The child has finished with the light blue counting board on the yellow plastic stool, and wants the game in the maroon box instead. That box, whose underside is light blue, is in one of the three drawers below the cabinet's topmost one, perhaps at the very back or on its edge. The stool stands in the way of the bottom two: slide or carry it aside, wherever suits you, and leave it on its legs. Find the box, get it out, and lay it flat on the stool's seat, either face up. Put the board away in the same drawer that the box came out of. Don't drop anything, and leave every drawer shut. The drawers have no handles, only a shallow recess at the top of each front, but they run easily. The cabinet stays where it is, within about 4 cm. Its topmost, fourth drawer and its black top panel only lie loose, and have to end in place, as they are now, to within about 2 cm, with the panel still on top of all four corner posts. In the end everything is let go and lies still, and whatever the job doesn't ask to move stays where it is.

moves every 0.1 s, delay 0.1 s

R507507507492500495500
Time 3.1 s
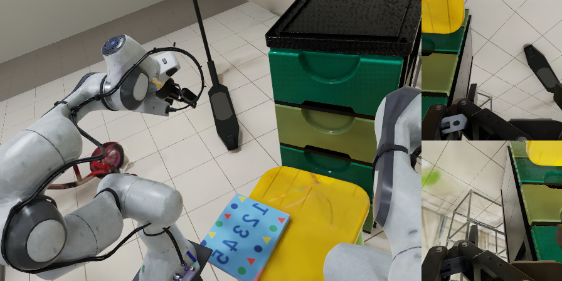C541 R601648382523587544412499547088e519607256 L443653465523589540412502547088e384608328

R514514515484500490500
R520520524477499485500
R526522532474500483500
R528522541474499481500
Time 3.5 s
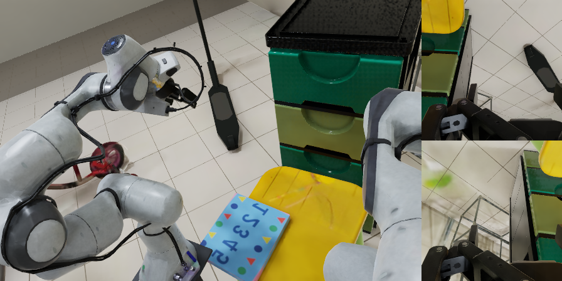C541 R602653385530590532411514544088e520602262 L443653465523589540412502547088e384608328

R528522547475497480500
R523523555477495479500
R518524560480493479500
R510527566483490479500
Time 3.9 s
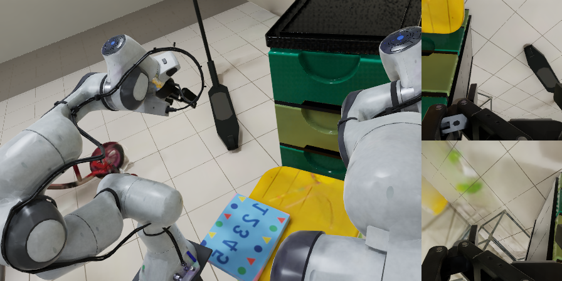C541 R607660396549587511416543533088e523589282 L443653465523589540412502547088e384608328

R504529571485487479500
R496532574487485480500
R489534576490484482500
R482537576493483485500
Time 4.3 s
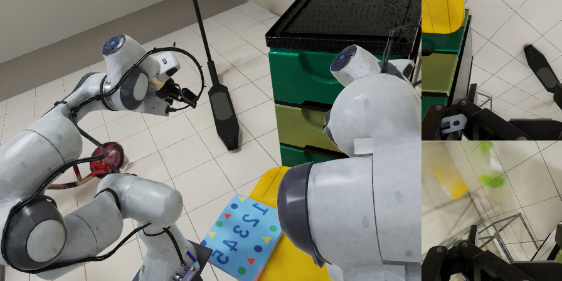C541 R606670415567574505426566512088e530582304 L443653465523589540412502547088e384608328

R478539575495483487500
R473541570496483489500
R469543567497484490500
R464545564498484492500
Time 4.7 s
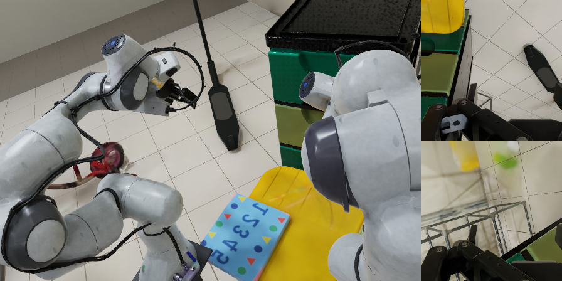C541 R598682434576563514437578493088e541581322 L443653465523589540412502547088e384608328

R460547562499483494500
R455550559500483495500
R451551555501483496500
R446553549501483497500
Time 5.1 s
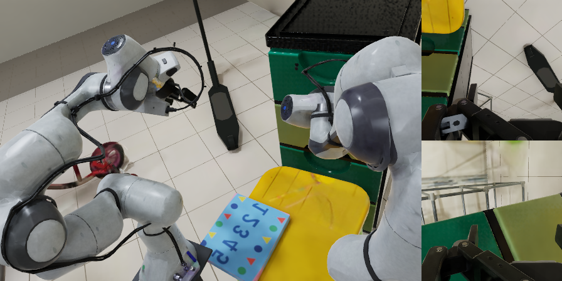C541 R586695450577557528446582480088e555585339 L443653465523589540412502547088e384608328

R443554545502484498500
R442554542502484499500
R442554540503484499500
R458543537502487499500
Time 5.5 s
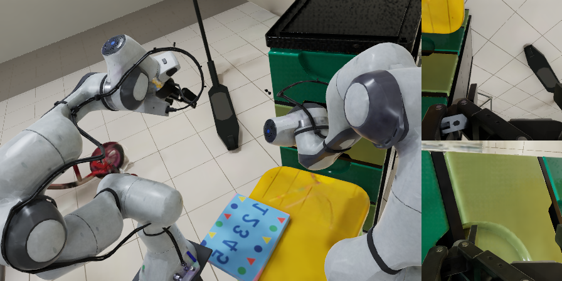C541 R568712461572556542452583470088e562595355 L443653465523589540412502547088e384608328

R475531535502491499500
R494516533502496499500
R507506532503498499500
R513500531503499499500
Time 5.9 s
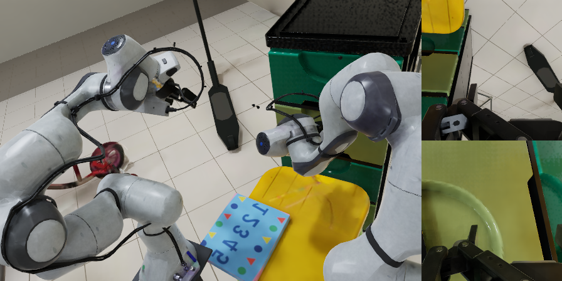C541 R560722469567556548455583466088e564603365 L443653465523589540412502547088e384608328

R513499529
R508502523
R502506517
R498509511500497499500
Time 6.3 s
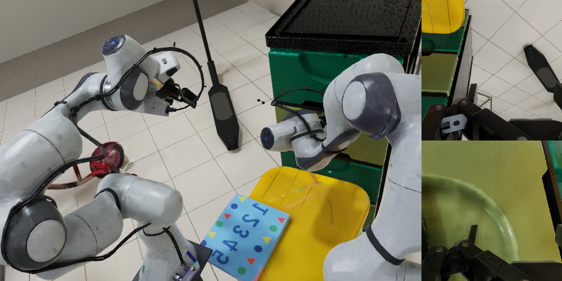C541 R564723475568555548454583469088e566606368 L443653465523589540412502547088e384608328

R496510508500497499500
R496510507500497499500
R497509507
R497515507
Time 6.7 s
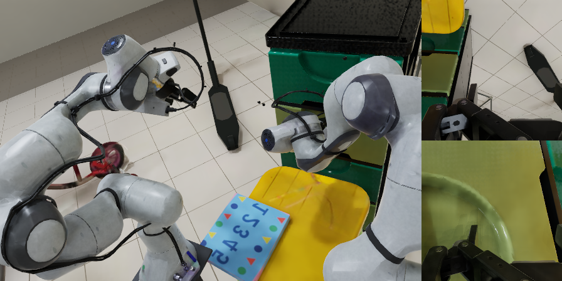C541 R564725476568555548455583468089e566608369 L443653465523589540412502547088e384608328

R497521507
R492523499
R486525491
R475525474
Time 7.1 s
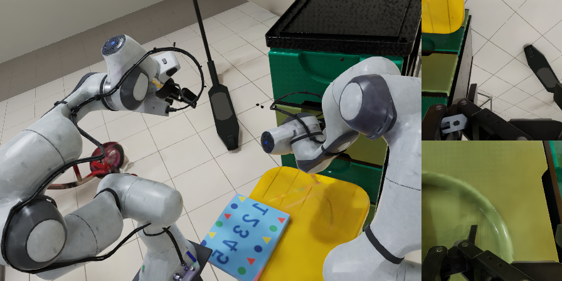C541 R564725476569553549457585468089e565608370 L443653465523589540412502547088e384608328

R464524456
R451524435499498503500
R441523419498498504500
R435522409497498505500
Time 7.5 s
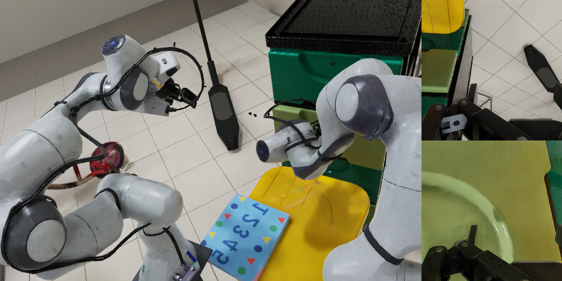C541 R560725469571549550460587471089e562606368 L443653465523589540412502547088e384608328

R432521405496498506500
R432521405495497506500
R433520407495497506500
R434519409496497506500
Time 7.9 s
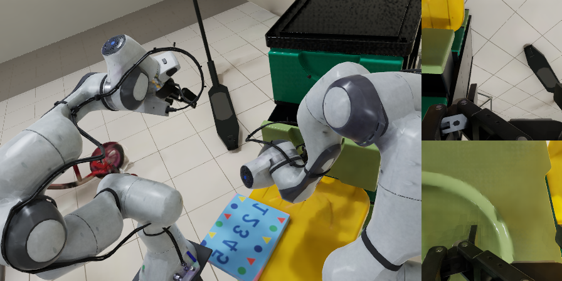C541 R546726446572549550460587472089e554599363 L443653465523589540412502547088e384608328

R435519410496497507500
R435518411496497507500
R436518413496497507500
R444517426496497507500
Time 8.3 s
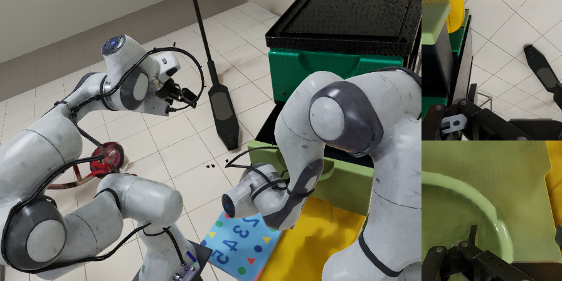C541 R532726423572549550460587472089e545595357 L443653465523589540412502547088e384608328

R452517439496497506500
R462516453496498506500
R468516463496498507500
R470515467496498507500
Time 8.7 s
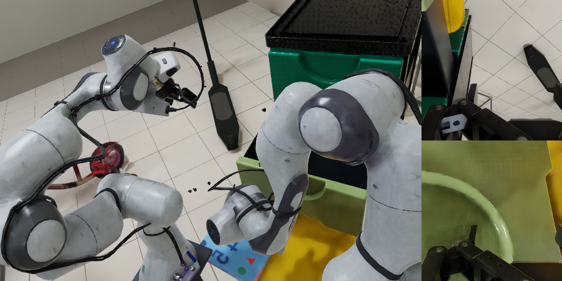C541 R522726407571549551461587471089e539593354 L443653465523589540412502547088e384608328

R471515468496498507500
R474515473496498507500
R478515479496498506500
R481515485496499506500
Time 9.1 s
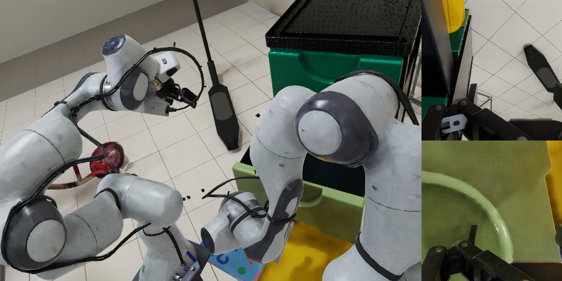C541 R519726401571549551461587471089e537593353 L443653465523589540412502547088e384608328

R483515488496499506500
R484515488496499506500
R484515488496499506500
R484515488496499506500
R484515488496499507500
R487507494496499507500
R490500499496499506500
R493492504496499506500
R497485509496498506500
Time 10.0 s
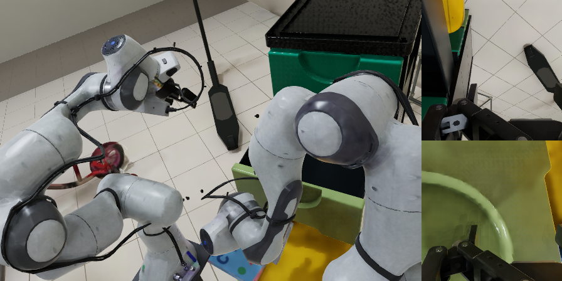C541 R518726401571550550459587471089e537592352 L443653465523589540412502547088e384608328

R503484517497498504500
R512483523499498502500
R526485535
R533488546
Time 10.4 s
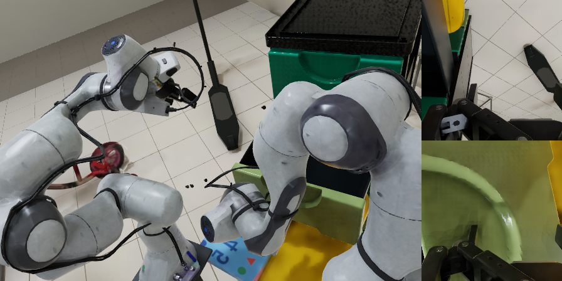C541 R518724405568555549455583468088e539590348 L443653465523589540412502547088e384608328

R543489563
R550490574
R553490579
R552492580
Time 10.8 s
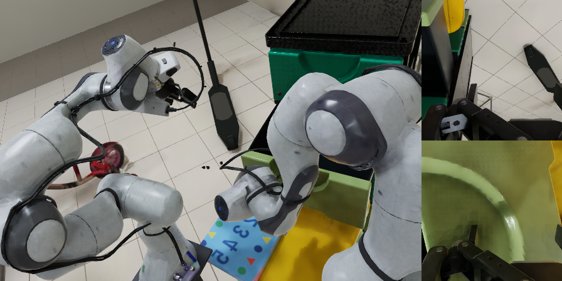C541 R529723421568555549455584468088e543590349 L443653465523589540412502547088e384608328

R549495580
R547499580
R546502580
R546503581
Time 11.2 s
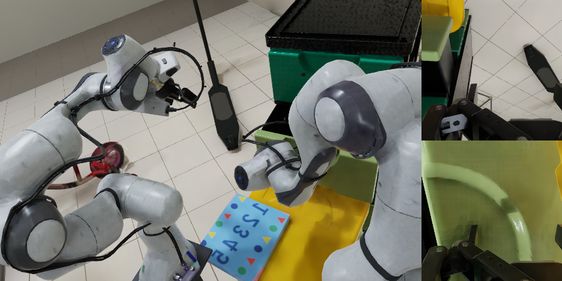C541 R543720443568554550456584469088e550593354 L443653465523589540412502547088e384608328

R545503581
R545503580
R534503563
R524504547
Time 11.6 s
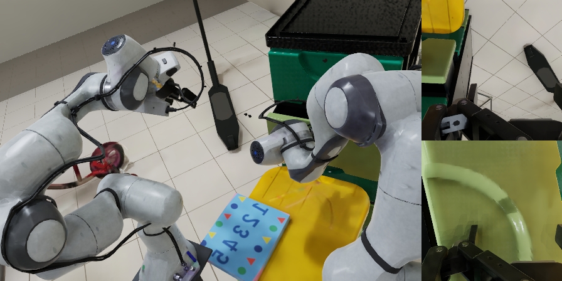C541 R557720464568554549456584469088e556599362 L443653465523589540412502547088e384608328

R515503533
R510502525
R509500523
R509499523
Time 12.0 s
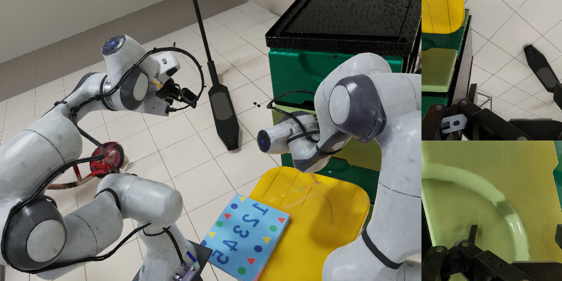C541 R562722473569554548455584469088e559603366 L443653465523589540412502547088e384608328

R510499524
R511499525
R509499522
R507499519
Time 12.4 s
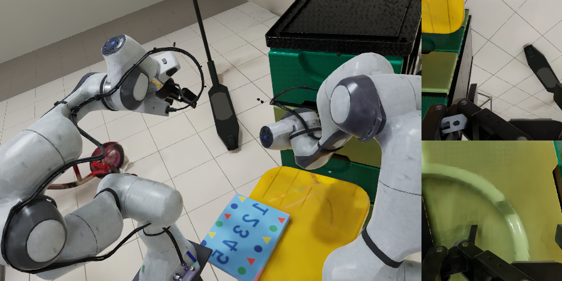C541 R564722477569554548455584469088e560605368 L443653465523589540412502547088e384608328

R499499506
R491499494
R483498481499497500500
R477497469
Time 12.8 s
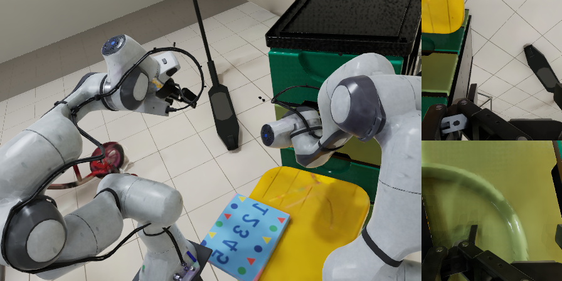C541 R564722478568555548455584468088e561606368 L443653465523589540412502547088e384608328

R473493460
R474488453
R484484462502501498500
R493483472503502498500
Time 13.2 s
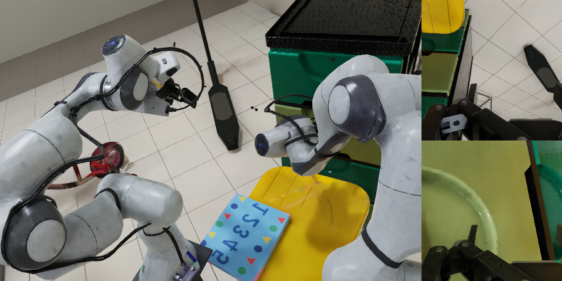C541 R556725470566557549455582465088e559604367 L443653465523589540412502547088e384608328

R500484483503502498500
R503486488502502499500
R503488491
R503489491
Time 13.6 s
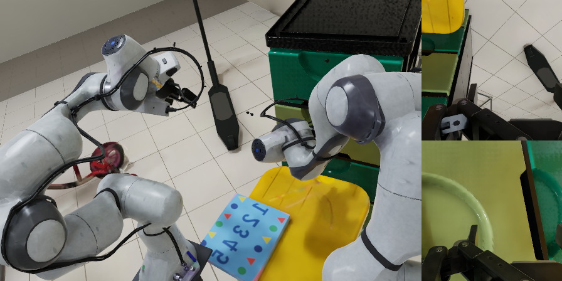C541 R555724467566556550456583465088e557601364 L443653465523589540412502547088e384608328

R503489491
R503489491
R506501467496499506500
R510512443491496513500
R514521423487493518500
R521523411485492520500
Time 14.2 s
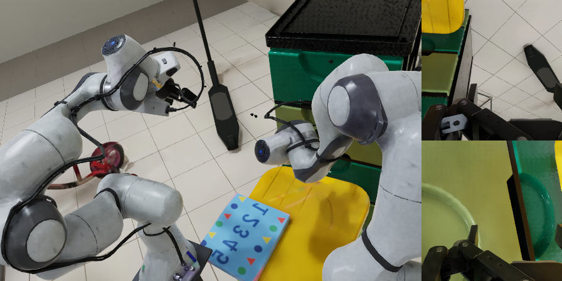C541 R554728460560563549451578460088e558599361 L443653465523589540412502547088e384608328

R522522408484492520500
R520522409484490520500
R517523413484488519500
R515525415484487519500
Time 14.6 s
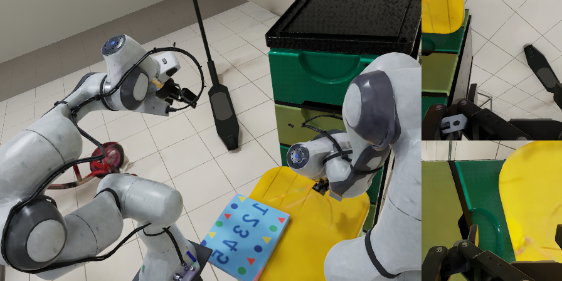C541 R560738434540583539438556445088e563591349 L443653465523589540412502547088e384608328

R514527416484487520500
R513528417484487521500
R513529418484487521500
R512531418484487522500
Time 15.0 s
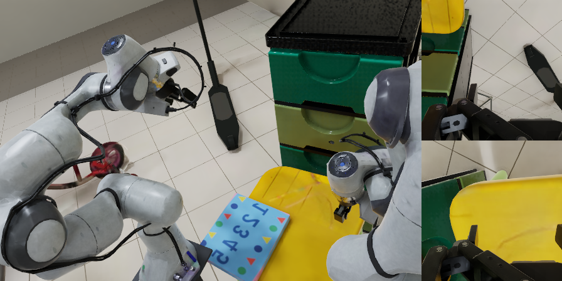C541 R565747409517595527436532430088e570590344 L443653465523589540412502547088e384608328

R508537424485488521500
R504542430485488521500
R497550452489491516500
R491557472493493511500e566552518
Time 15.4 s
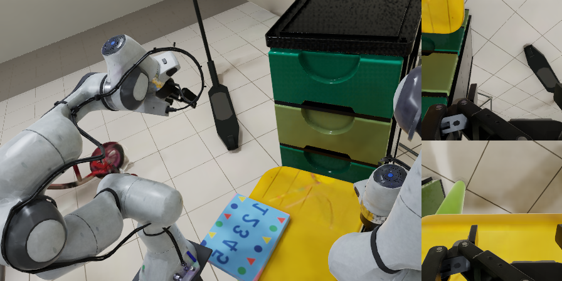C541 R570756386497599513439508421088e581595344 L443653465523589540412502547088e384608328

R485562493497496507500
R484565507500498505500
R483556515501500505500
R480547518501500505500
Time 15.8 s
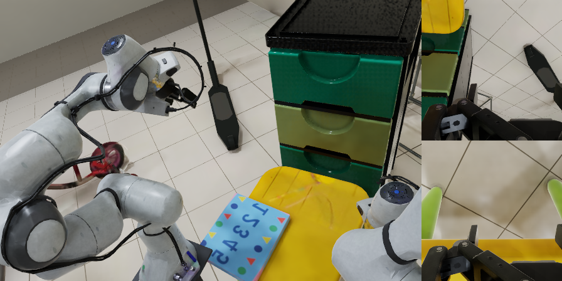C541 R568771380492599507443501418088e596607348 L443653465523589540412502547088e384608328

R479530519502500504500
R479516520
R479506520
R480501519502499500500
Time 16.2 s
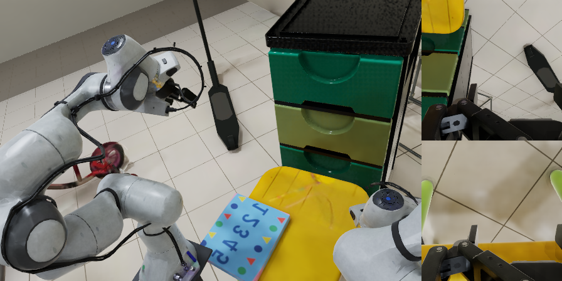C541 R562780384488599507442498418088e605619352 L443653465523589540412502547088e384608328

R475500521
R469501525500498499500
R458502533500498499500
R447502540500497500500e477511534
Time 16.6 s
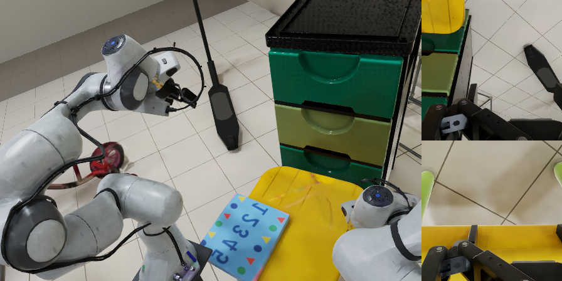C541 R557780388489599508443500418088e602620355 L443653465523589540412502547088e384608328

R436501548501496501500
R430502551501496502500
R428503551501496502500
R429504550501495503500
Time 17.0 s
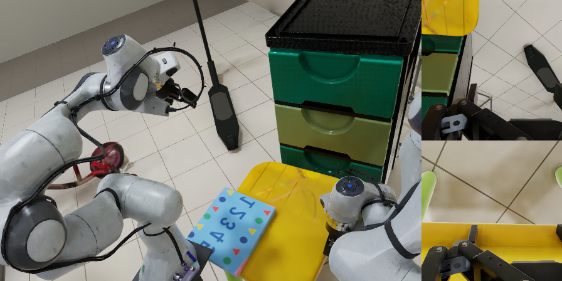C541 R543779399491599507444501417088e595621363 L443653465523589540412502547088e384608328

R430504549500495503500
R431505548500495503500
R432505548500495503500
R431505548500495503500
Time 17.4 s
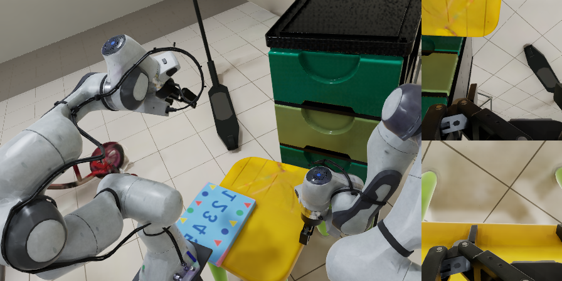C541 R526779412491599507447501415088e586625372 L443653465523589540412502547088e384608328

R430505548500495504500
R429504549500495504500
R429505549500495504500e469532527
R429505549500495504500e466533526
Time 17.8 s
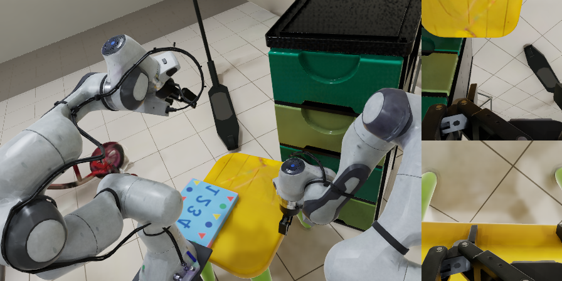C541 R510779424491599506450501414088e579630379 L443653465523589540412502547088e384608328

R429505549500495504500
R429504549500495503500
R428504549500495503500
R428505549500496504500
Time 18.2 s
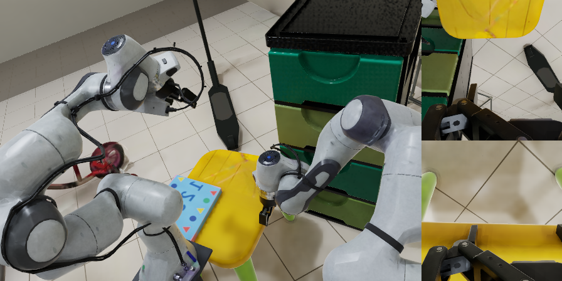C541 R494779436491599506453501412088e569637385 L443653465523589540412502547088e384608328

R434505544500496504500
R440506540500497504500
R449506533499498504500
R455506529499498504500
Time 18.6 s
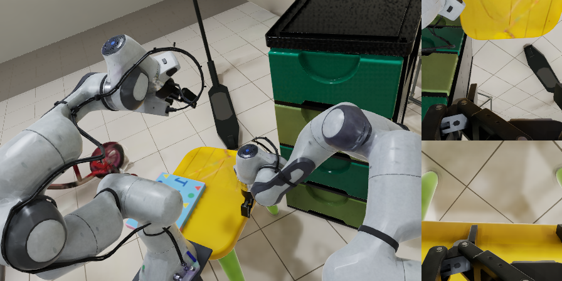C541 R478779447491599507456502410088e560644389 L443653465523589540412502547088e384608328

R480503515499499504500
R503501503499499504500e505501500
R509500497499499503500e509496498
R509499496499499503500
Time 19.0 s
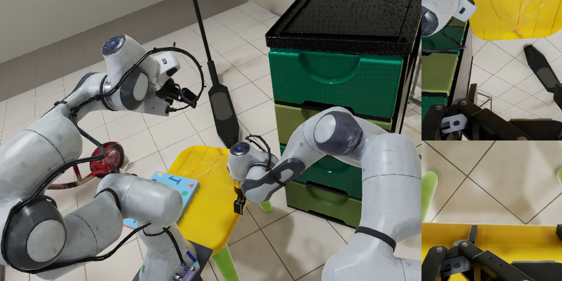C541 R473780451490599507457502410088e556649390 L443653465523589540412502547088e384608328

R506498495
R503497495
R502496495
R502496495
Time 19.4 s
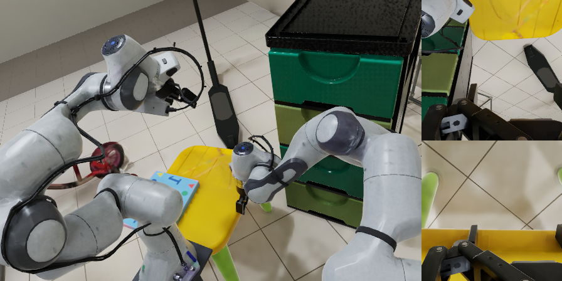C541 R474781452489599507456501410088e557648390 L443653465523589540412502547088e384608328

R502496495
R502496495
R528496499505502496500
R555496504510506490500
R578495509516509484500
R589492512519512481500
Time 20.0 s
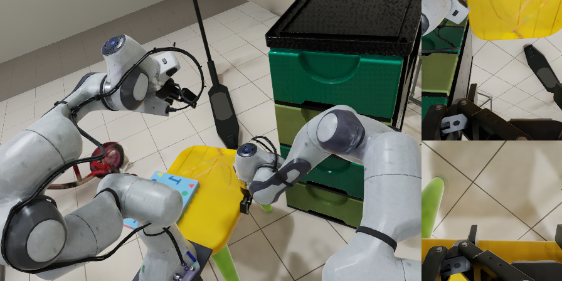C541 R481782452493599511454506411088e558646389 L443653465523589540412502547088e384608328

R589489512521512480500
R586488513521512479500e475456488
R582488513522512479500e471464490
R579487515522511479500
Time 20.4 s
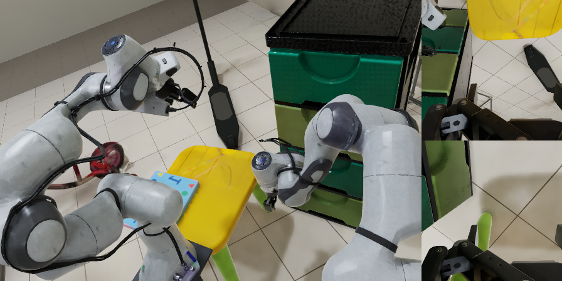C541 R510782456514595528447531421088e557635387 L443653465523589540412502547088e384608328

R577487517522511479500
R578488517522511479500
R578490518523511480500
R578491518523511480500
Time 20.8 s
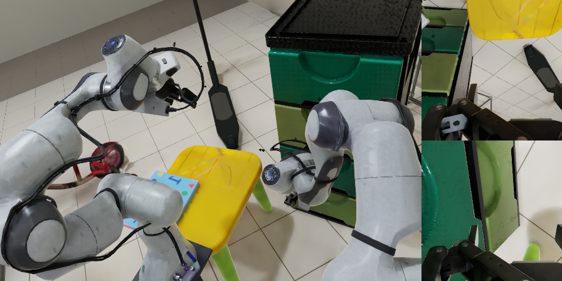C541 R536781460537583542448556436088e553630385 L443653465523589540412502547088e384608328

R573491519522509481500
R567492521521508483500
R544496525516504488500
R525501528511501493500
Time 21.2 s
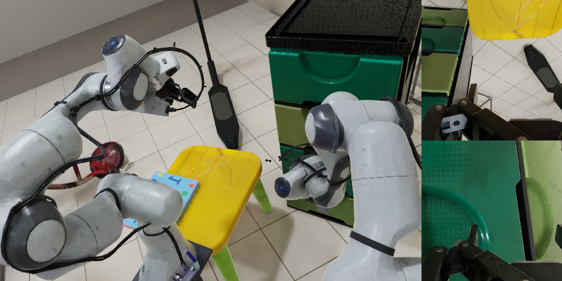C541 R561778463557566549453575454088e553631385 L443653465523589540412502547088e384608328

R510504533507498497500
R505505537506497498500
R503508535505497499500
R502511532504496499500
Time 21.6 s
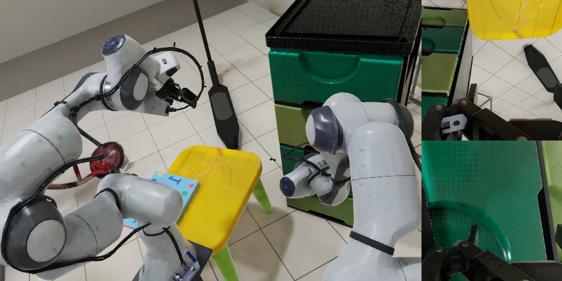C541 R568777468561561550455579459088e553633386 L443653465523589540412502547088e384608328

R499515525503496499500
R497517520502495499500
R495519516502495499500
R494519514502495499500
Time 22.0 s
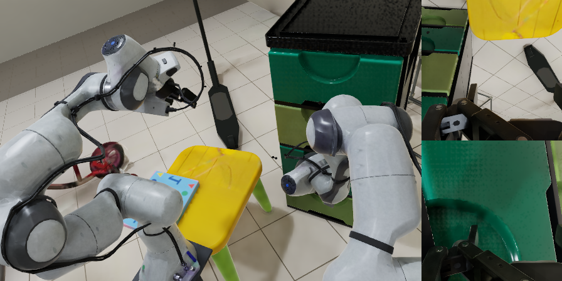C541 R570779471562560551455580461088e553636387 L443653465523589540412502547088e384608328

R494518514502495500500
R494517514502495500500
R494521514502496500500
R494525514502496500500
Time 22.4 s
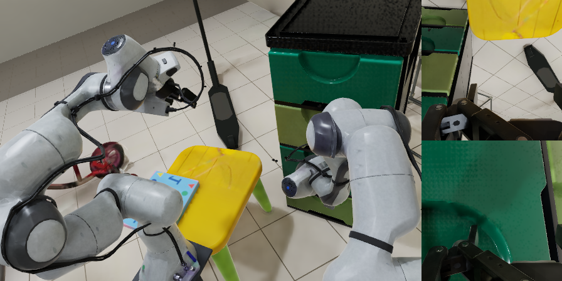C541 R570782471561560551455580460089e553639388 L443653465523589540412502547088e384608328

R488525505503496500500
R482526496503496500500
R471526478502496500500
R460526460502496501500
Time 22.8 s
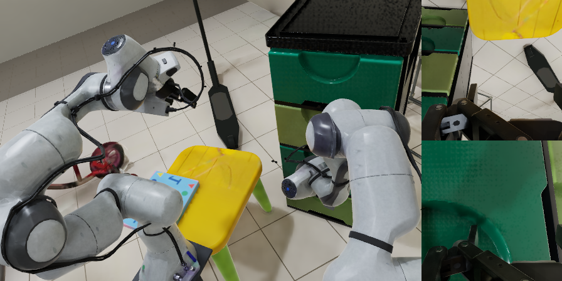C541 R570782471562559552456581460089e553639388 L443653465523589540412502547088e384608328

R447525440501496502500
R437524424500496503500e464493498
R431523415499496505500e462491496
R428522411498496505500
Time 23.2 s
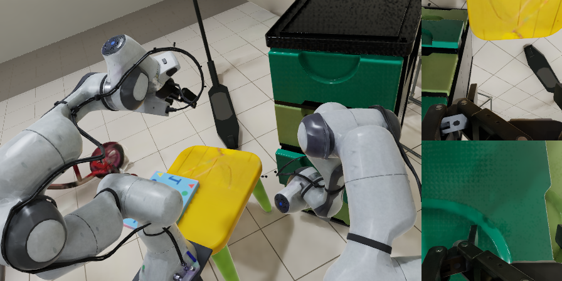C541 R563782459564555554460584463089e547637387 L443653465523589540412502547088e384608328

R428522410497496506500
R429521412497497506500
R430520414497497506500
R431520416497497506500
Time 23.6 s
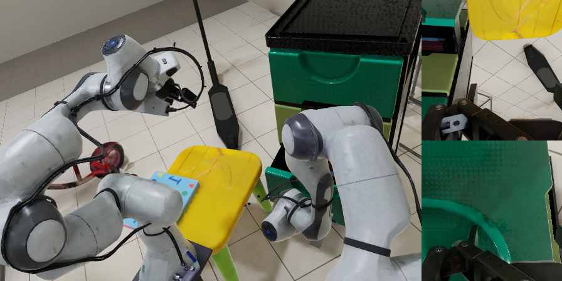C541 R548782436564554554460584463089e538632385 L443653465523589540412502547088e384608328

R432519418497497506500
R433519419498498506500
R441518432498498506500
R449518445499498506500
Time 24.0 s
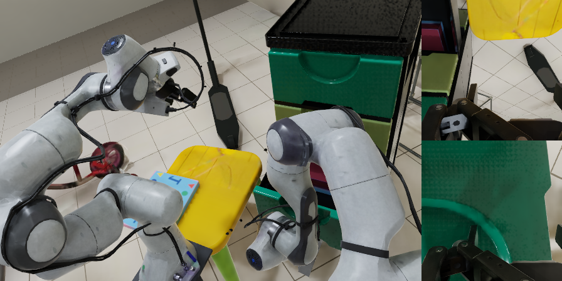C541 R534782413563556554460583461089e529631383 L443653465523589540412502547088e384608328

R459518461500498505500
R466517471500499505500
R468517475500499504500
R469517475500499504500
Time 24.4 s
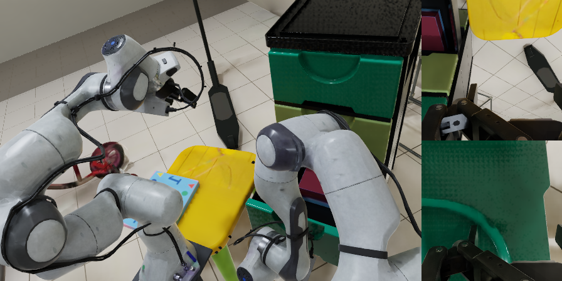C541 R527782401562557554460582460089e522631381 L443653465523589540412502547088e384608328

R472517481501499504500
R475517486501499505500
R478517491501499505500
R480517493501499505500
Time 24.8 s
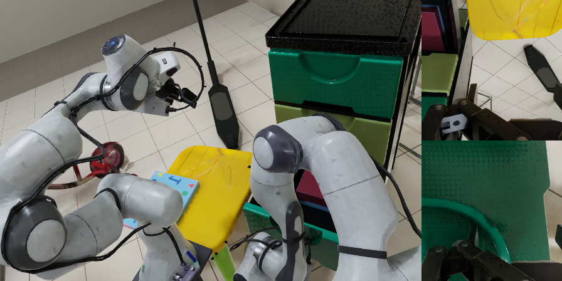C541 R524782397562557554460582460089e521632381 L443653465523589540412502547088e384608328

R480517494500499505500
R480517494500499505500
R480517494500499505500
R480517494500499505500
R481502496500499505500
R483487498500499505500
R482465498499499507500
R484444499497499508500
R491423505494498511460
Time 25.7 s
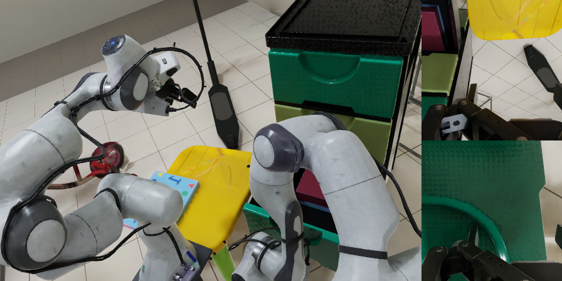C541 R522780395561559553457581459088e522628379 L443653465523589540412502547088e384608328

R497411511491496513460
R506408518489493516460
R513409522488490516470
R521427535490488515486
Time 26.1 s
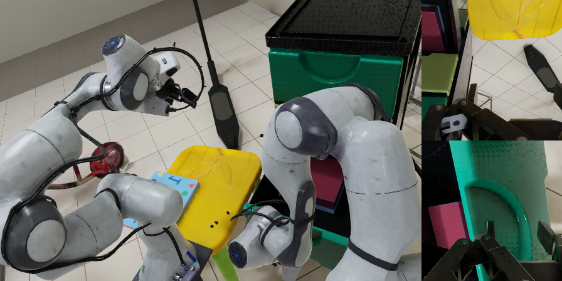C541 R519761397551573545448568449050e534605367 L443653465523589540412502547088e384608328

R524445548492487512492
R524470564495486510500
R521491576495484510500 L501501500
R519507586495484510500 L503504500500502501500
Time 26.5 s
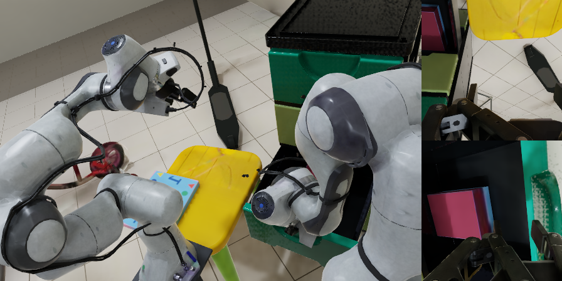C541 R528745410536584541446555437040e546589348 L443653465523589540412502547088e384608328

R519516593495483511500 L506508500500504501500
R518529593495485510500 L510515501500508502460
R518540591496487509500 L515521502500512503460
R518553586497491506500 L522529503499516503460
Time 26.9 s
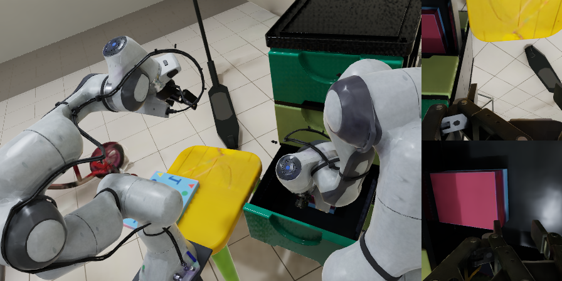C541 R537745432523588541450547427040e556594356 L443655465523589540413501549080e384607328

R518562583498493505500 L526534504498519504468
R518567581498495504500 L529538505498521504484
R518569581498496503500e521582557 L530540506498521505492
R517566573499497503500e516580549 L529541506498521505500
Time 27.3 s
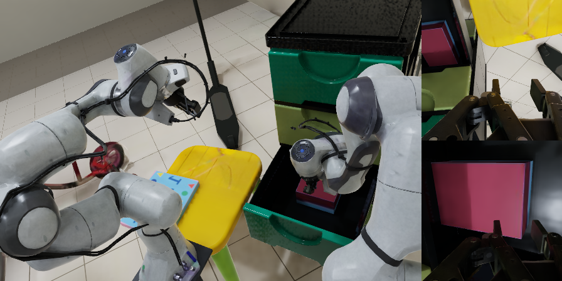C541 R545758453518590538452542423040e565610371 L450664465527590535423499563040e382603334

R514562565499497503500 L528541506499522506500
R506554547 L527541506499522506500
R499546532 L527541506499522506500
R494535520 L527541506499522506500
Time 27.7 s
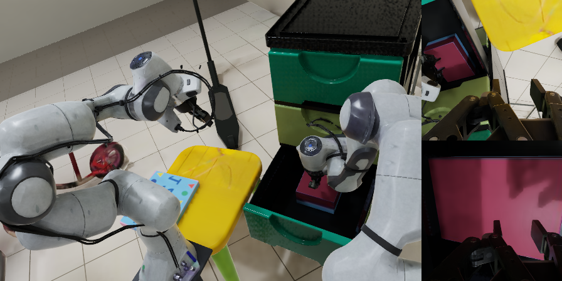C541 R551774468516592537451539422040e570628381 L457675465529592527437497578040e381596345

R493527514 L527541506499522506500
R493520512502498499500 L527541506499521506500
R494518511502498498500 L527541507499521506500
R495518511502498498500 L527540508499521507500
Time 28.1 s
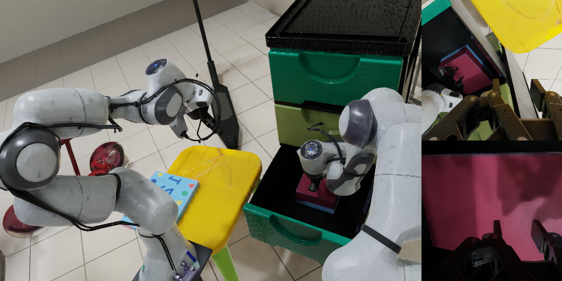C541 R551781469515592536450538422040e571635384 L465686465530593520455495589040e383589359

R496519510502498498500 L528540509499522507500
R495519508 L528539510499522507500
R494519505501498499500 L529540510499521506500
R489517496500498501500 L529541510499521506500
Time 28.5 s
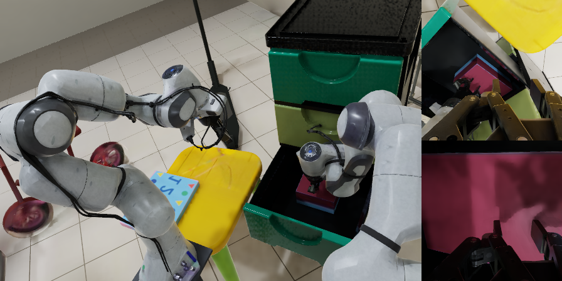C541 R550783470515592536451538422040e570637385 L472697466528595513475494597040e389584374

R484518487498499502500 L529541509499520506500
R478519475495499504500 L529541509499520506500
R472519462493499505500 L529541510499520506500
R467519451491499506500 L529542511500521506500
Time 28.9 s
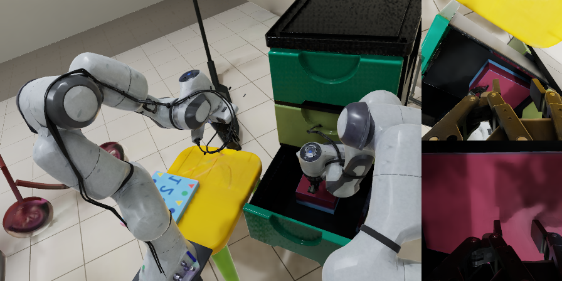C541 R550783469514593535451537421040e570636384 L479708466526596506495495600040e401581387

R464520443489499507500 L528542511500521506500
R463520438488500507500 L527543512501521507500
R464520434487500507500 L526543512502520507500
R500500500500500500500 L500500500500500500500
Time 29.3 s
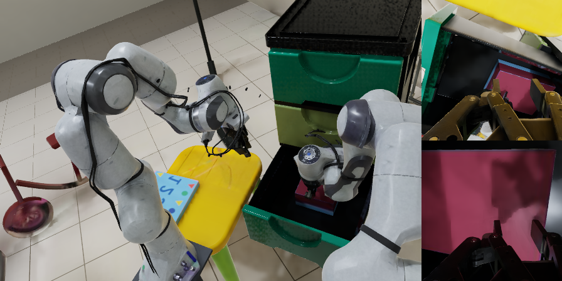C541 R545784461511594531450532420039e570634384 L487719466523597499516497599040e417581396

R500500500500500500500 L500500500500500500500
R506496513 L497491498499497497500
R504497511 L499490495499499496500
R502499507 L500493492499500497500
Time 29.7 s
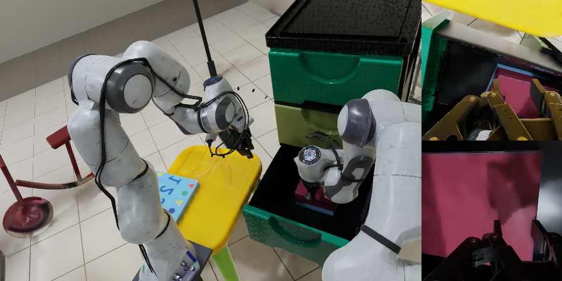C541 R544784459510595530449530420040e570634383 L488722469520598499518497598040e425582397

R500500505 L501495491
R500500505 L500496491
R500500504 L500496491
R500500504 L500496491
R501491502 L514510493499506499484
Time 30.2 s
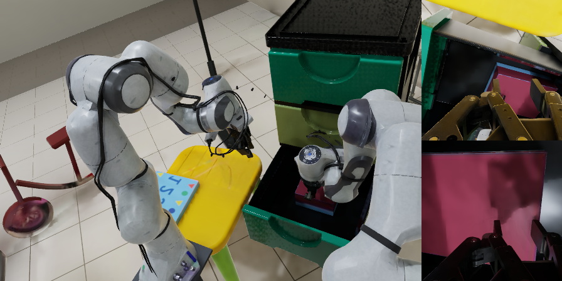C541 R545784460510595530449531420040e570633383 L488721468521598499518497598040e425582397

R503481501 L529523495499511500484
R510479497499498501484 L541537499499515502484
R516481490496498503484 L546549506500517506500
R523488483494497505485 L549556511501518508500
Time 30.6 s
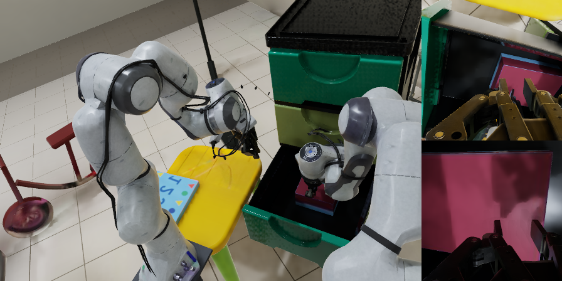C541 R546781461510595531449531420031e571632382 L495725466525597496527497596024e432584398

R527495479493497507500 L550559513501518508500
R528499477492497508500 L547560514500516507500
R526501478492497508500 L543558514499515505500
R524502479492497509500 L536556513499512503500
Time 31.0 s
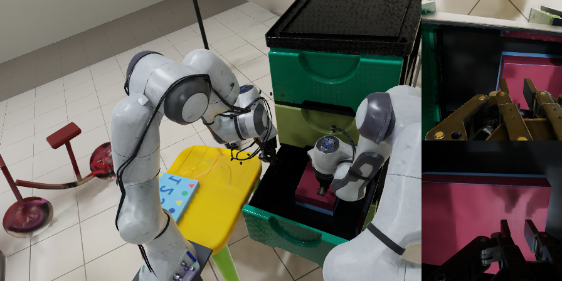C541 R556779457504597524449523417024e579629378 L509740467516598495543498590024e456594401

R522503480492497509500 L530555511499509502500
R521506480491497509500 L523555508499505501500
R520508481491497509500 L519555506499503501500
R510508487494498507500 L517555506
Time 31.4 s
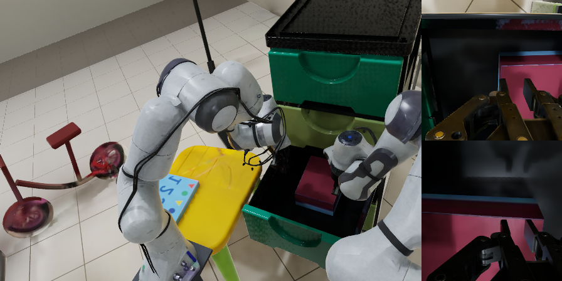C541 R566778451497599516449513415024e591629372 L518755469513599492550500586024e469606406

R500507493496499505500 L517555507
R493506498498499503500 L517556508
R490505500498499502500 L517556508
R490504501 L512541508
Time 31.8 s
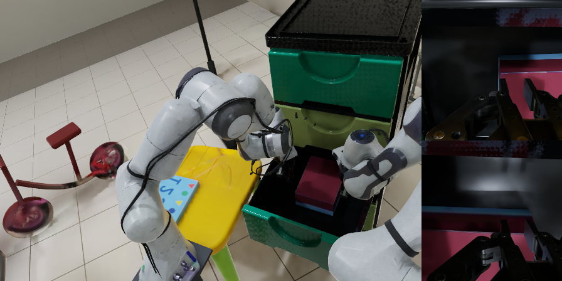C541 R570779448493599513449508414024e597631368 L522770469512599492551501586024e476617411

R491504501 L508526508
R492505501 L505512507
R493505501 L504503506
R494505501 L503500504
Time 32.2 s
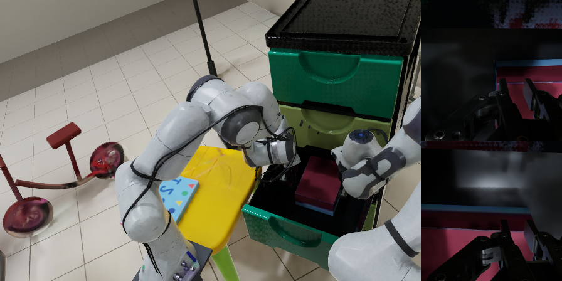C541 R569779448492599513450507414024e597631368 L524778470511599492551501586024e480624413

R496504502 L501500503
R496504502
R497503502
R497503502
R497503502
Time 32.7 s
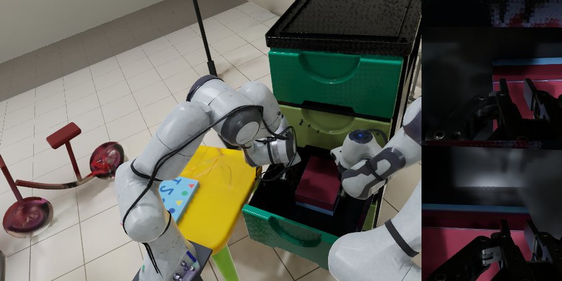C541 R568779448492599513450507414024e597632368 L525778470512599492551501586024e480625414

R497503502
R497503502
R497503502
R498503503
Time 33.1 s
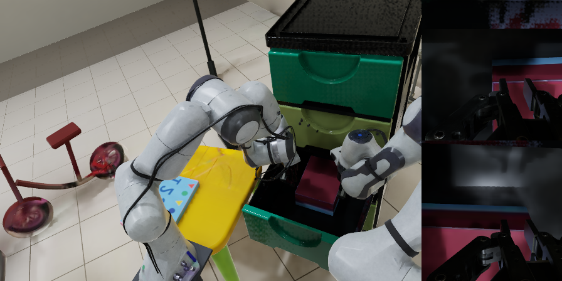C541 R568779448492599512450506414024e597632368 L525778471513599492551500586024e480625414

R500503503
R501502503
R501502503
R501501503
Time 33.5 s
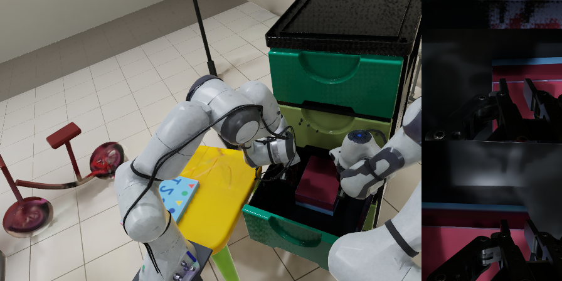C541 R567780448492599512450506414024e597632368 L525778471513599492551500586024e479625414

R501501502
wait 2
R500506500 L497509504501500502500
R500512498500501501500 L494516509502499503500
R500520498 L495525509502499503500
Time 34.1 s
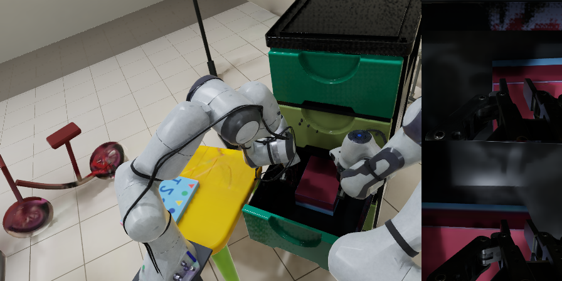C541 R567780448491599512450506414024e597633369 L524779471512599493551500586024e480625414

R500527499 L497531510
R500532502 L500534508
R499535505 L504535505
R496527508 L508526502
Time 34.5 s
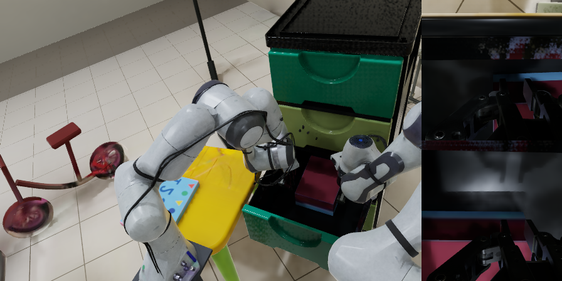C541 R567787446490599510448503414024e598637370 L522787472510599494551500586024e482631416

R493518511503499499500 L512516500
R492509512503498498500 L515506499
R492503512503499498500 L516500497
R491500513503499497500 L517498495
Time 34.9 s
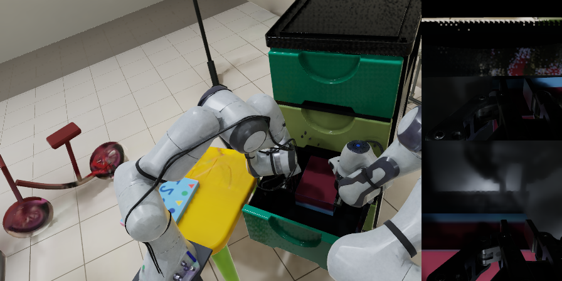C541 R565792448488599509449502414024e597643372 L524793472510599494552500586024e483636418

R488500513502499498500 L517499493
R485500512502500498500 L517500490
R481500513503500498500e483500512 L519500487
R477500508503500499500 L518500481
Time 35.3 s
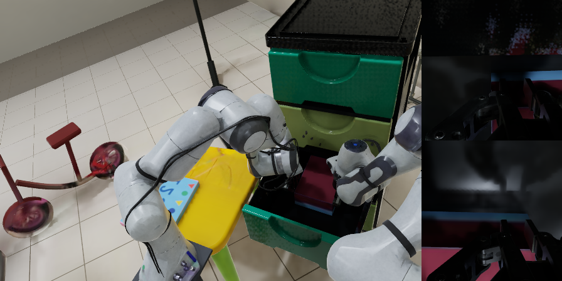C541 R564792449490599509449502414024e596643373 L525792471511599494552500586024e483636417

R474500503503500499500 L516500475
R469499494 L511500466
R464497486 L507500457
R460496477502499502500 L503499448497498500500
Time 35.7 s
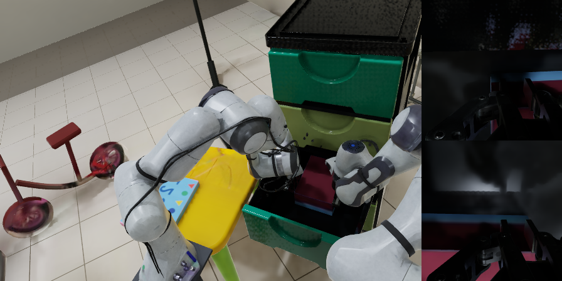C541 R564794448491599509449503414024e595643374 L525793471510599497552498586024e484636417

R457494469501499503500 L500497441496499499500
R456492466501499503500 L499493438495500499500
R457490464501499503500 L499491435494500498500
R458488464501499503500 L500491433493500498500
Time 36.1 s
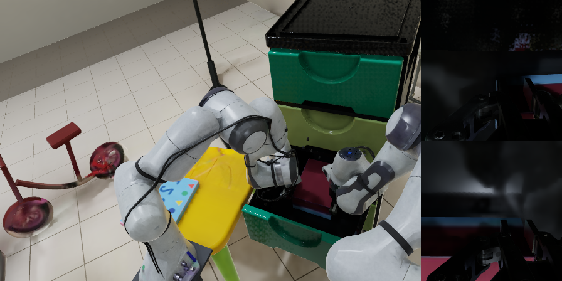C541 R559795440491599507449501414024e593641375 L520795464509600499551496586024e484635415

R461486465e472474508 L501491434493500497500
R463485469502499502500e471474508 L503491437493500497500
R466484472502499502500 L505491439492500496500
R475484480502499502500 L507491452492501496500
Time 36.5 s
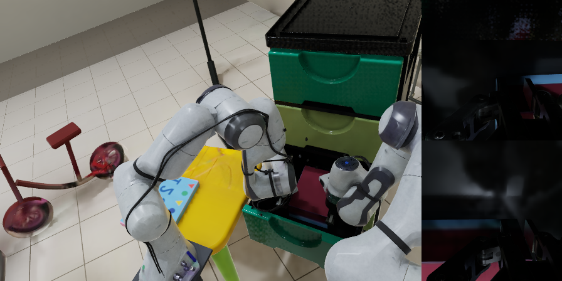C541 R553796430490599505449499414024e589639377 L515794454508600500550496587024e482632416

R484483487503499502500 L507491464492501497500
R495483491504500503500 L503491479493501497500
R505484491504500503500 L498491488494501497500
R514484491504500502500 L495491495494502497500
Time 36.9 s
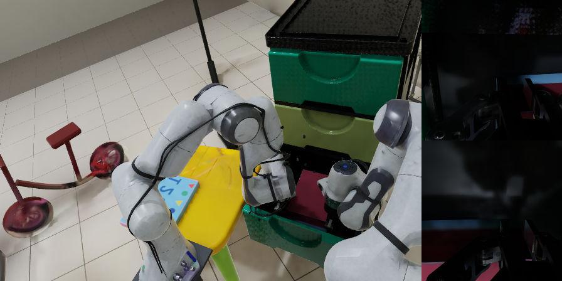C541 R551796426489599504450498413024e587637377 L513794449509600498549497587024e480631418

R523485490503500501500e510484488 L492491502495502498500
R530486500 L501489514496501498500
R536487509 L510488522496501499500
R537489518501501500516 L519488527496502499516
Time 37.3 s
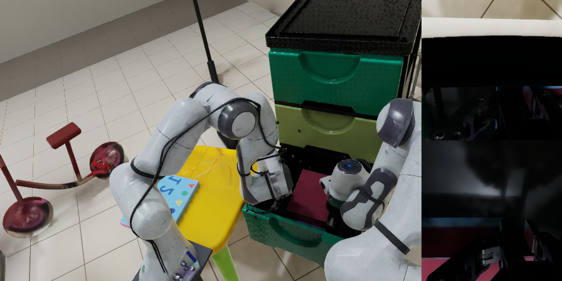C541 R553794427487599506450499413024e589636376 L511794452510599496550498587024e478630422

R531491525501501500516 L524489530497501499516
R523495530501501500515 L526491528498500500516
R517500532 L526495526
R508504523 L519499516
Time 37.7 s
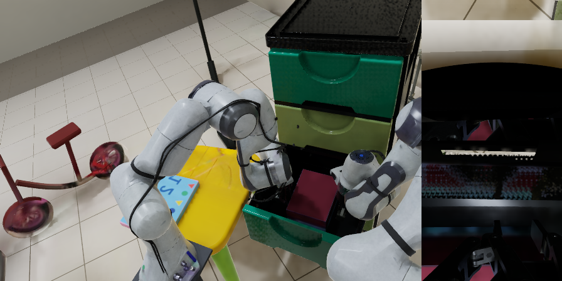C541 R564791434488599507449500414040e596636371 L517792462513599494551498586040e478630422

R503505514 L511502508
R500505505 L505504501
R499503501 L502504498499499503500
L501502498499499503500
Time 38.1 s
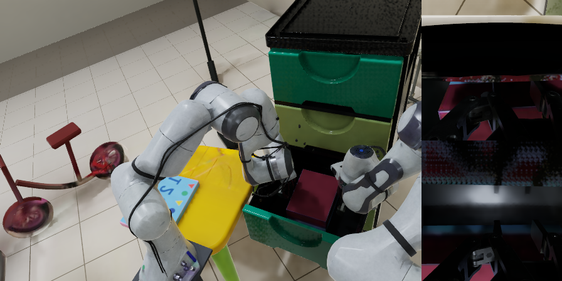C541 R565792439488599507449500414040e597638371 L520791465514599494551498586040e479632421

L502501498
L502500499
hold
hold
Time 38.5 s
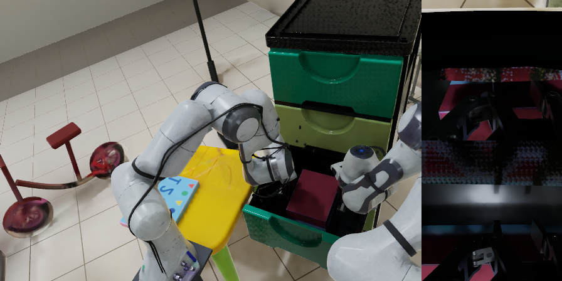C541 R565792439488599508449500414040e597639371 L520792465513599494551498586040e479632421

hold
hold
hold
hold
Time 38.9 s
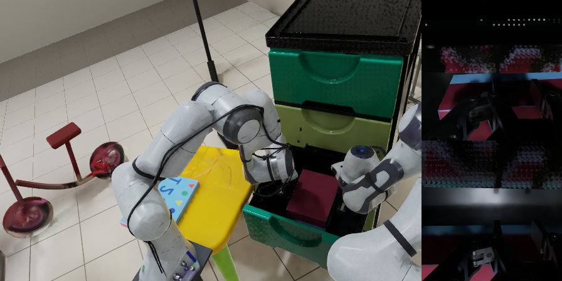C541 R565792439488599508449500414040e597639371 L520792465512599494551499586040e480632420

hold
hold
hold
hold
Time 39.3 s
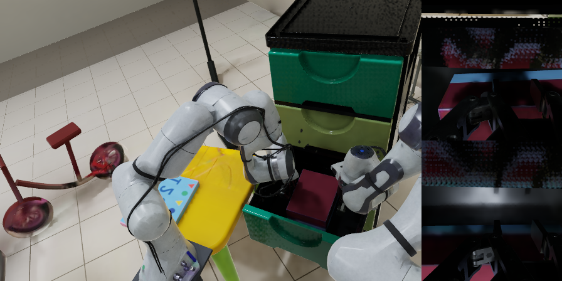C541 R565792439488599508449500414040e597639371 L520792465511599494550500586040e480632420

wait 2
R499501508499499499500 L501501505
R497503517499498499500 L502503510500498501500
R496504524499498498500 L504504515
R496505529499498498500 L505505517501498502500
R496506525 L508505513
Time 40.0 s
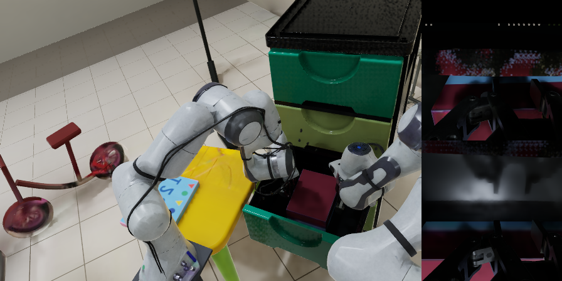C541 R564792443489599506451500413040e597640372 L521792468510599494549501587040e481633420

R496507521 L510504508
R494506517 L512504502
R493505513501499500500 L512503498500500499500
R488504512501500501500 L513502494499500498500
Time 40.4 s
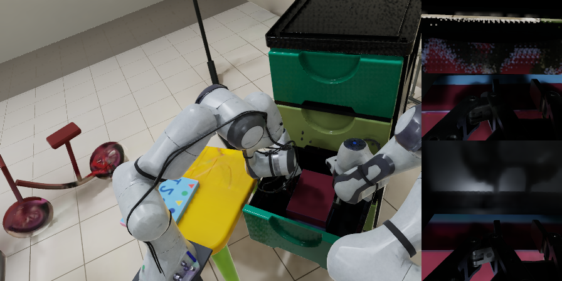C541 R563793448489599505451499413040e596643373 L523793470510599494548501588040e482635420

R484503512502500503500 L513502491498500496500
R478502513503500504500 L517501488498500495500
R473502515504499505500 L521501484497500493500
R471502515505499506500 L522501483497500493500
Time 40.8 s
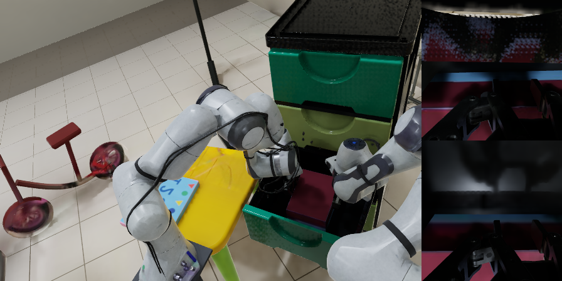C541 R563793448488599505451499413040e596644373 L524793470510599494548501588040e482636420

R470502515505499506500 L523501482497500493500
R468499507505499506500 L521497474497500494500
R465496500505499506500 L518494467498501494500
R463493492505499506500 L515490459498501494500
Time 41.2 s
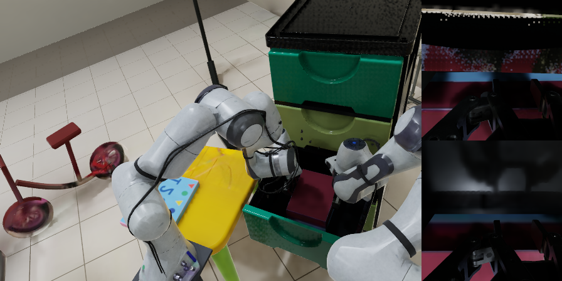C541 R563793448488599505451499413040e596644373 L524794470511599493548501588040e481636421

R460490484505499506500 L513487451497501494500
R459487478504499505500 L512484446496501495500
R459483476504499504500 L513479445496501495500
R463482483504500503500 L516479452496501494500
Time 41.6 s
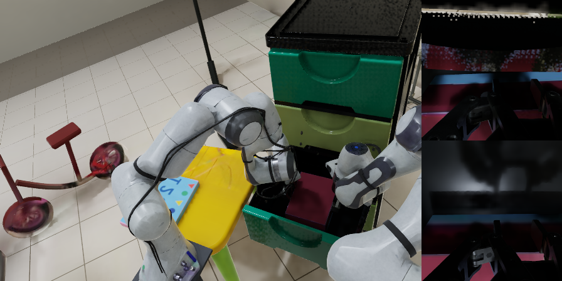C541 R561794443486599506452498412040e597643373 L521794465511599494548500588040e481635421

R467482492504500503500 L520479461497501494500
R471482501505501502500 L524479470497501494500
R473483507505501502500e485486506 L526480476497501493500
R474483509506501502500 L527480479498501493500
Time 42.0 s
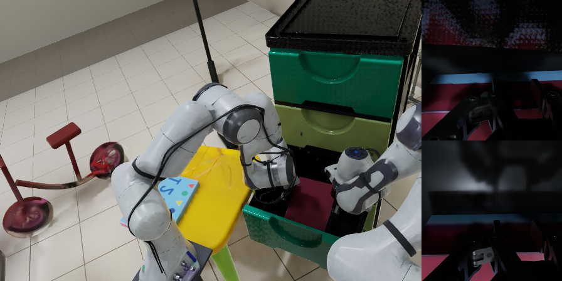C541 R559793438485599505452497412040e597641372 L519794459510599493548501588040e480632420

R474484510505501502500 L527480479498501493500
R474484510505500502500 L527480479498501493500
R474484510505500501500 L527480479498501493500
R474484510505500501500 L527480479498501493500
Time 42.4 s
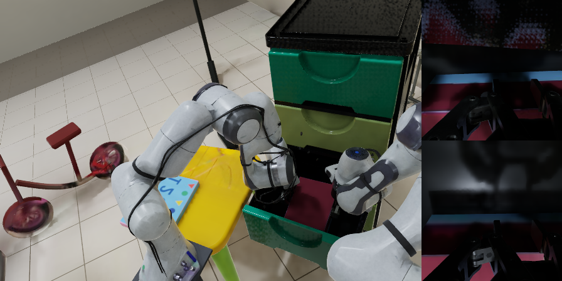C541 R559793438484599505452497412040e597640372 L519794459510599493548501588040e480632420

R470478510505500502500 L530474475497501493500
R467472510506501503500 L534469471497501492500
R466463510506501503500 L534459471497501492500
R466454511506501504500 L535450472497501492500
R465458512506501504500 L534453473497501492500
R464465511505501505500 L533459472496501493500
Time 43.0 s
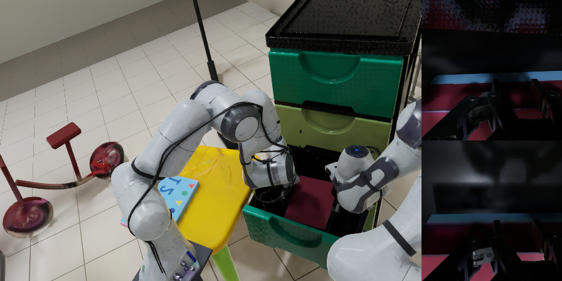C541 R559789438486599506453498412040e596637371 L520790459512599494548500588040e479630420

R463473510505501505500 L532467472496501493500
R462480510504501505500 L531473471496501494500
R463483511504501505500 L531476472496501494500
R463484511504501505500 L532477472496501494500
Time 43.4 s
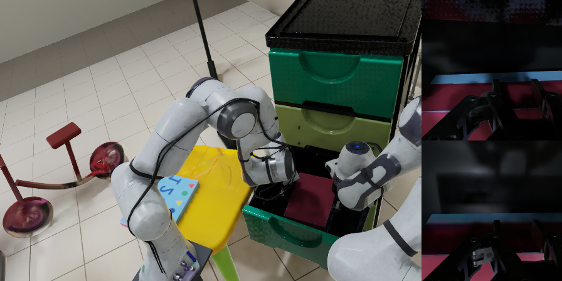C541 R559785437486599506453499412040e596633370 L520787459512599494548500588040e478626419

R464484512504501505500 L533477473496501494500
R464484512504501505500 L533477473496501494500
R462475511504501506500 L534467471496501493500
R460467511505501506500 L534457469495501493500
R458454511505501506500 L534444468495501492500
R457444512506501506500 L534433468495501492500
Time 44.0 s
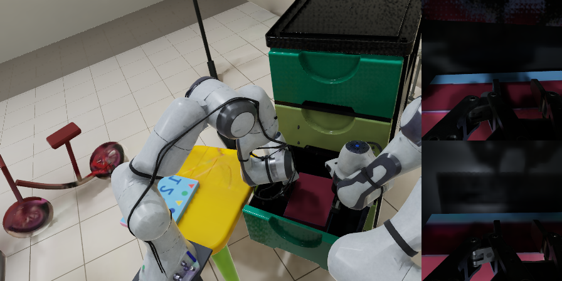C541 R559784437486599506452499412040e597632368 L520785458512599494547500588040e477624418

R456432512505501506500 L533421468495501493500
R454425513505500506500 L532414468495501493500
R454421512505500506500 L531410467495501493500
R453421512506499506500 L530410466495501493500
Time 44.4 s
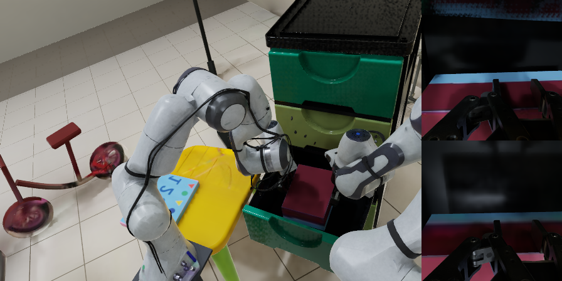C541 R558770438485599506451498413040e597623362 L519772460514599493547499588040e472614415

R452423511506499505500 L529411466496501494500
R452425511506499505500e479456474 L529412466496501494500
R451427512506499505500 L529413467496501494500
R451429513506499505500 L528414468496501493500
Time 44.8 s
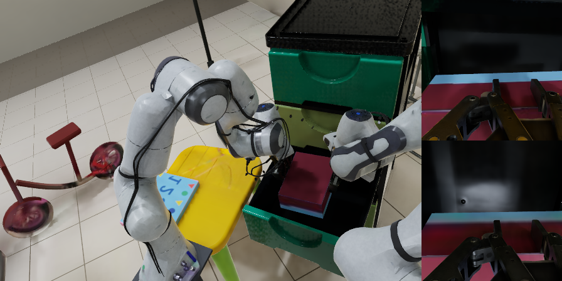C541 R557751439484599506451498413040e596611353 L518753460513599493547500588040e463601408

R444438517506499505500 L522423472497501493500
R438447522506499505500 L515430477497501493500
R426462529505499505500 L503445484497500493500
R416474535505499506500 L493457490497500493500
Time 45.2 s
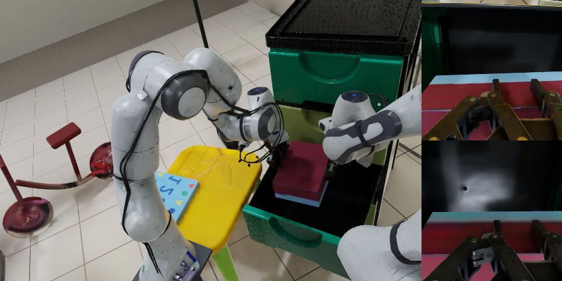C541 R552735440485599507452499412040e592603347 L514738461513599492547501588040e452592404

R408483542505499506500 L486466497498500492500
R403488547505500506500e469512545 L481471503499501492500
R400491550504501506500e467517549 L478473507499502492500
R399494551504501507500 L478473509499502492500
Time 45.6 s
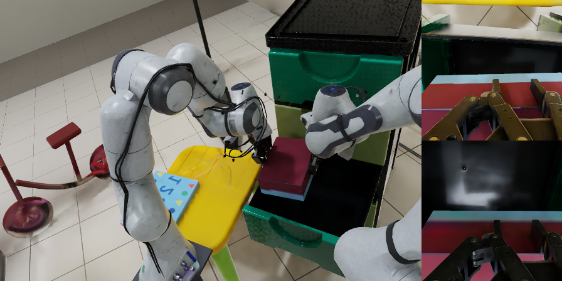C541 R539731446486599507455500411040e586602352 L499736466512599491544503590040e445589404

R400495551503501507500 L479473510499502492500
R401497550503501508500 L480473510499502492500
R402498550503502508500 L481473510499502491500
R402499550503502508500 L482473510500502491500
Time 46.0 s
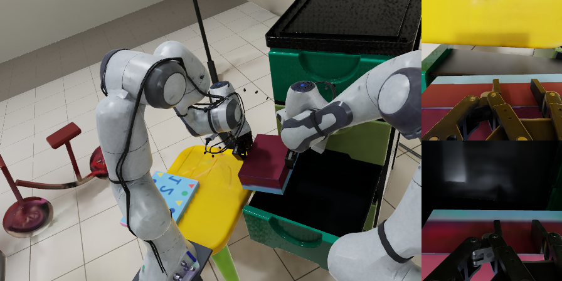C541 R521730456487599507457501410040e577606362 L482736475512599491543503590040e440588407

R403500550503502508500 L482473511500502491500
R403500550504502508500 L482474511500502491500
R403500549504502507500 L483475511499502491500
R404501549504502507500 L484476510499503491500
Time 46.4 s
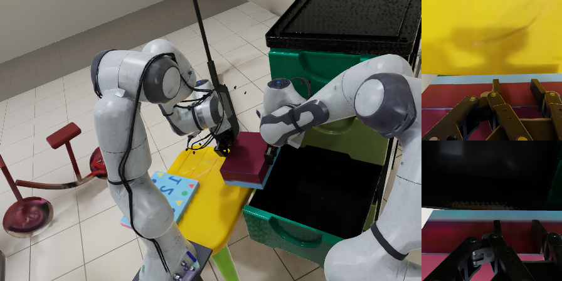C541 R504731465485599506458500409040e570613372 L464736483513599492541502591040e435587410

R410506543504502506500 L490482506499503492500
R416510539504503506500 L497488502499504492500
R424519530505503506500 L506499494499504492500
R430524524505504506500 L512509488498504492500
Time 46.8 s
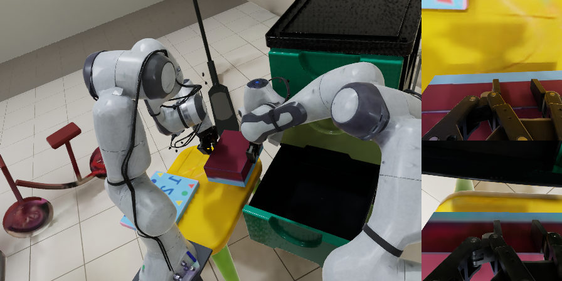C541 R489734471485599504459498409040e561621379 L449735489513599493540501592040e432587412

R433527520506504506500e464533520 L515518483498504492500
R433526518507503506500e464531517 L516525481498504493500
R437521520508503506500 L519526482499504493500
R440515521509503506500 L522525483499503494500
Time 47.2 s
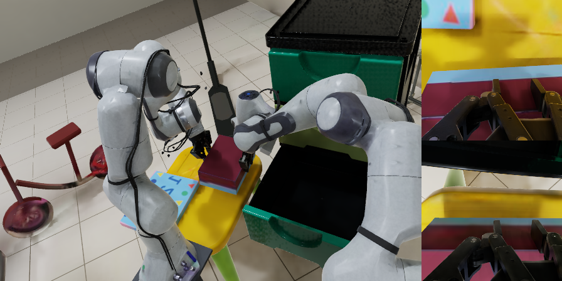C541 R482745471485599502459496409040e555628384 L441741489515599492541502591040e433589416

R447509522509504507500 L528521485499503494500
R453505524509504507500 L533518486499503493500
R457504525510504507500 L537516488499504493500
R458503526510504506500 L539516488499504493500
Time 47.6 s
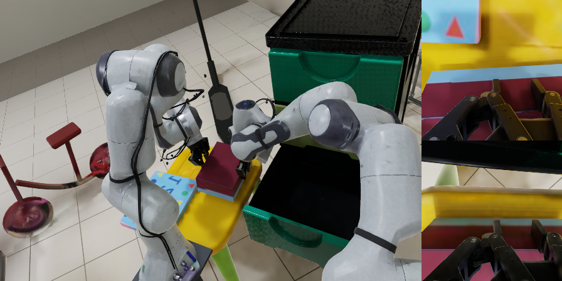C541 R478753470485599501459494409040e552633386 L438748488514599492540502591040e435593422

R458503525510504506500 L538517488499503493500
R457504525510503506500 L537518487498503493500
R457505524510503506500 L538518487498503493500
R458508524510503506500 L539518487498503493500
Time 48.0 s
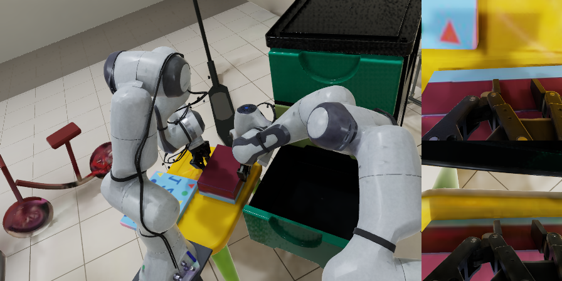C541 R478758470485599501459495409040e552636387 L438754488514599493541501591040e438596426

R459506524509504506500 L540514487498503493500
R461505523509504505500 L541509486498504492500
R472504517509503504500 L533503490498504492500
R482503512508503504500 L524499494498503493500
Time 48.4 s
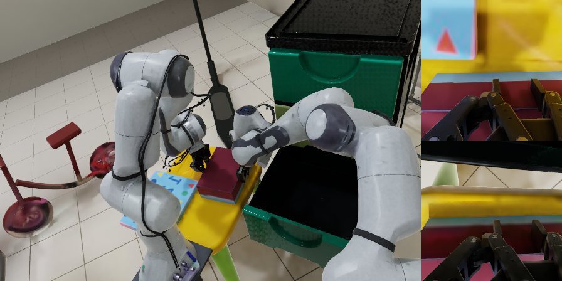C541 R477759471484599502459495409040e551638388 L436758489513599493541501591040e439599429

R491502507508503503500 L513499499498503494500
R500500503507503502500 L503498504499503494500
R509498497506503501500 L493498509499503495500
R519495492505503499500 L483497514500503497500
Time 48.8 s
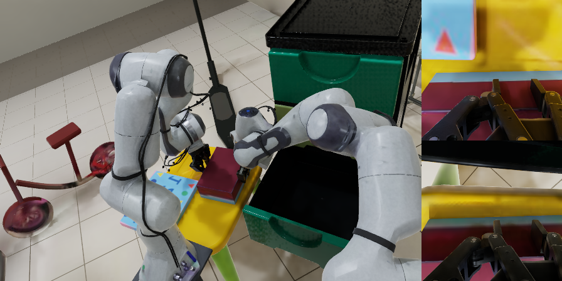C541 R477760471482598504459496409040e552637388 L436758489515599492541502591040e438600430

R518494493504503498500 L483498512501503498500e485500508
R515492494504502497500 L487500507501504499500e487500506
R510491497504502497500 L494502502501504499500
R505491498504502497500 L500502500501503498500
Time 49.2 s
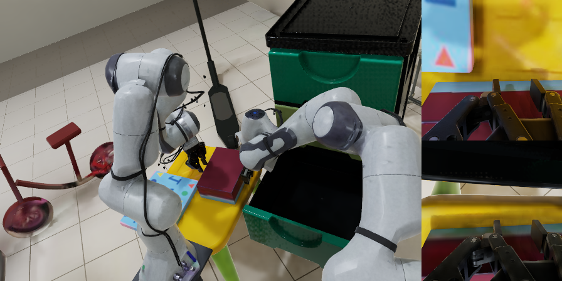C541 R481761469480598504458496409040e555637387 L432757492516598492541501591040e436600431

R503492499504502497500e495485495 L502501500501503498500
R503492500504502497500 L502501501501503499500
R504492500504502497500 L501501501501503499500
R505493500504502497500 L500501501501503499500
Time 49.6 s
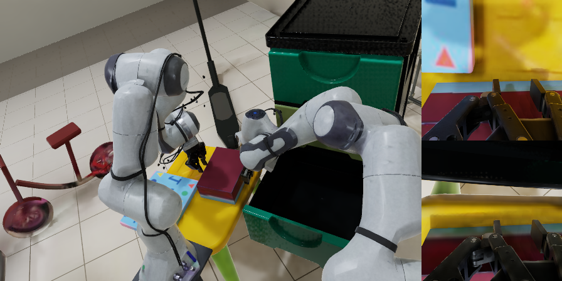C541 R481760469480598505458496409040e555636387 L432757492516598491541502591040e435600431

R505493500504502497500 L500501501501503499500
R505493500504502497500 L500501501501503499500
R506493500503502496500 L500501501501503499500
R506494501503502496500 L500501501501503499500
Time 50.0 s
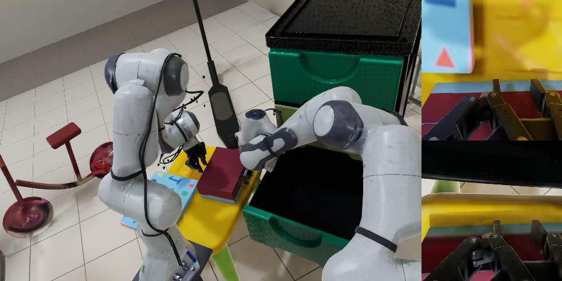C541 R480760469480598505459496409040e555636387 L432757492516598491541502591040e435600431

R506494501503502496500 L500501501501502499500
R506494501503502496500
R506494501503502496500
R506494501503502496500
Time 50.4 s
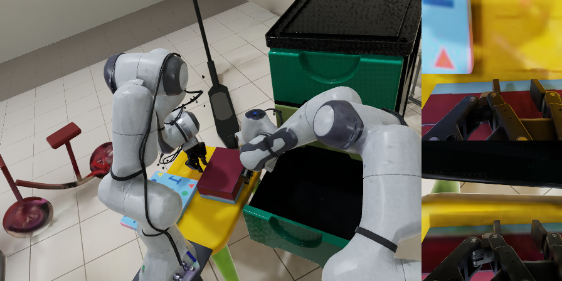C541 R480760469480598505459496409040e555635387 L432758492516598491543501590040e434600432

R505494500503502497500
R503495500503502497500
R501497500502501498500
hold
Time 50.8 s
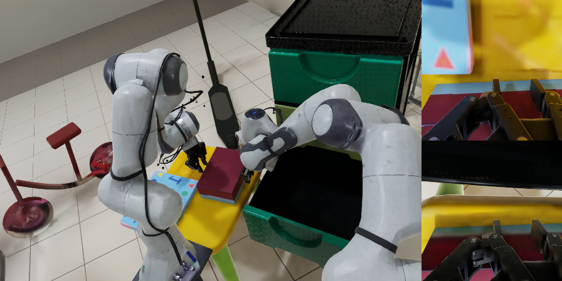C541 R482758469482598507457498410040e555633386 L432758492517598491543501590040e434600432

hold
R500502501
R500502501
R499502501
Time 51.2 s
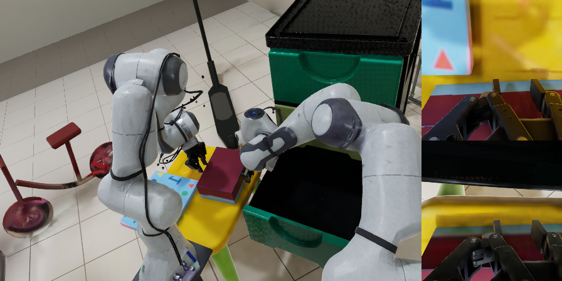C541 R482758469482598507457499410040e554632386 L432758493516598491543501590040e434600432

R499501501
R499501501
hold
hold
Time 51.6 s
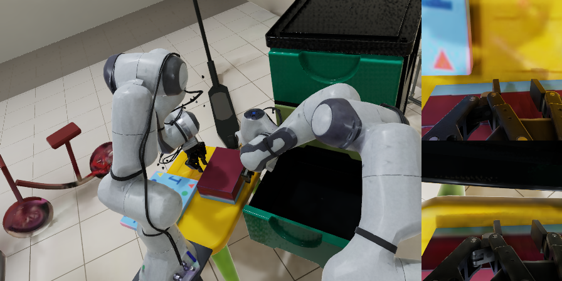C541 R482758469483598508457499410040e554632386 L432758493516598492543500590040e434600432

hold
R504482498 L490486504500500500528
R508462495 L479471508500500500528
R517448490 L469465511498497499528
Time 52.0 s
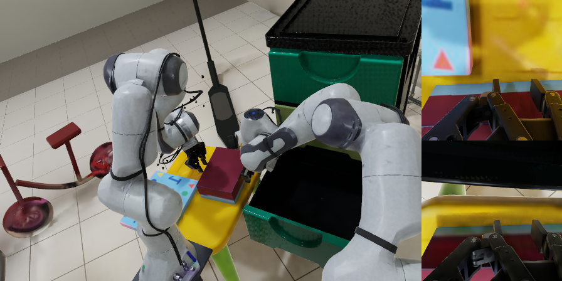C541 R482757469483598508457500410040e555631385 L431757493516598492543500590047e434599432

R525440483500501501500 L466461510495493497515
R540447472499501503540 L467470506489485496500
R550457463498502504540 L467482504485480495500
R558467457499501506540 L466492502482476496500
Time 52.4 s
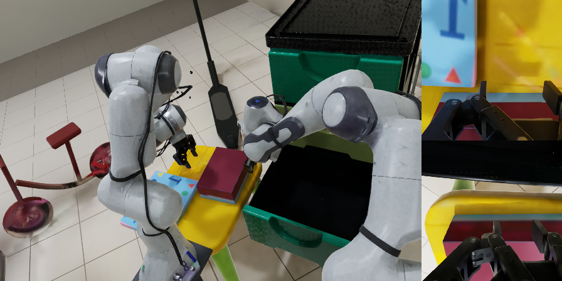C541 R489742468483598512456503410047e560620379 L421750497519598490536502593068e430598431

R560472456500500507534 L463500501481475497500
R560473456501499508521 L460505500479475498500
R559472457501499508508 L458508499478475498500
R558470459502499508500e533464444 L457508497477475498500
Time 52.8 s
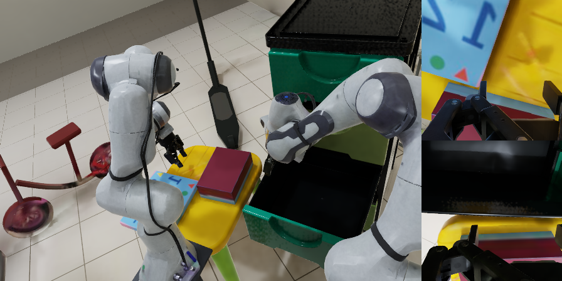C541 R507735458479597513453502412088e573609367 L410749497529594482512515598068e424600435

R557469461503499508500e530467441 L456506496477475498500
R557469463504500507500 L456504494477475498500e475528528
R558469464504500506500 L456501492477476498500e472528525
R557468465505500506500 L455499489476476498500
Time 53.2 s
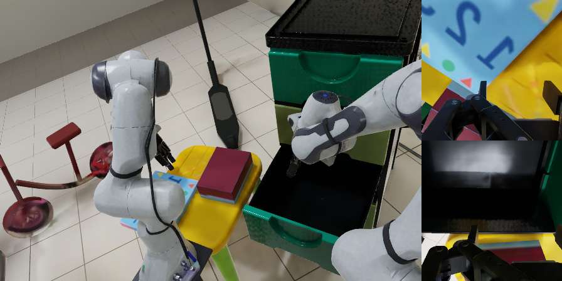C541 R526729446472595515452500412088e584601352 L398752496540588473489534594068e418608443

R557468468505499506500 L454497486475476498500
R557467470506499507500 L453495482474477498500
R558467471506499507500 L451494480474478498500
R557466473506499508500 L450492477474478498500
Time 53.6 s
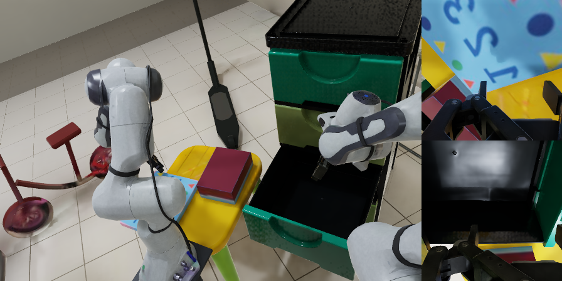C541 R545723435469593518450500413088e593597333 L386752493552579468470552580068e408615449

R554464476506499509500 L449491475473479498500
R552461479507499511500 L449488472473479497500
R550457482508499512500 L449487470472479497500e456530505
R551455483510499513500 L449486467472480496500
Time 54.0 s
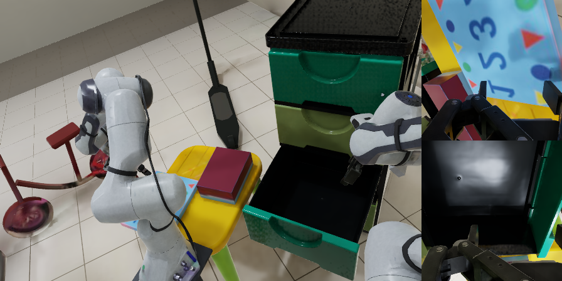C541 R564719423468593518448499414088e598597313 L372751486564569466458569559068e397624452

R552453483511499513500 L449485465472481496500
R554452483512499513500 L457493469474485495500
R556451483512499512500 L464500474476488494500
R540456494511498510500 L476515482480494493500
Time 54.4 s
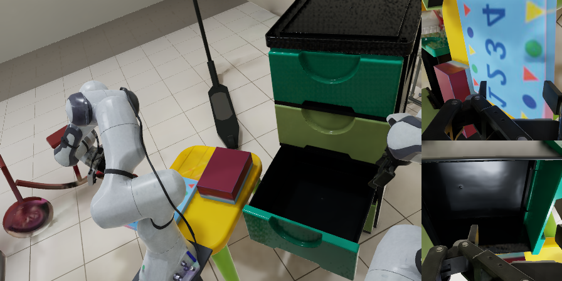C541 R581714413462590520447496416088e602602295 L358749477576557468453581535068e383632452

R524462504510498507500 L486526489482498491500
R510467512509497505500 L493534495484501490500
R504472515508497503500 L495537498485502489500
R505474514507497502500 L495525499488502493500
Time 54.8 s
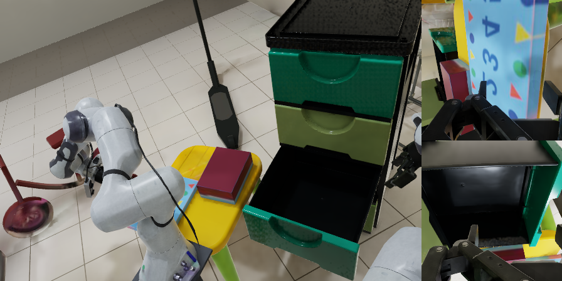C541 R587710409457587524446496416088e604607285 L355758474583545466461589524068e373647451

R506475514507497502500 L494512500491502496500
R507476513507497502500 L493498500492501499500
R507476513507497502500 L494488501493501501500
R507476513507497502500 L495484502493500502500
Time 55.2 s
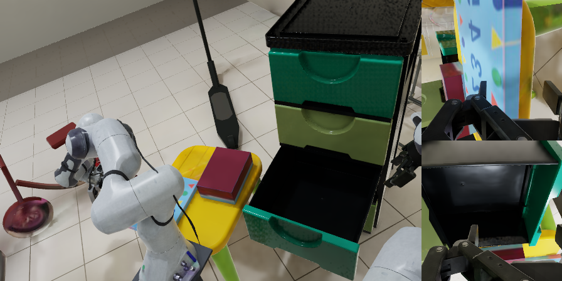C541 R587709410457587524446496416088e604607285 L354766474584539463467592521068e369660450

R507476513507497502500 L496485500493500502500
R507476513507497502500 L497486498493500501500
R506478511506498503500 L498486497493500501500
R504483507505499503500 L498487496493500501500
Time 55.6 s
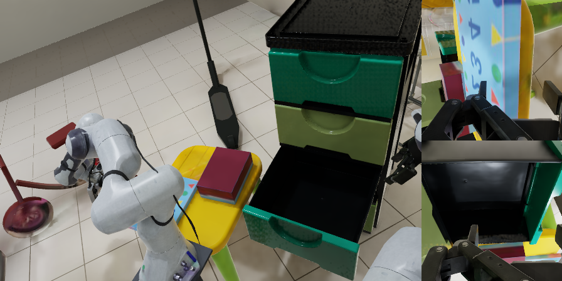C541 R588707411457586525447499415088e604607285 L354766475584540463466592522068e368661449

R502490503503499502500 L498487496493500501500
R500495500e499501496 L498487496493500501500
R500497499 L498487496493500501500
R501497499 L498487496493500501500
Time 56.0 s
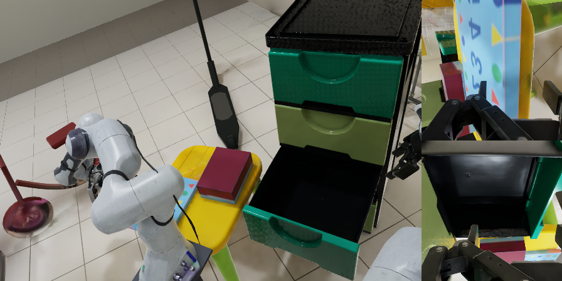C541 R588704413455585527448500415088e605608284 L354766475584540463466592522068e368661449

R501498499 L498487496493500501500
R502498499 L497489496494500501500
R502498499 L496492497496500501500
R502498499 L497495497497501501500
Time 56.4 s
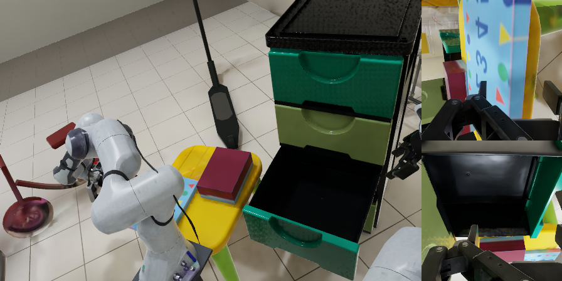C541 R588704413455585527448500414088e605608284 L354763475585538462466593518068e368661449

R502498499 L498497497
R502498499 L499498497
R502498499 L499499497
R501499498 L499499497
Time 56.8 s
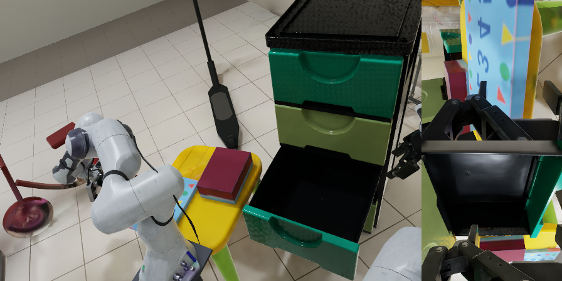C541 R588704413455585528448500414088e605608284 L354763475585538462466593517068e368661449

L499499497
L499499497
L499499497
L499499497
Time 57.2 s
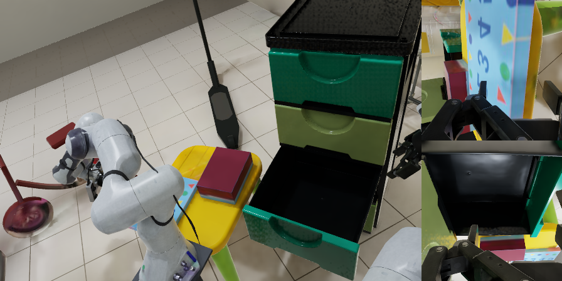C541 R589703413455585528448500414088e605608284 L354763475585538462466593516068e368661449

L499499497
L499499498
hold
hold
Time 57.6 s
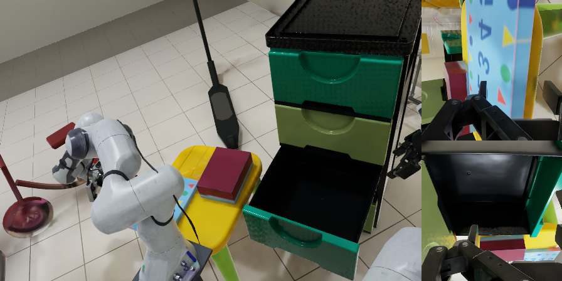C541 R589703413454585528448500414088e605608284 L353762474584537461466593516068e368661449

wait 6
L508503496
L515505493
L523507489
L527509487
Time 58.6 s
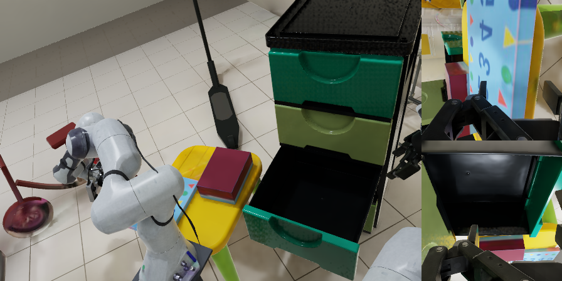C541 R588703413454585528448500414088e604608284 L355763473584537460467593515068e369660450

L529509486
L529508486504500501500
L523501488504500501492
L518495491505500501492
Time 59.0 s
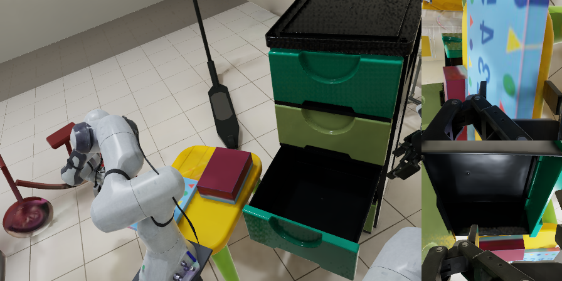C541 R588703413454585528448500414088e604608284 L362766470584536458467593513068e373658452

L511489495505499501492
L506486497505499501500
L505481497504499500480
L505477497503499498480
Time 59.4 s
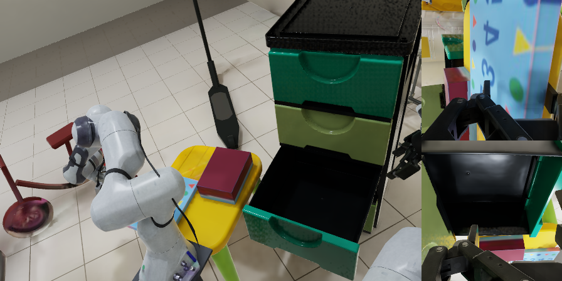C541 R588703413454585528448500414088e604608284 L365764469583537458466593513060e376654454

L505474496503499497480
L507471496502500496500
L508470495502500496460
L508471495501500496460
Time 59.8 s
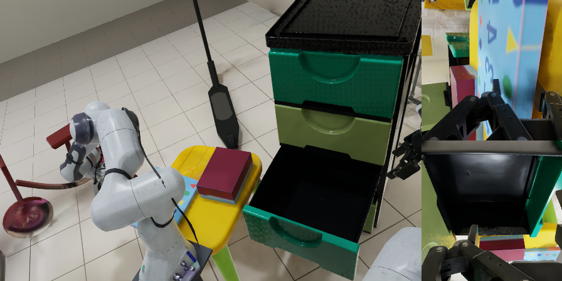C541 R588703413454585528448500414088e604608284 L365758469584536459467593513040e377650453

L509472494501500496461
L509473494501500496472e502476495
L509478494501500497474e501478496
L508482495502500497474
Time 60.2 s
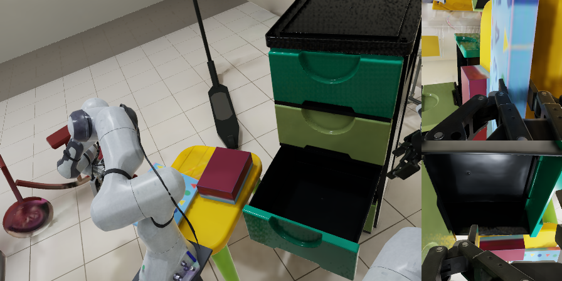C541 R588703413454585528448500414088e604608284 L365752468585533458470594512026e377646453

L507481498502499498475
L506478500502499498490
L504469502502499498490
L503461503502499498490
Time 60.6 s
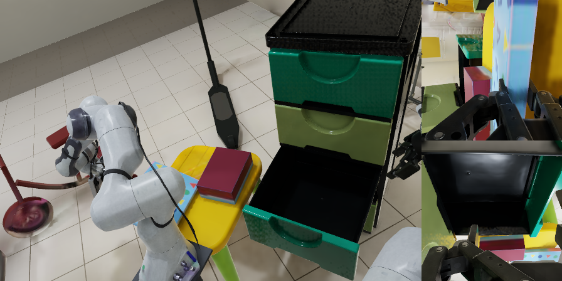C541 R588703413454585528448500414088e604608284 L365749468584533458469594513025e377644452

L502454503502498498490
L502451503501498498490
L504461501501498498490
L506472499500498498490
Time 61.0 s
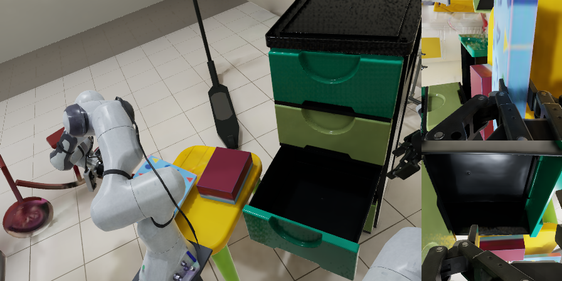C541 R588703413454585528448500414088e604608284 L363740470584535458469594515025e377639451

L508483497500498497490
L509489495499499497490
L509490495499499497490
L509490496499499497490
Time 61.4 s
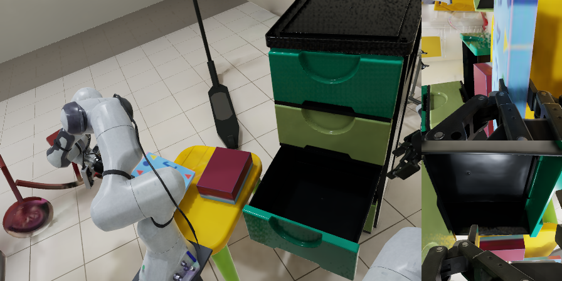C541 R588703413454585528448500414088e604608284 L363737471584535459468594515025e378636450

L508490497500499497490
L508490497500499497490
L508490497
L508490497
L508490497
L507490498
L506491499
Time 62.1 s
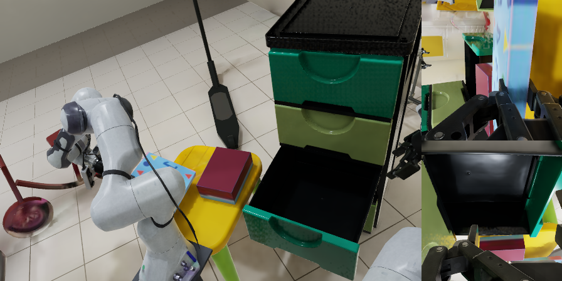C541 R588703413454585528448500414088e604608284 L363737470585533459470594514025e378636450

L504494501
L503496501
L503497501
L502498501
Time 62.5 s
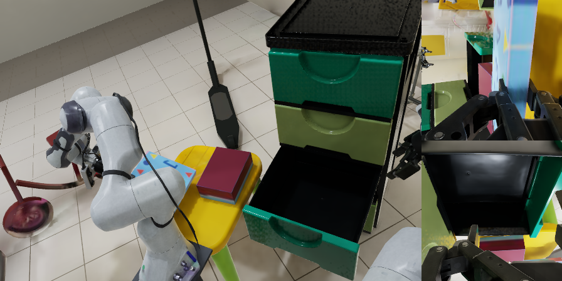C541 R588703413455585528448500414088e604608284 L364735470585533459470595514025e378635450

L502498501
L502498501
L502498501
L502498501
L502498501
L502498501
L502498501
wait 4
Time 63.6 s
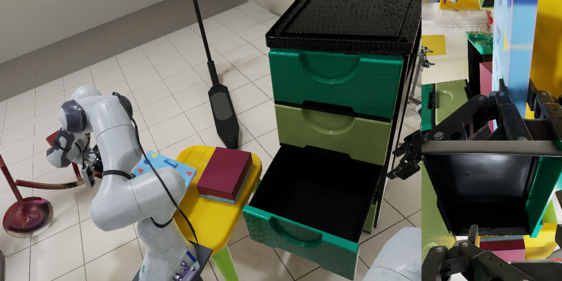C541 R588703413455585528448500414088e604607284 L365734470585532459471595514025e378634450

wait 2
L498486503500500501490
L497470506501500502490
L496455509
L496445509500501504490
L496442509499501504490
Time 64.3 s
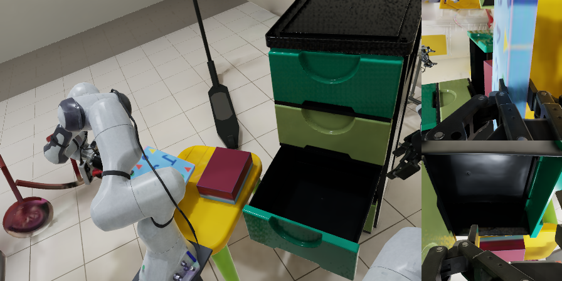C541 R588703413455585528448500414088e604607284 L364728472585533460471594516025e379630448

L497443509499500505490
L513453511499500505490
L527463512499500505490
L551477515499500505490e530463487
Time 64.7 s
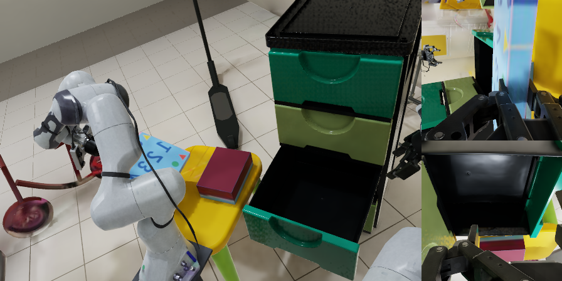C541 R588703413455585528448500414088e604607284 L365711475584537460468593518025e383620445

L569486518499499505490e537461486
L580493521500498506490
L585495523501497506490
L585494525501496505490
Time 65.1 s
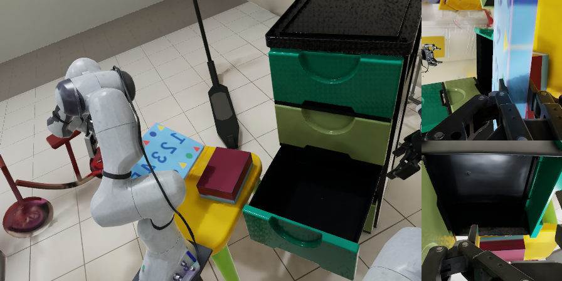C541 R588703413455585528448500414088e604607284 L383706480581539457465592519025e393610442

L583492526502495505490
L580492524502495505490
L578492522503494505490
L575492514503493505490
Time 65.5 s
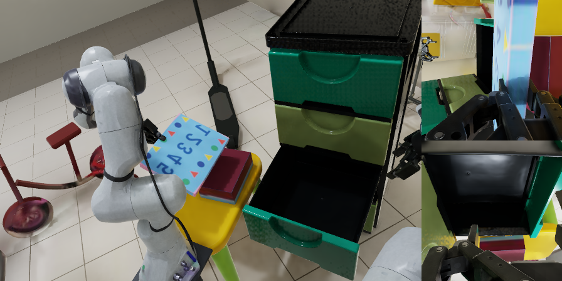C541 R588703413455585528448500414088e604607284 L409704486579543456462590520025e404602437

L574492507503492505490
L571492495502491505490
L570492486502490505490
L569492478503489505490
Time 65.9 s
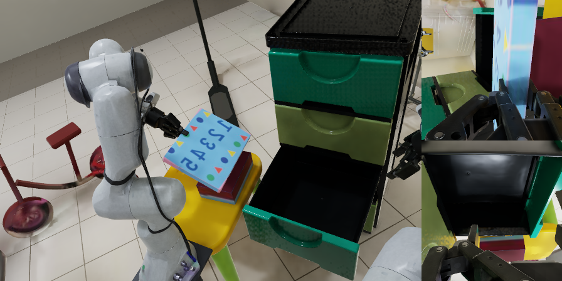C541 R588703413455585528448500414088e604607284 L432703486577547458458588521025e412595429

L568491474503488505490
L568490472503488505490
L567489471503488504490
L566489472503488504490
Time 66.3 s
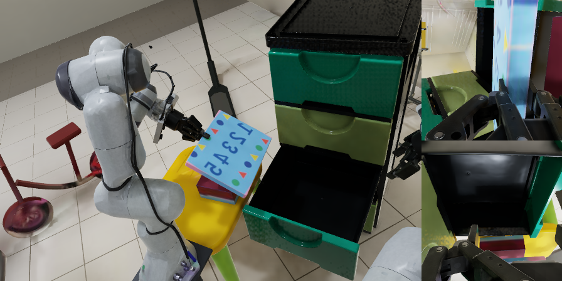C541 R588703413455585528448500414088e604607284 L453703475577551462453586521025e415586414

L565489474503487505490
L561489476503486506490
L559489478503485506490
L555489479503484507490
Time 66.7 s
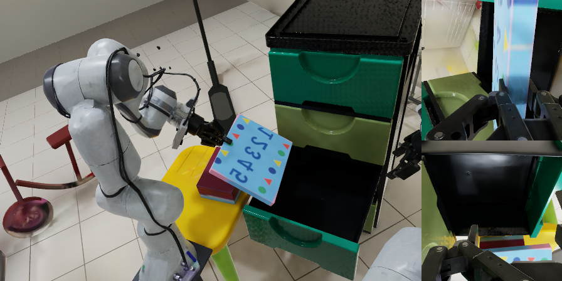C541 R588703413455585528448500414088e604607284 L473703463576556467447583519025e415581399

L553489480503484507490
L551488480504483508490
L551487481504483508490
L552486481504483507490
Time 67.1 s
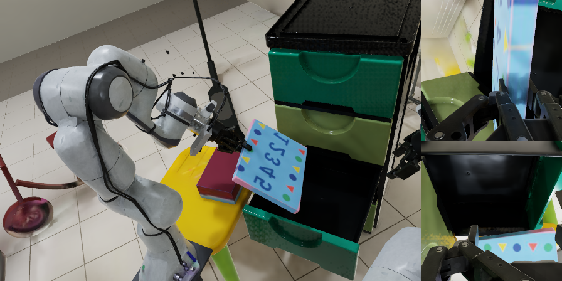C541 R588703413455585528448500414088e604607284 L489704452573564476438577516025e414580386

L553485481503483507490
L554485481503483506490
L555485482503483506490
L556485481503483506490
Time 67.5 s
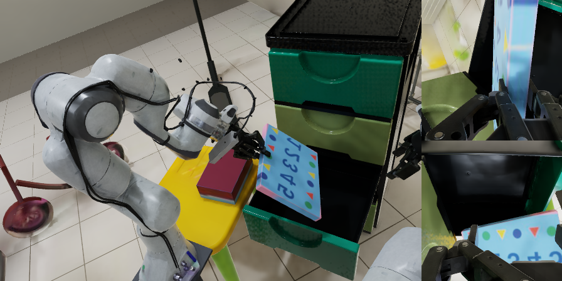C541 R588703413455585528448500414088e604607284 L504704441569571486430570511025e413580377

L558485481502483506490
L545484492502486503490
L534483503501489499490
L523485513500492497490
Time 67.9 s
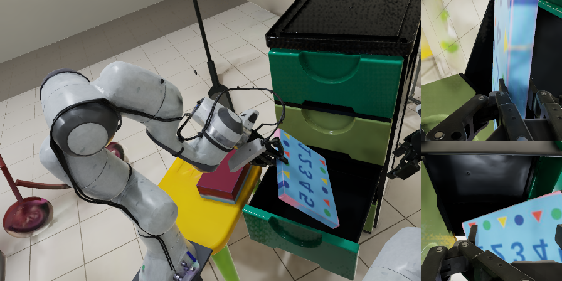C541 R588703413455585528448500414088e604607284 L515704431563577494423563506025e414580374

L517487518500492497490
L516488518500493497490
L516488518500493497490
L516488517499493497490
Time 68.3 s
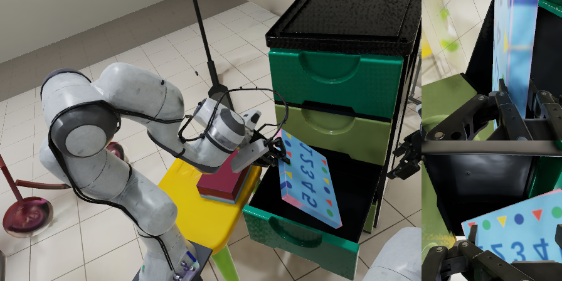C541 R588703413455585528448500414088e604607284 L516704431563577495423563505025e414580373

L516488517499493497490
L516488517499493497490
L516488517500493497490
L516488517500493497490
L515489516500494497490
L514492513499495498490
L513493512499496498490
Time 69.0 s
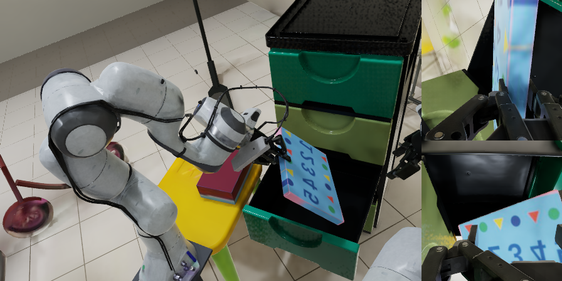C541 R588703413455585528448500414088e604607284 L517702432564577497423564504025e414580373

L512493512499496498490
L512493512499496498490
L512493512500496498490
L513493511500496498490
L513493511500496498490
L513493511500496498490
L513493511500496498490
L512493511500496498490
L511495510500497499490
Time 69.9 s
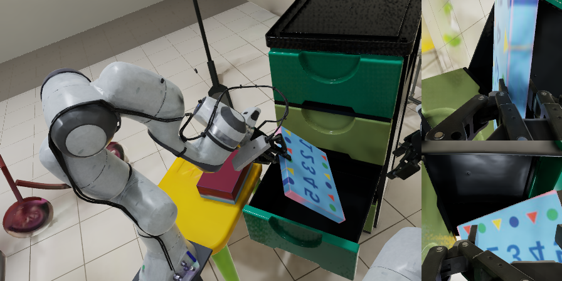C541 R588703413455585528448500414088e604607284 L518701433565576498424565502025e415580373

L508498507
L505500505
L504501504
L503500503
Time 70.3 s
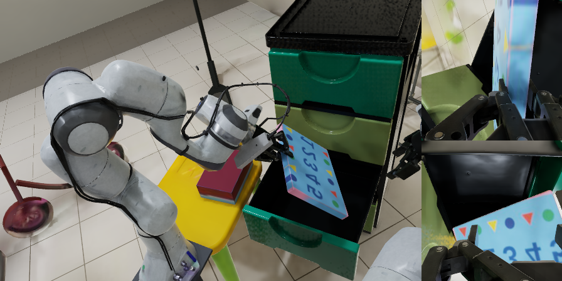C541 R588703413455585528448500414088e604607284 L519701434565576498424565502025e416580374

L503500503
L503499503
L503499503
L505513502499499502490
L506528501500499503490
L508541503500499504490
L510551504501500504490
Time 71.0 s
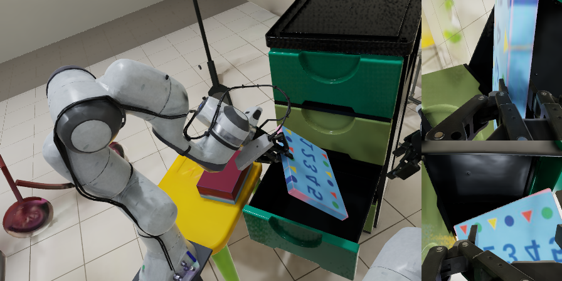C541 R588703413455585528448500414088e604607284 L519704434565576499424565500025e418580377

L512556509501501503490
L514558515
L514559520501502500490
L513558526
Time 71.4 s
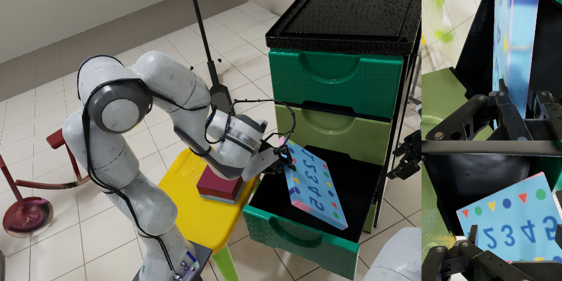C541 R588703413455585528448500414088e604607284 L521718435563578499422563500025e430582389

L512558530501501497490
L513557530500501496490
L514555529500502494490
L514554528500503494490
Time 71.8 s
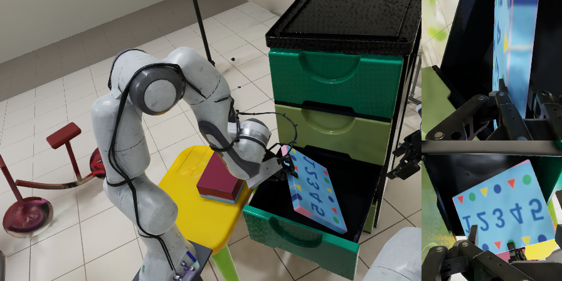C541 R588703413455585528448500414088e604607284 L523735441564577499423564500025e443589405

L513553526500503493490
L513552525501503493490
L514546521501507493490
L516541517501510494490
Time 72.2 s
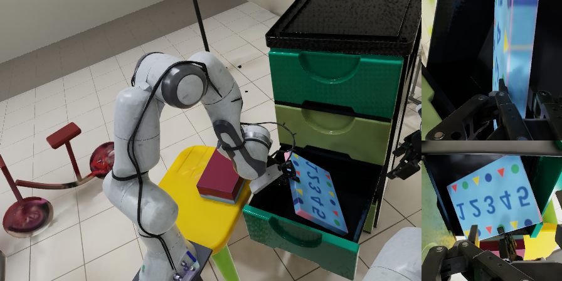C541 R588703413455585528448500414088e604607284 L525750448567575497425567501025e452599418

L519533510500516495490
L521526504500521496490
L522520497499523497490
L523516493498523498490
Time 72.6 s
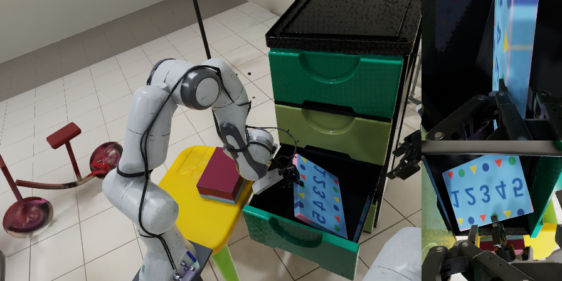C541 R588703413455585528448500414088e604607284 L529761452567573488428568514025e458608426

L523512487498522498490
L524510483498522499490
L522510481498520500490
L520511479498518501490
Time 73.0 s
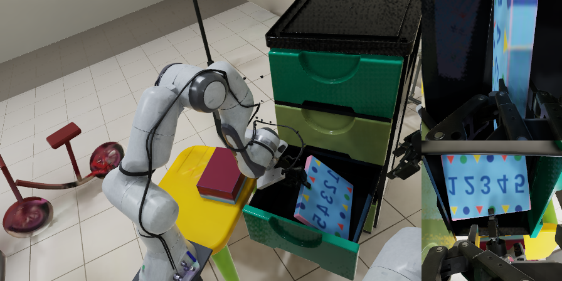C541 R588703413455585528448500414088e604607284 L536764451564573474433569529025e461614429

L517513480498513502490
L514515481498510502490
L510516484499507503540
L506517487500506504540
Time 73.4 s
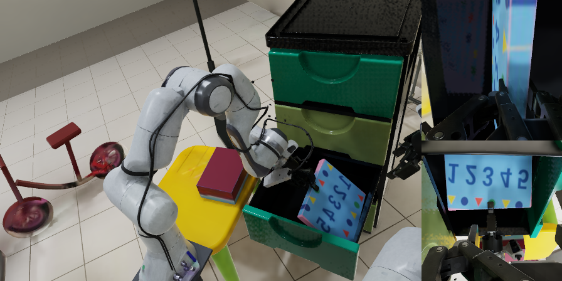C541 R588703413455585528448500414088e604607284 L543765447561573468437569536025e464617429

L501518489501505505540
L498520489501503506540
L497520490501502507540
L497519491501502507529
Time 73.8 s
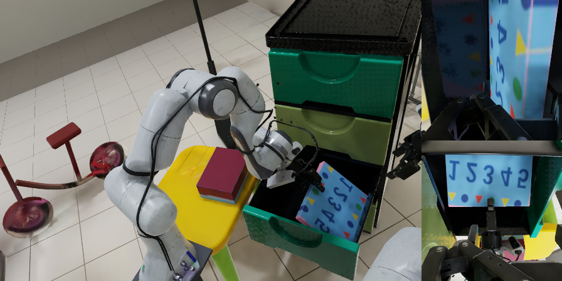C541 R588703413455585528448500414088e604607284 L545768446558574468436567539066e467619428

L496519493502502507516
L495519495502502508500
L492526497503502509500
L490532498504501511500
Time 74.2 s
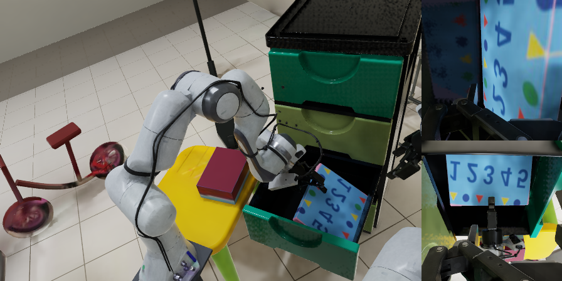C541 R588703413455585528448500414088e604607284 L545772446555578470433562540088e469621427

L488538499505501512500
L488540499505502512500
L489540499504502511500
L490539499504502510500
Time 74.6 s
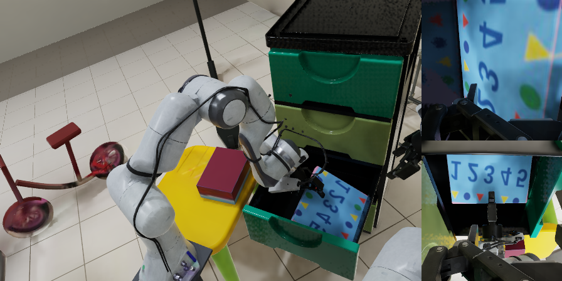C541 R588703413455585528448500414088e604607284 L542780447547584474428554543088e473625426

L491537498503501509500
L491536498503501508500
L492534498502501508500
L492533498502502508500
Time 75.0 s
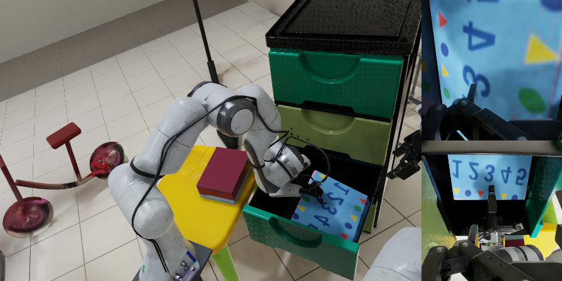C541 R588703413455585528448500414088e604607284 L540788448541588478424547545088e477632425

L491530499502502506500
L490527500502502505500
L489523501502501505500
L488521502502501506500
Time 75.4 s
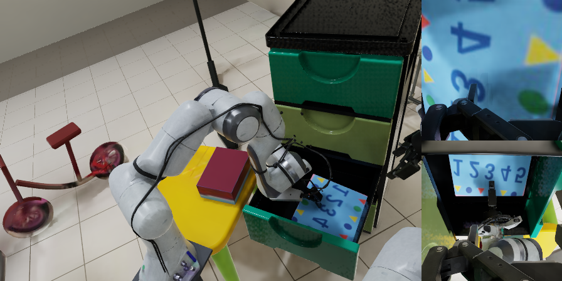C541 R588703413455585528448500414088e604607284 L538795449537591479422542546088e480637424

L486518504504502510500
L484515504506502513500
L482514504509501516500
L480514503510501518500
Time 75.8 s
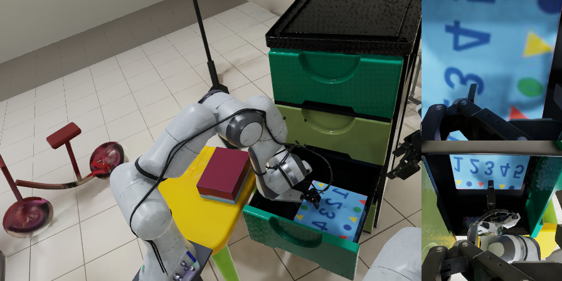C541 R588703413455585528448500414088e604607284 L536799451531594483420535548088e482639422

L478485498508503515500
L476456493506504512500
L472428490504504509500
L468407485502504507500
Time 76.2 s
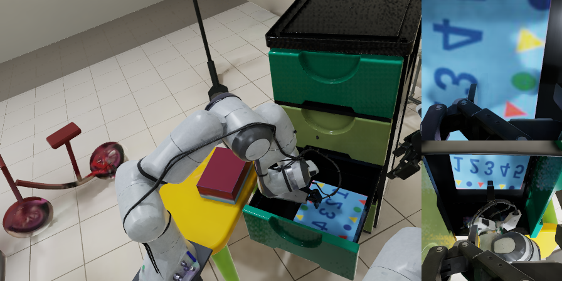C541 R588703413455585528448500414088e604607284 L535795453519598491417521552088e486636411

L464396480499504506500
L461395475498504506500e447405465
L459397472497504507500
L458401471497504507500
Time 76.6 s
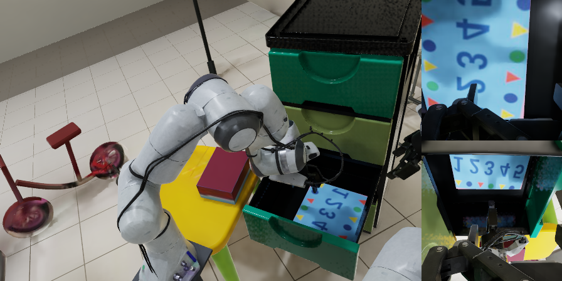C541 R588703413455585528448500414088e604607284 L533767453516599495419516556088e478615401

L463432474497503506500
L468462477497502504500
L473489481497501504500
L476504487498501505500
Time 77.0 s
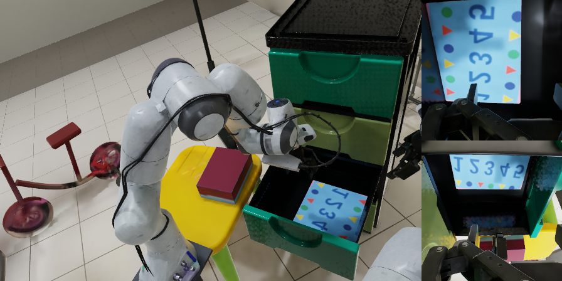C541 R588703413455585528448500414088e604607284 L529744449515599494420516558088e465598394

L480508492499501505500
L483506493499501505500
L485505494499501504500
L485505494499501504500
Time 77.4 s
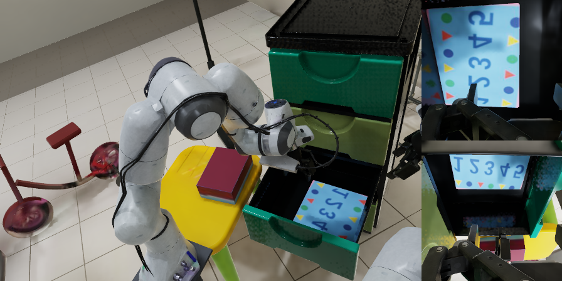C541 R588703413455585528448500414088e604607284 L527745448514599493420515558088e463597394

L485505494499501504500
L485505494499501504500
L485505494499501504500
L487504495499500504500
L491502496
L496500498
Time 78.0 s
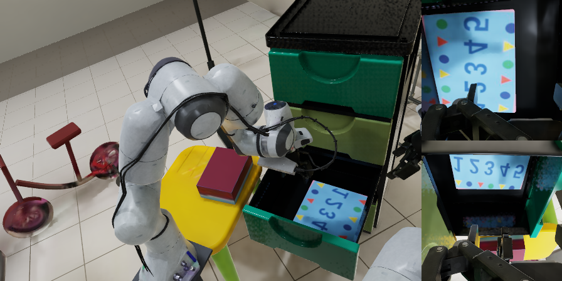C541 R588703413455585528448500414088e604607284 L524746447511599493420513559088e463597393

L498499499
hold
hold
hold
hold
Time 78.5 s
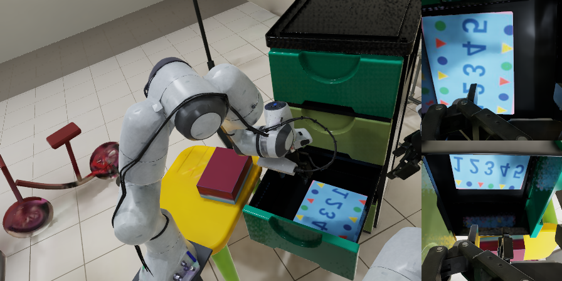C541 R588703413455585528448500414088e604607284 L523746446510599493420513559088e463597393

hold
hold
hold
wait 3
L505499473500499499460
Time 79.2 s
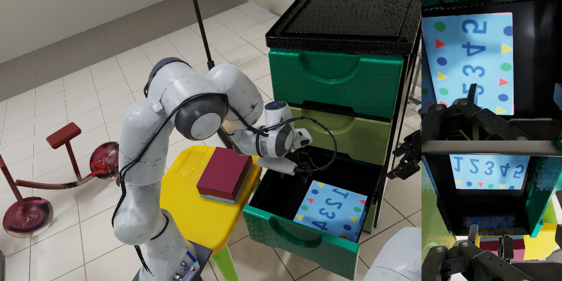C541 R588703413455585528448500414088e604607284 L523746446510599492420512558088e463597393

L510499446500498499460
L514499422501498499460
L517498411502497498468
L516498410503497497484
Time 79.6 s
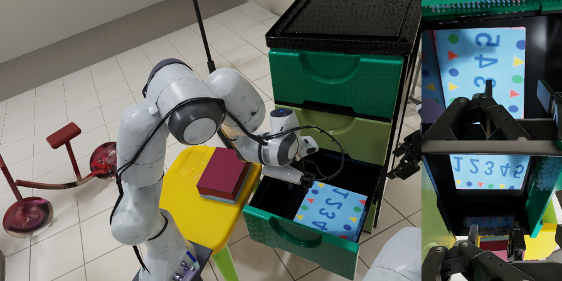C541 R588703413455585528448500414088e604607284 L526746432509599491419512557052e462596388

L514498414503496497492
L513498418503496497500
L514498420503496497500
L515500422503496497500e495500473
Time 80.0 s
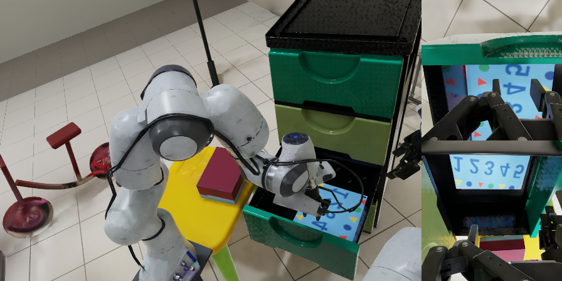C541 R588703413455585528448500414088e604607284 L531746403510599493417512555040e460594377

L516502423503497497500e498503473
L516518443503497496500
L517534463503498496500
L518552485504499496500
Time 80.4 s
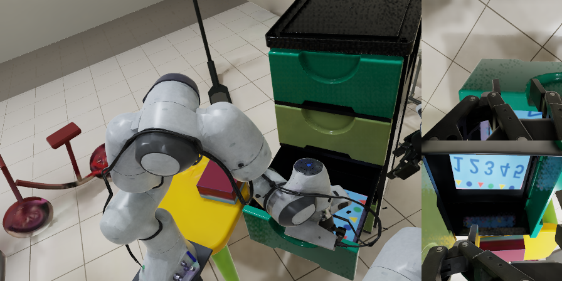C541 R588703413455585528448500414088e604607284 L535746379512599495416513553040e460595369

L521567498505498497500
L524559511505499497500
L525546519505500497500
L526530524504500497500
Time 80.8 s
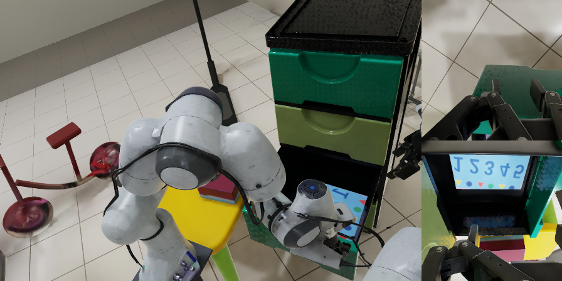C541 R588703413455585528448500414088e604607284 L538759376514599499416512552040e468602366

L525517525503500497500
L527511531504501495500
L528510537505501495500
L534511550507502493500
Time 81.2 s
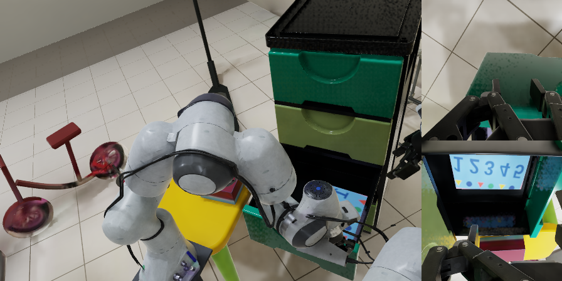C541 R588703413455585528448500414088e604607284 L543762382516599502415512552040e474607366

L541513563510502492500
L548513575512502490500
L552514581513503489500
L553515583513503489500
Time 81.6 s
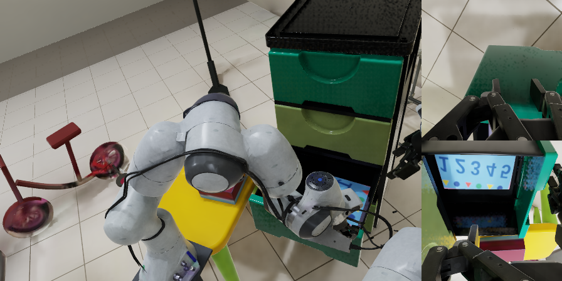C541 R588703413455585528448500414088e604607284 L552762396522597508416514553040e477611370

L553515583513503490500
L552516581512503490500
L552516580512503490500
L551517580513503490500
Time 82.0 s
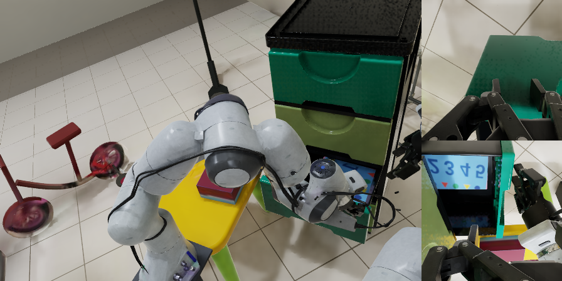C541 R588703413455585528448500414088e604607284 L565762418531593518418516555040e483618378

L551517579513503489500
L551517579513502489500
L551518579513502489500
L544518568511502491500
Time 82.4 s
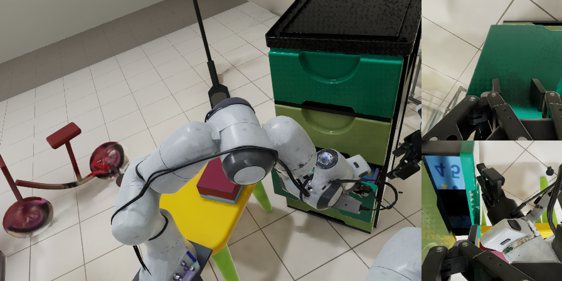C541 R588703413455585528448500414088e604607284 L578762439539588527420518558040e488628386

L538517559509502493500
L529516545507502495500
L522515535505502496500
L517514529504502498500
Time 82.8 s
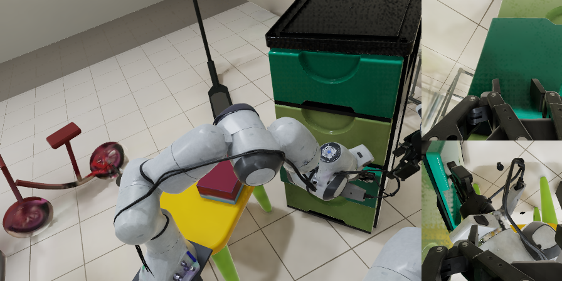C541 R588703413455585528448500414088e604607284 L587763453544583533422518559040e491637392

L514513526503502498500
L513513526503502499500
L513513527503502499500
L511513525
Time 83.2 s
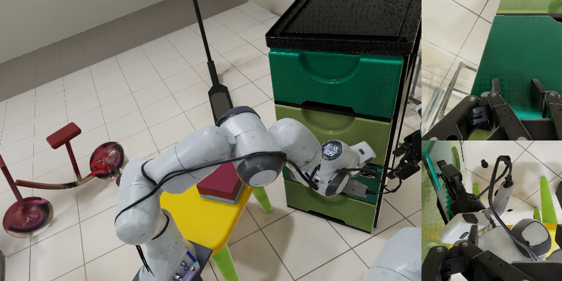C541 R588703413455585528448500414088e604607284 L591763458546582534422519560040e492641394

L510514523
L509512523503501499500
L508511524503501499500
L500506518503501499500
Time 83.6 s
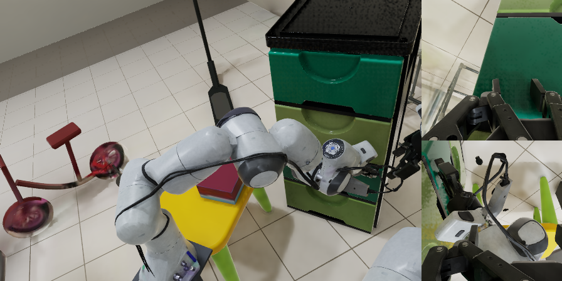C541 R588703413455585528448500414088e604607284 L592764458546583533422519560040e492642395

L492501513
L476492501502501500540
L460483488501501500540
L446475475499500501540
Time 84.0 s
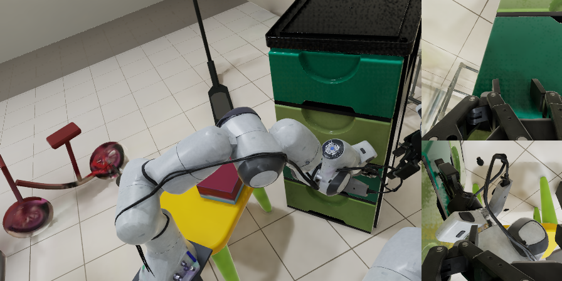C541 R588703413455585528448500414088e604607284 L591763458546582534423518561047e492640395

L437471463497501503535
L432468457496501504522
L430467456496501504509
L445476469497501503500
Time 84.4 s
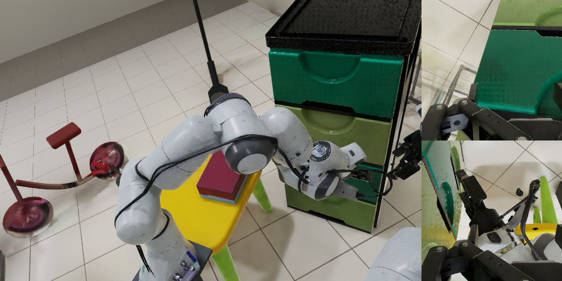C541 R588703413455585528448500414088e604607284 L578756449546583532422520560088e487627393

L461486482499501503500
L476495494
L486501501
L491505503
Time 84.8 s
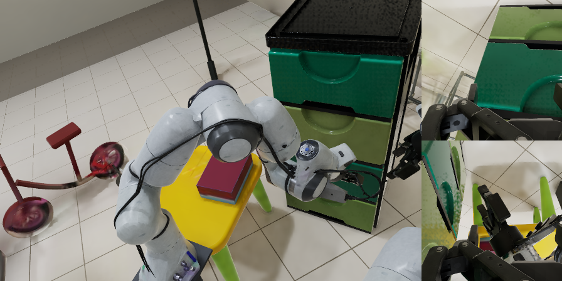C541 R588703413455585528448500414088e604607284 L569750442544585530422520560088e481615392

L493505503
L494504503
L494504503
L494504503
L494504503
L494504503
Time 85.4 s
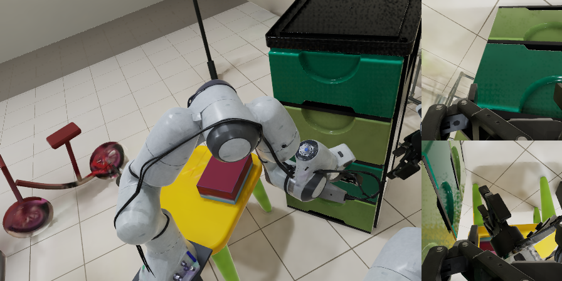C541 R588703413455585528448500414088e604607284 L568750442544585530422519560088e481615392

L495504503
L497503502
L499502502
L500502502
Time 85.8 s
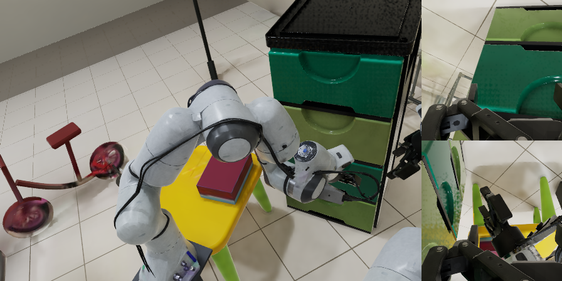C541 R588703413455585528448500414088e604607284 L567750442543585530422518560088e481615392

L501502503
L501502502
L501502502
L501502501
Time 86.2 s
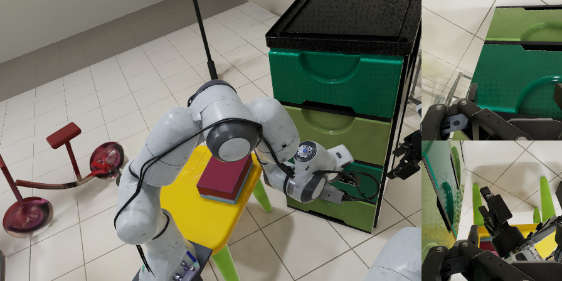C541 R588703413455585528448500414088e604607284 L566750442543585530422518560088e481615392

L501502501
L501502501
L501502502
L501502502
L501502502
L501502501
L501502501
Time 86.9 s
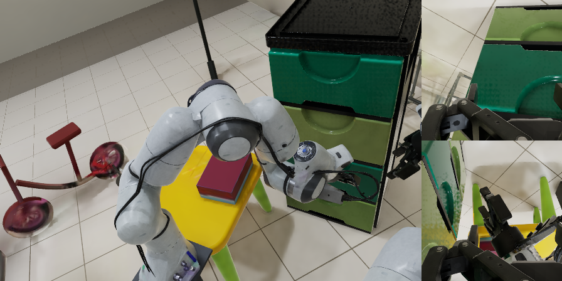C541 R588703413455585528448500414088e604607284 L566750442543585530422518560088e481615392

L501502501
L501502501
L501502501
L501502501
L501502501
L501502501
L501502501
L501501501
L502501501
L502500501
L502500500
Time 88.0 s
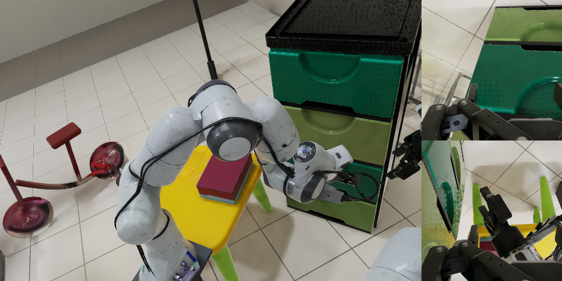C541 R588703413455585528448500414088e604607284 L566751442543585530422518560088e481615393

done
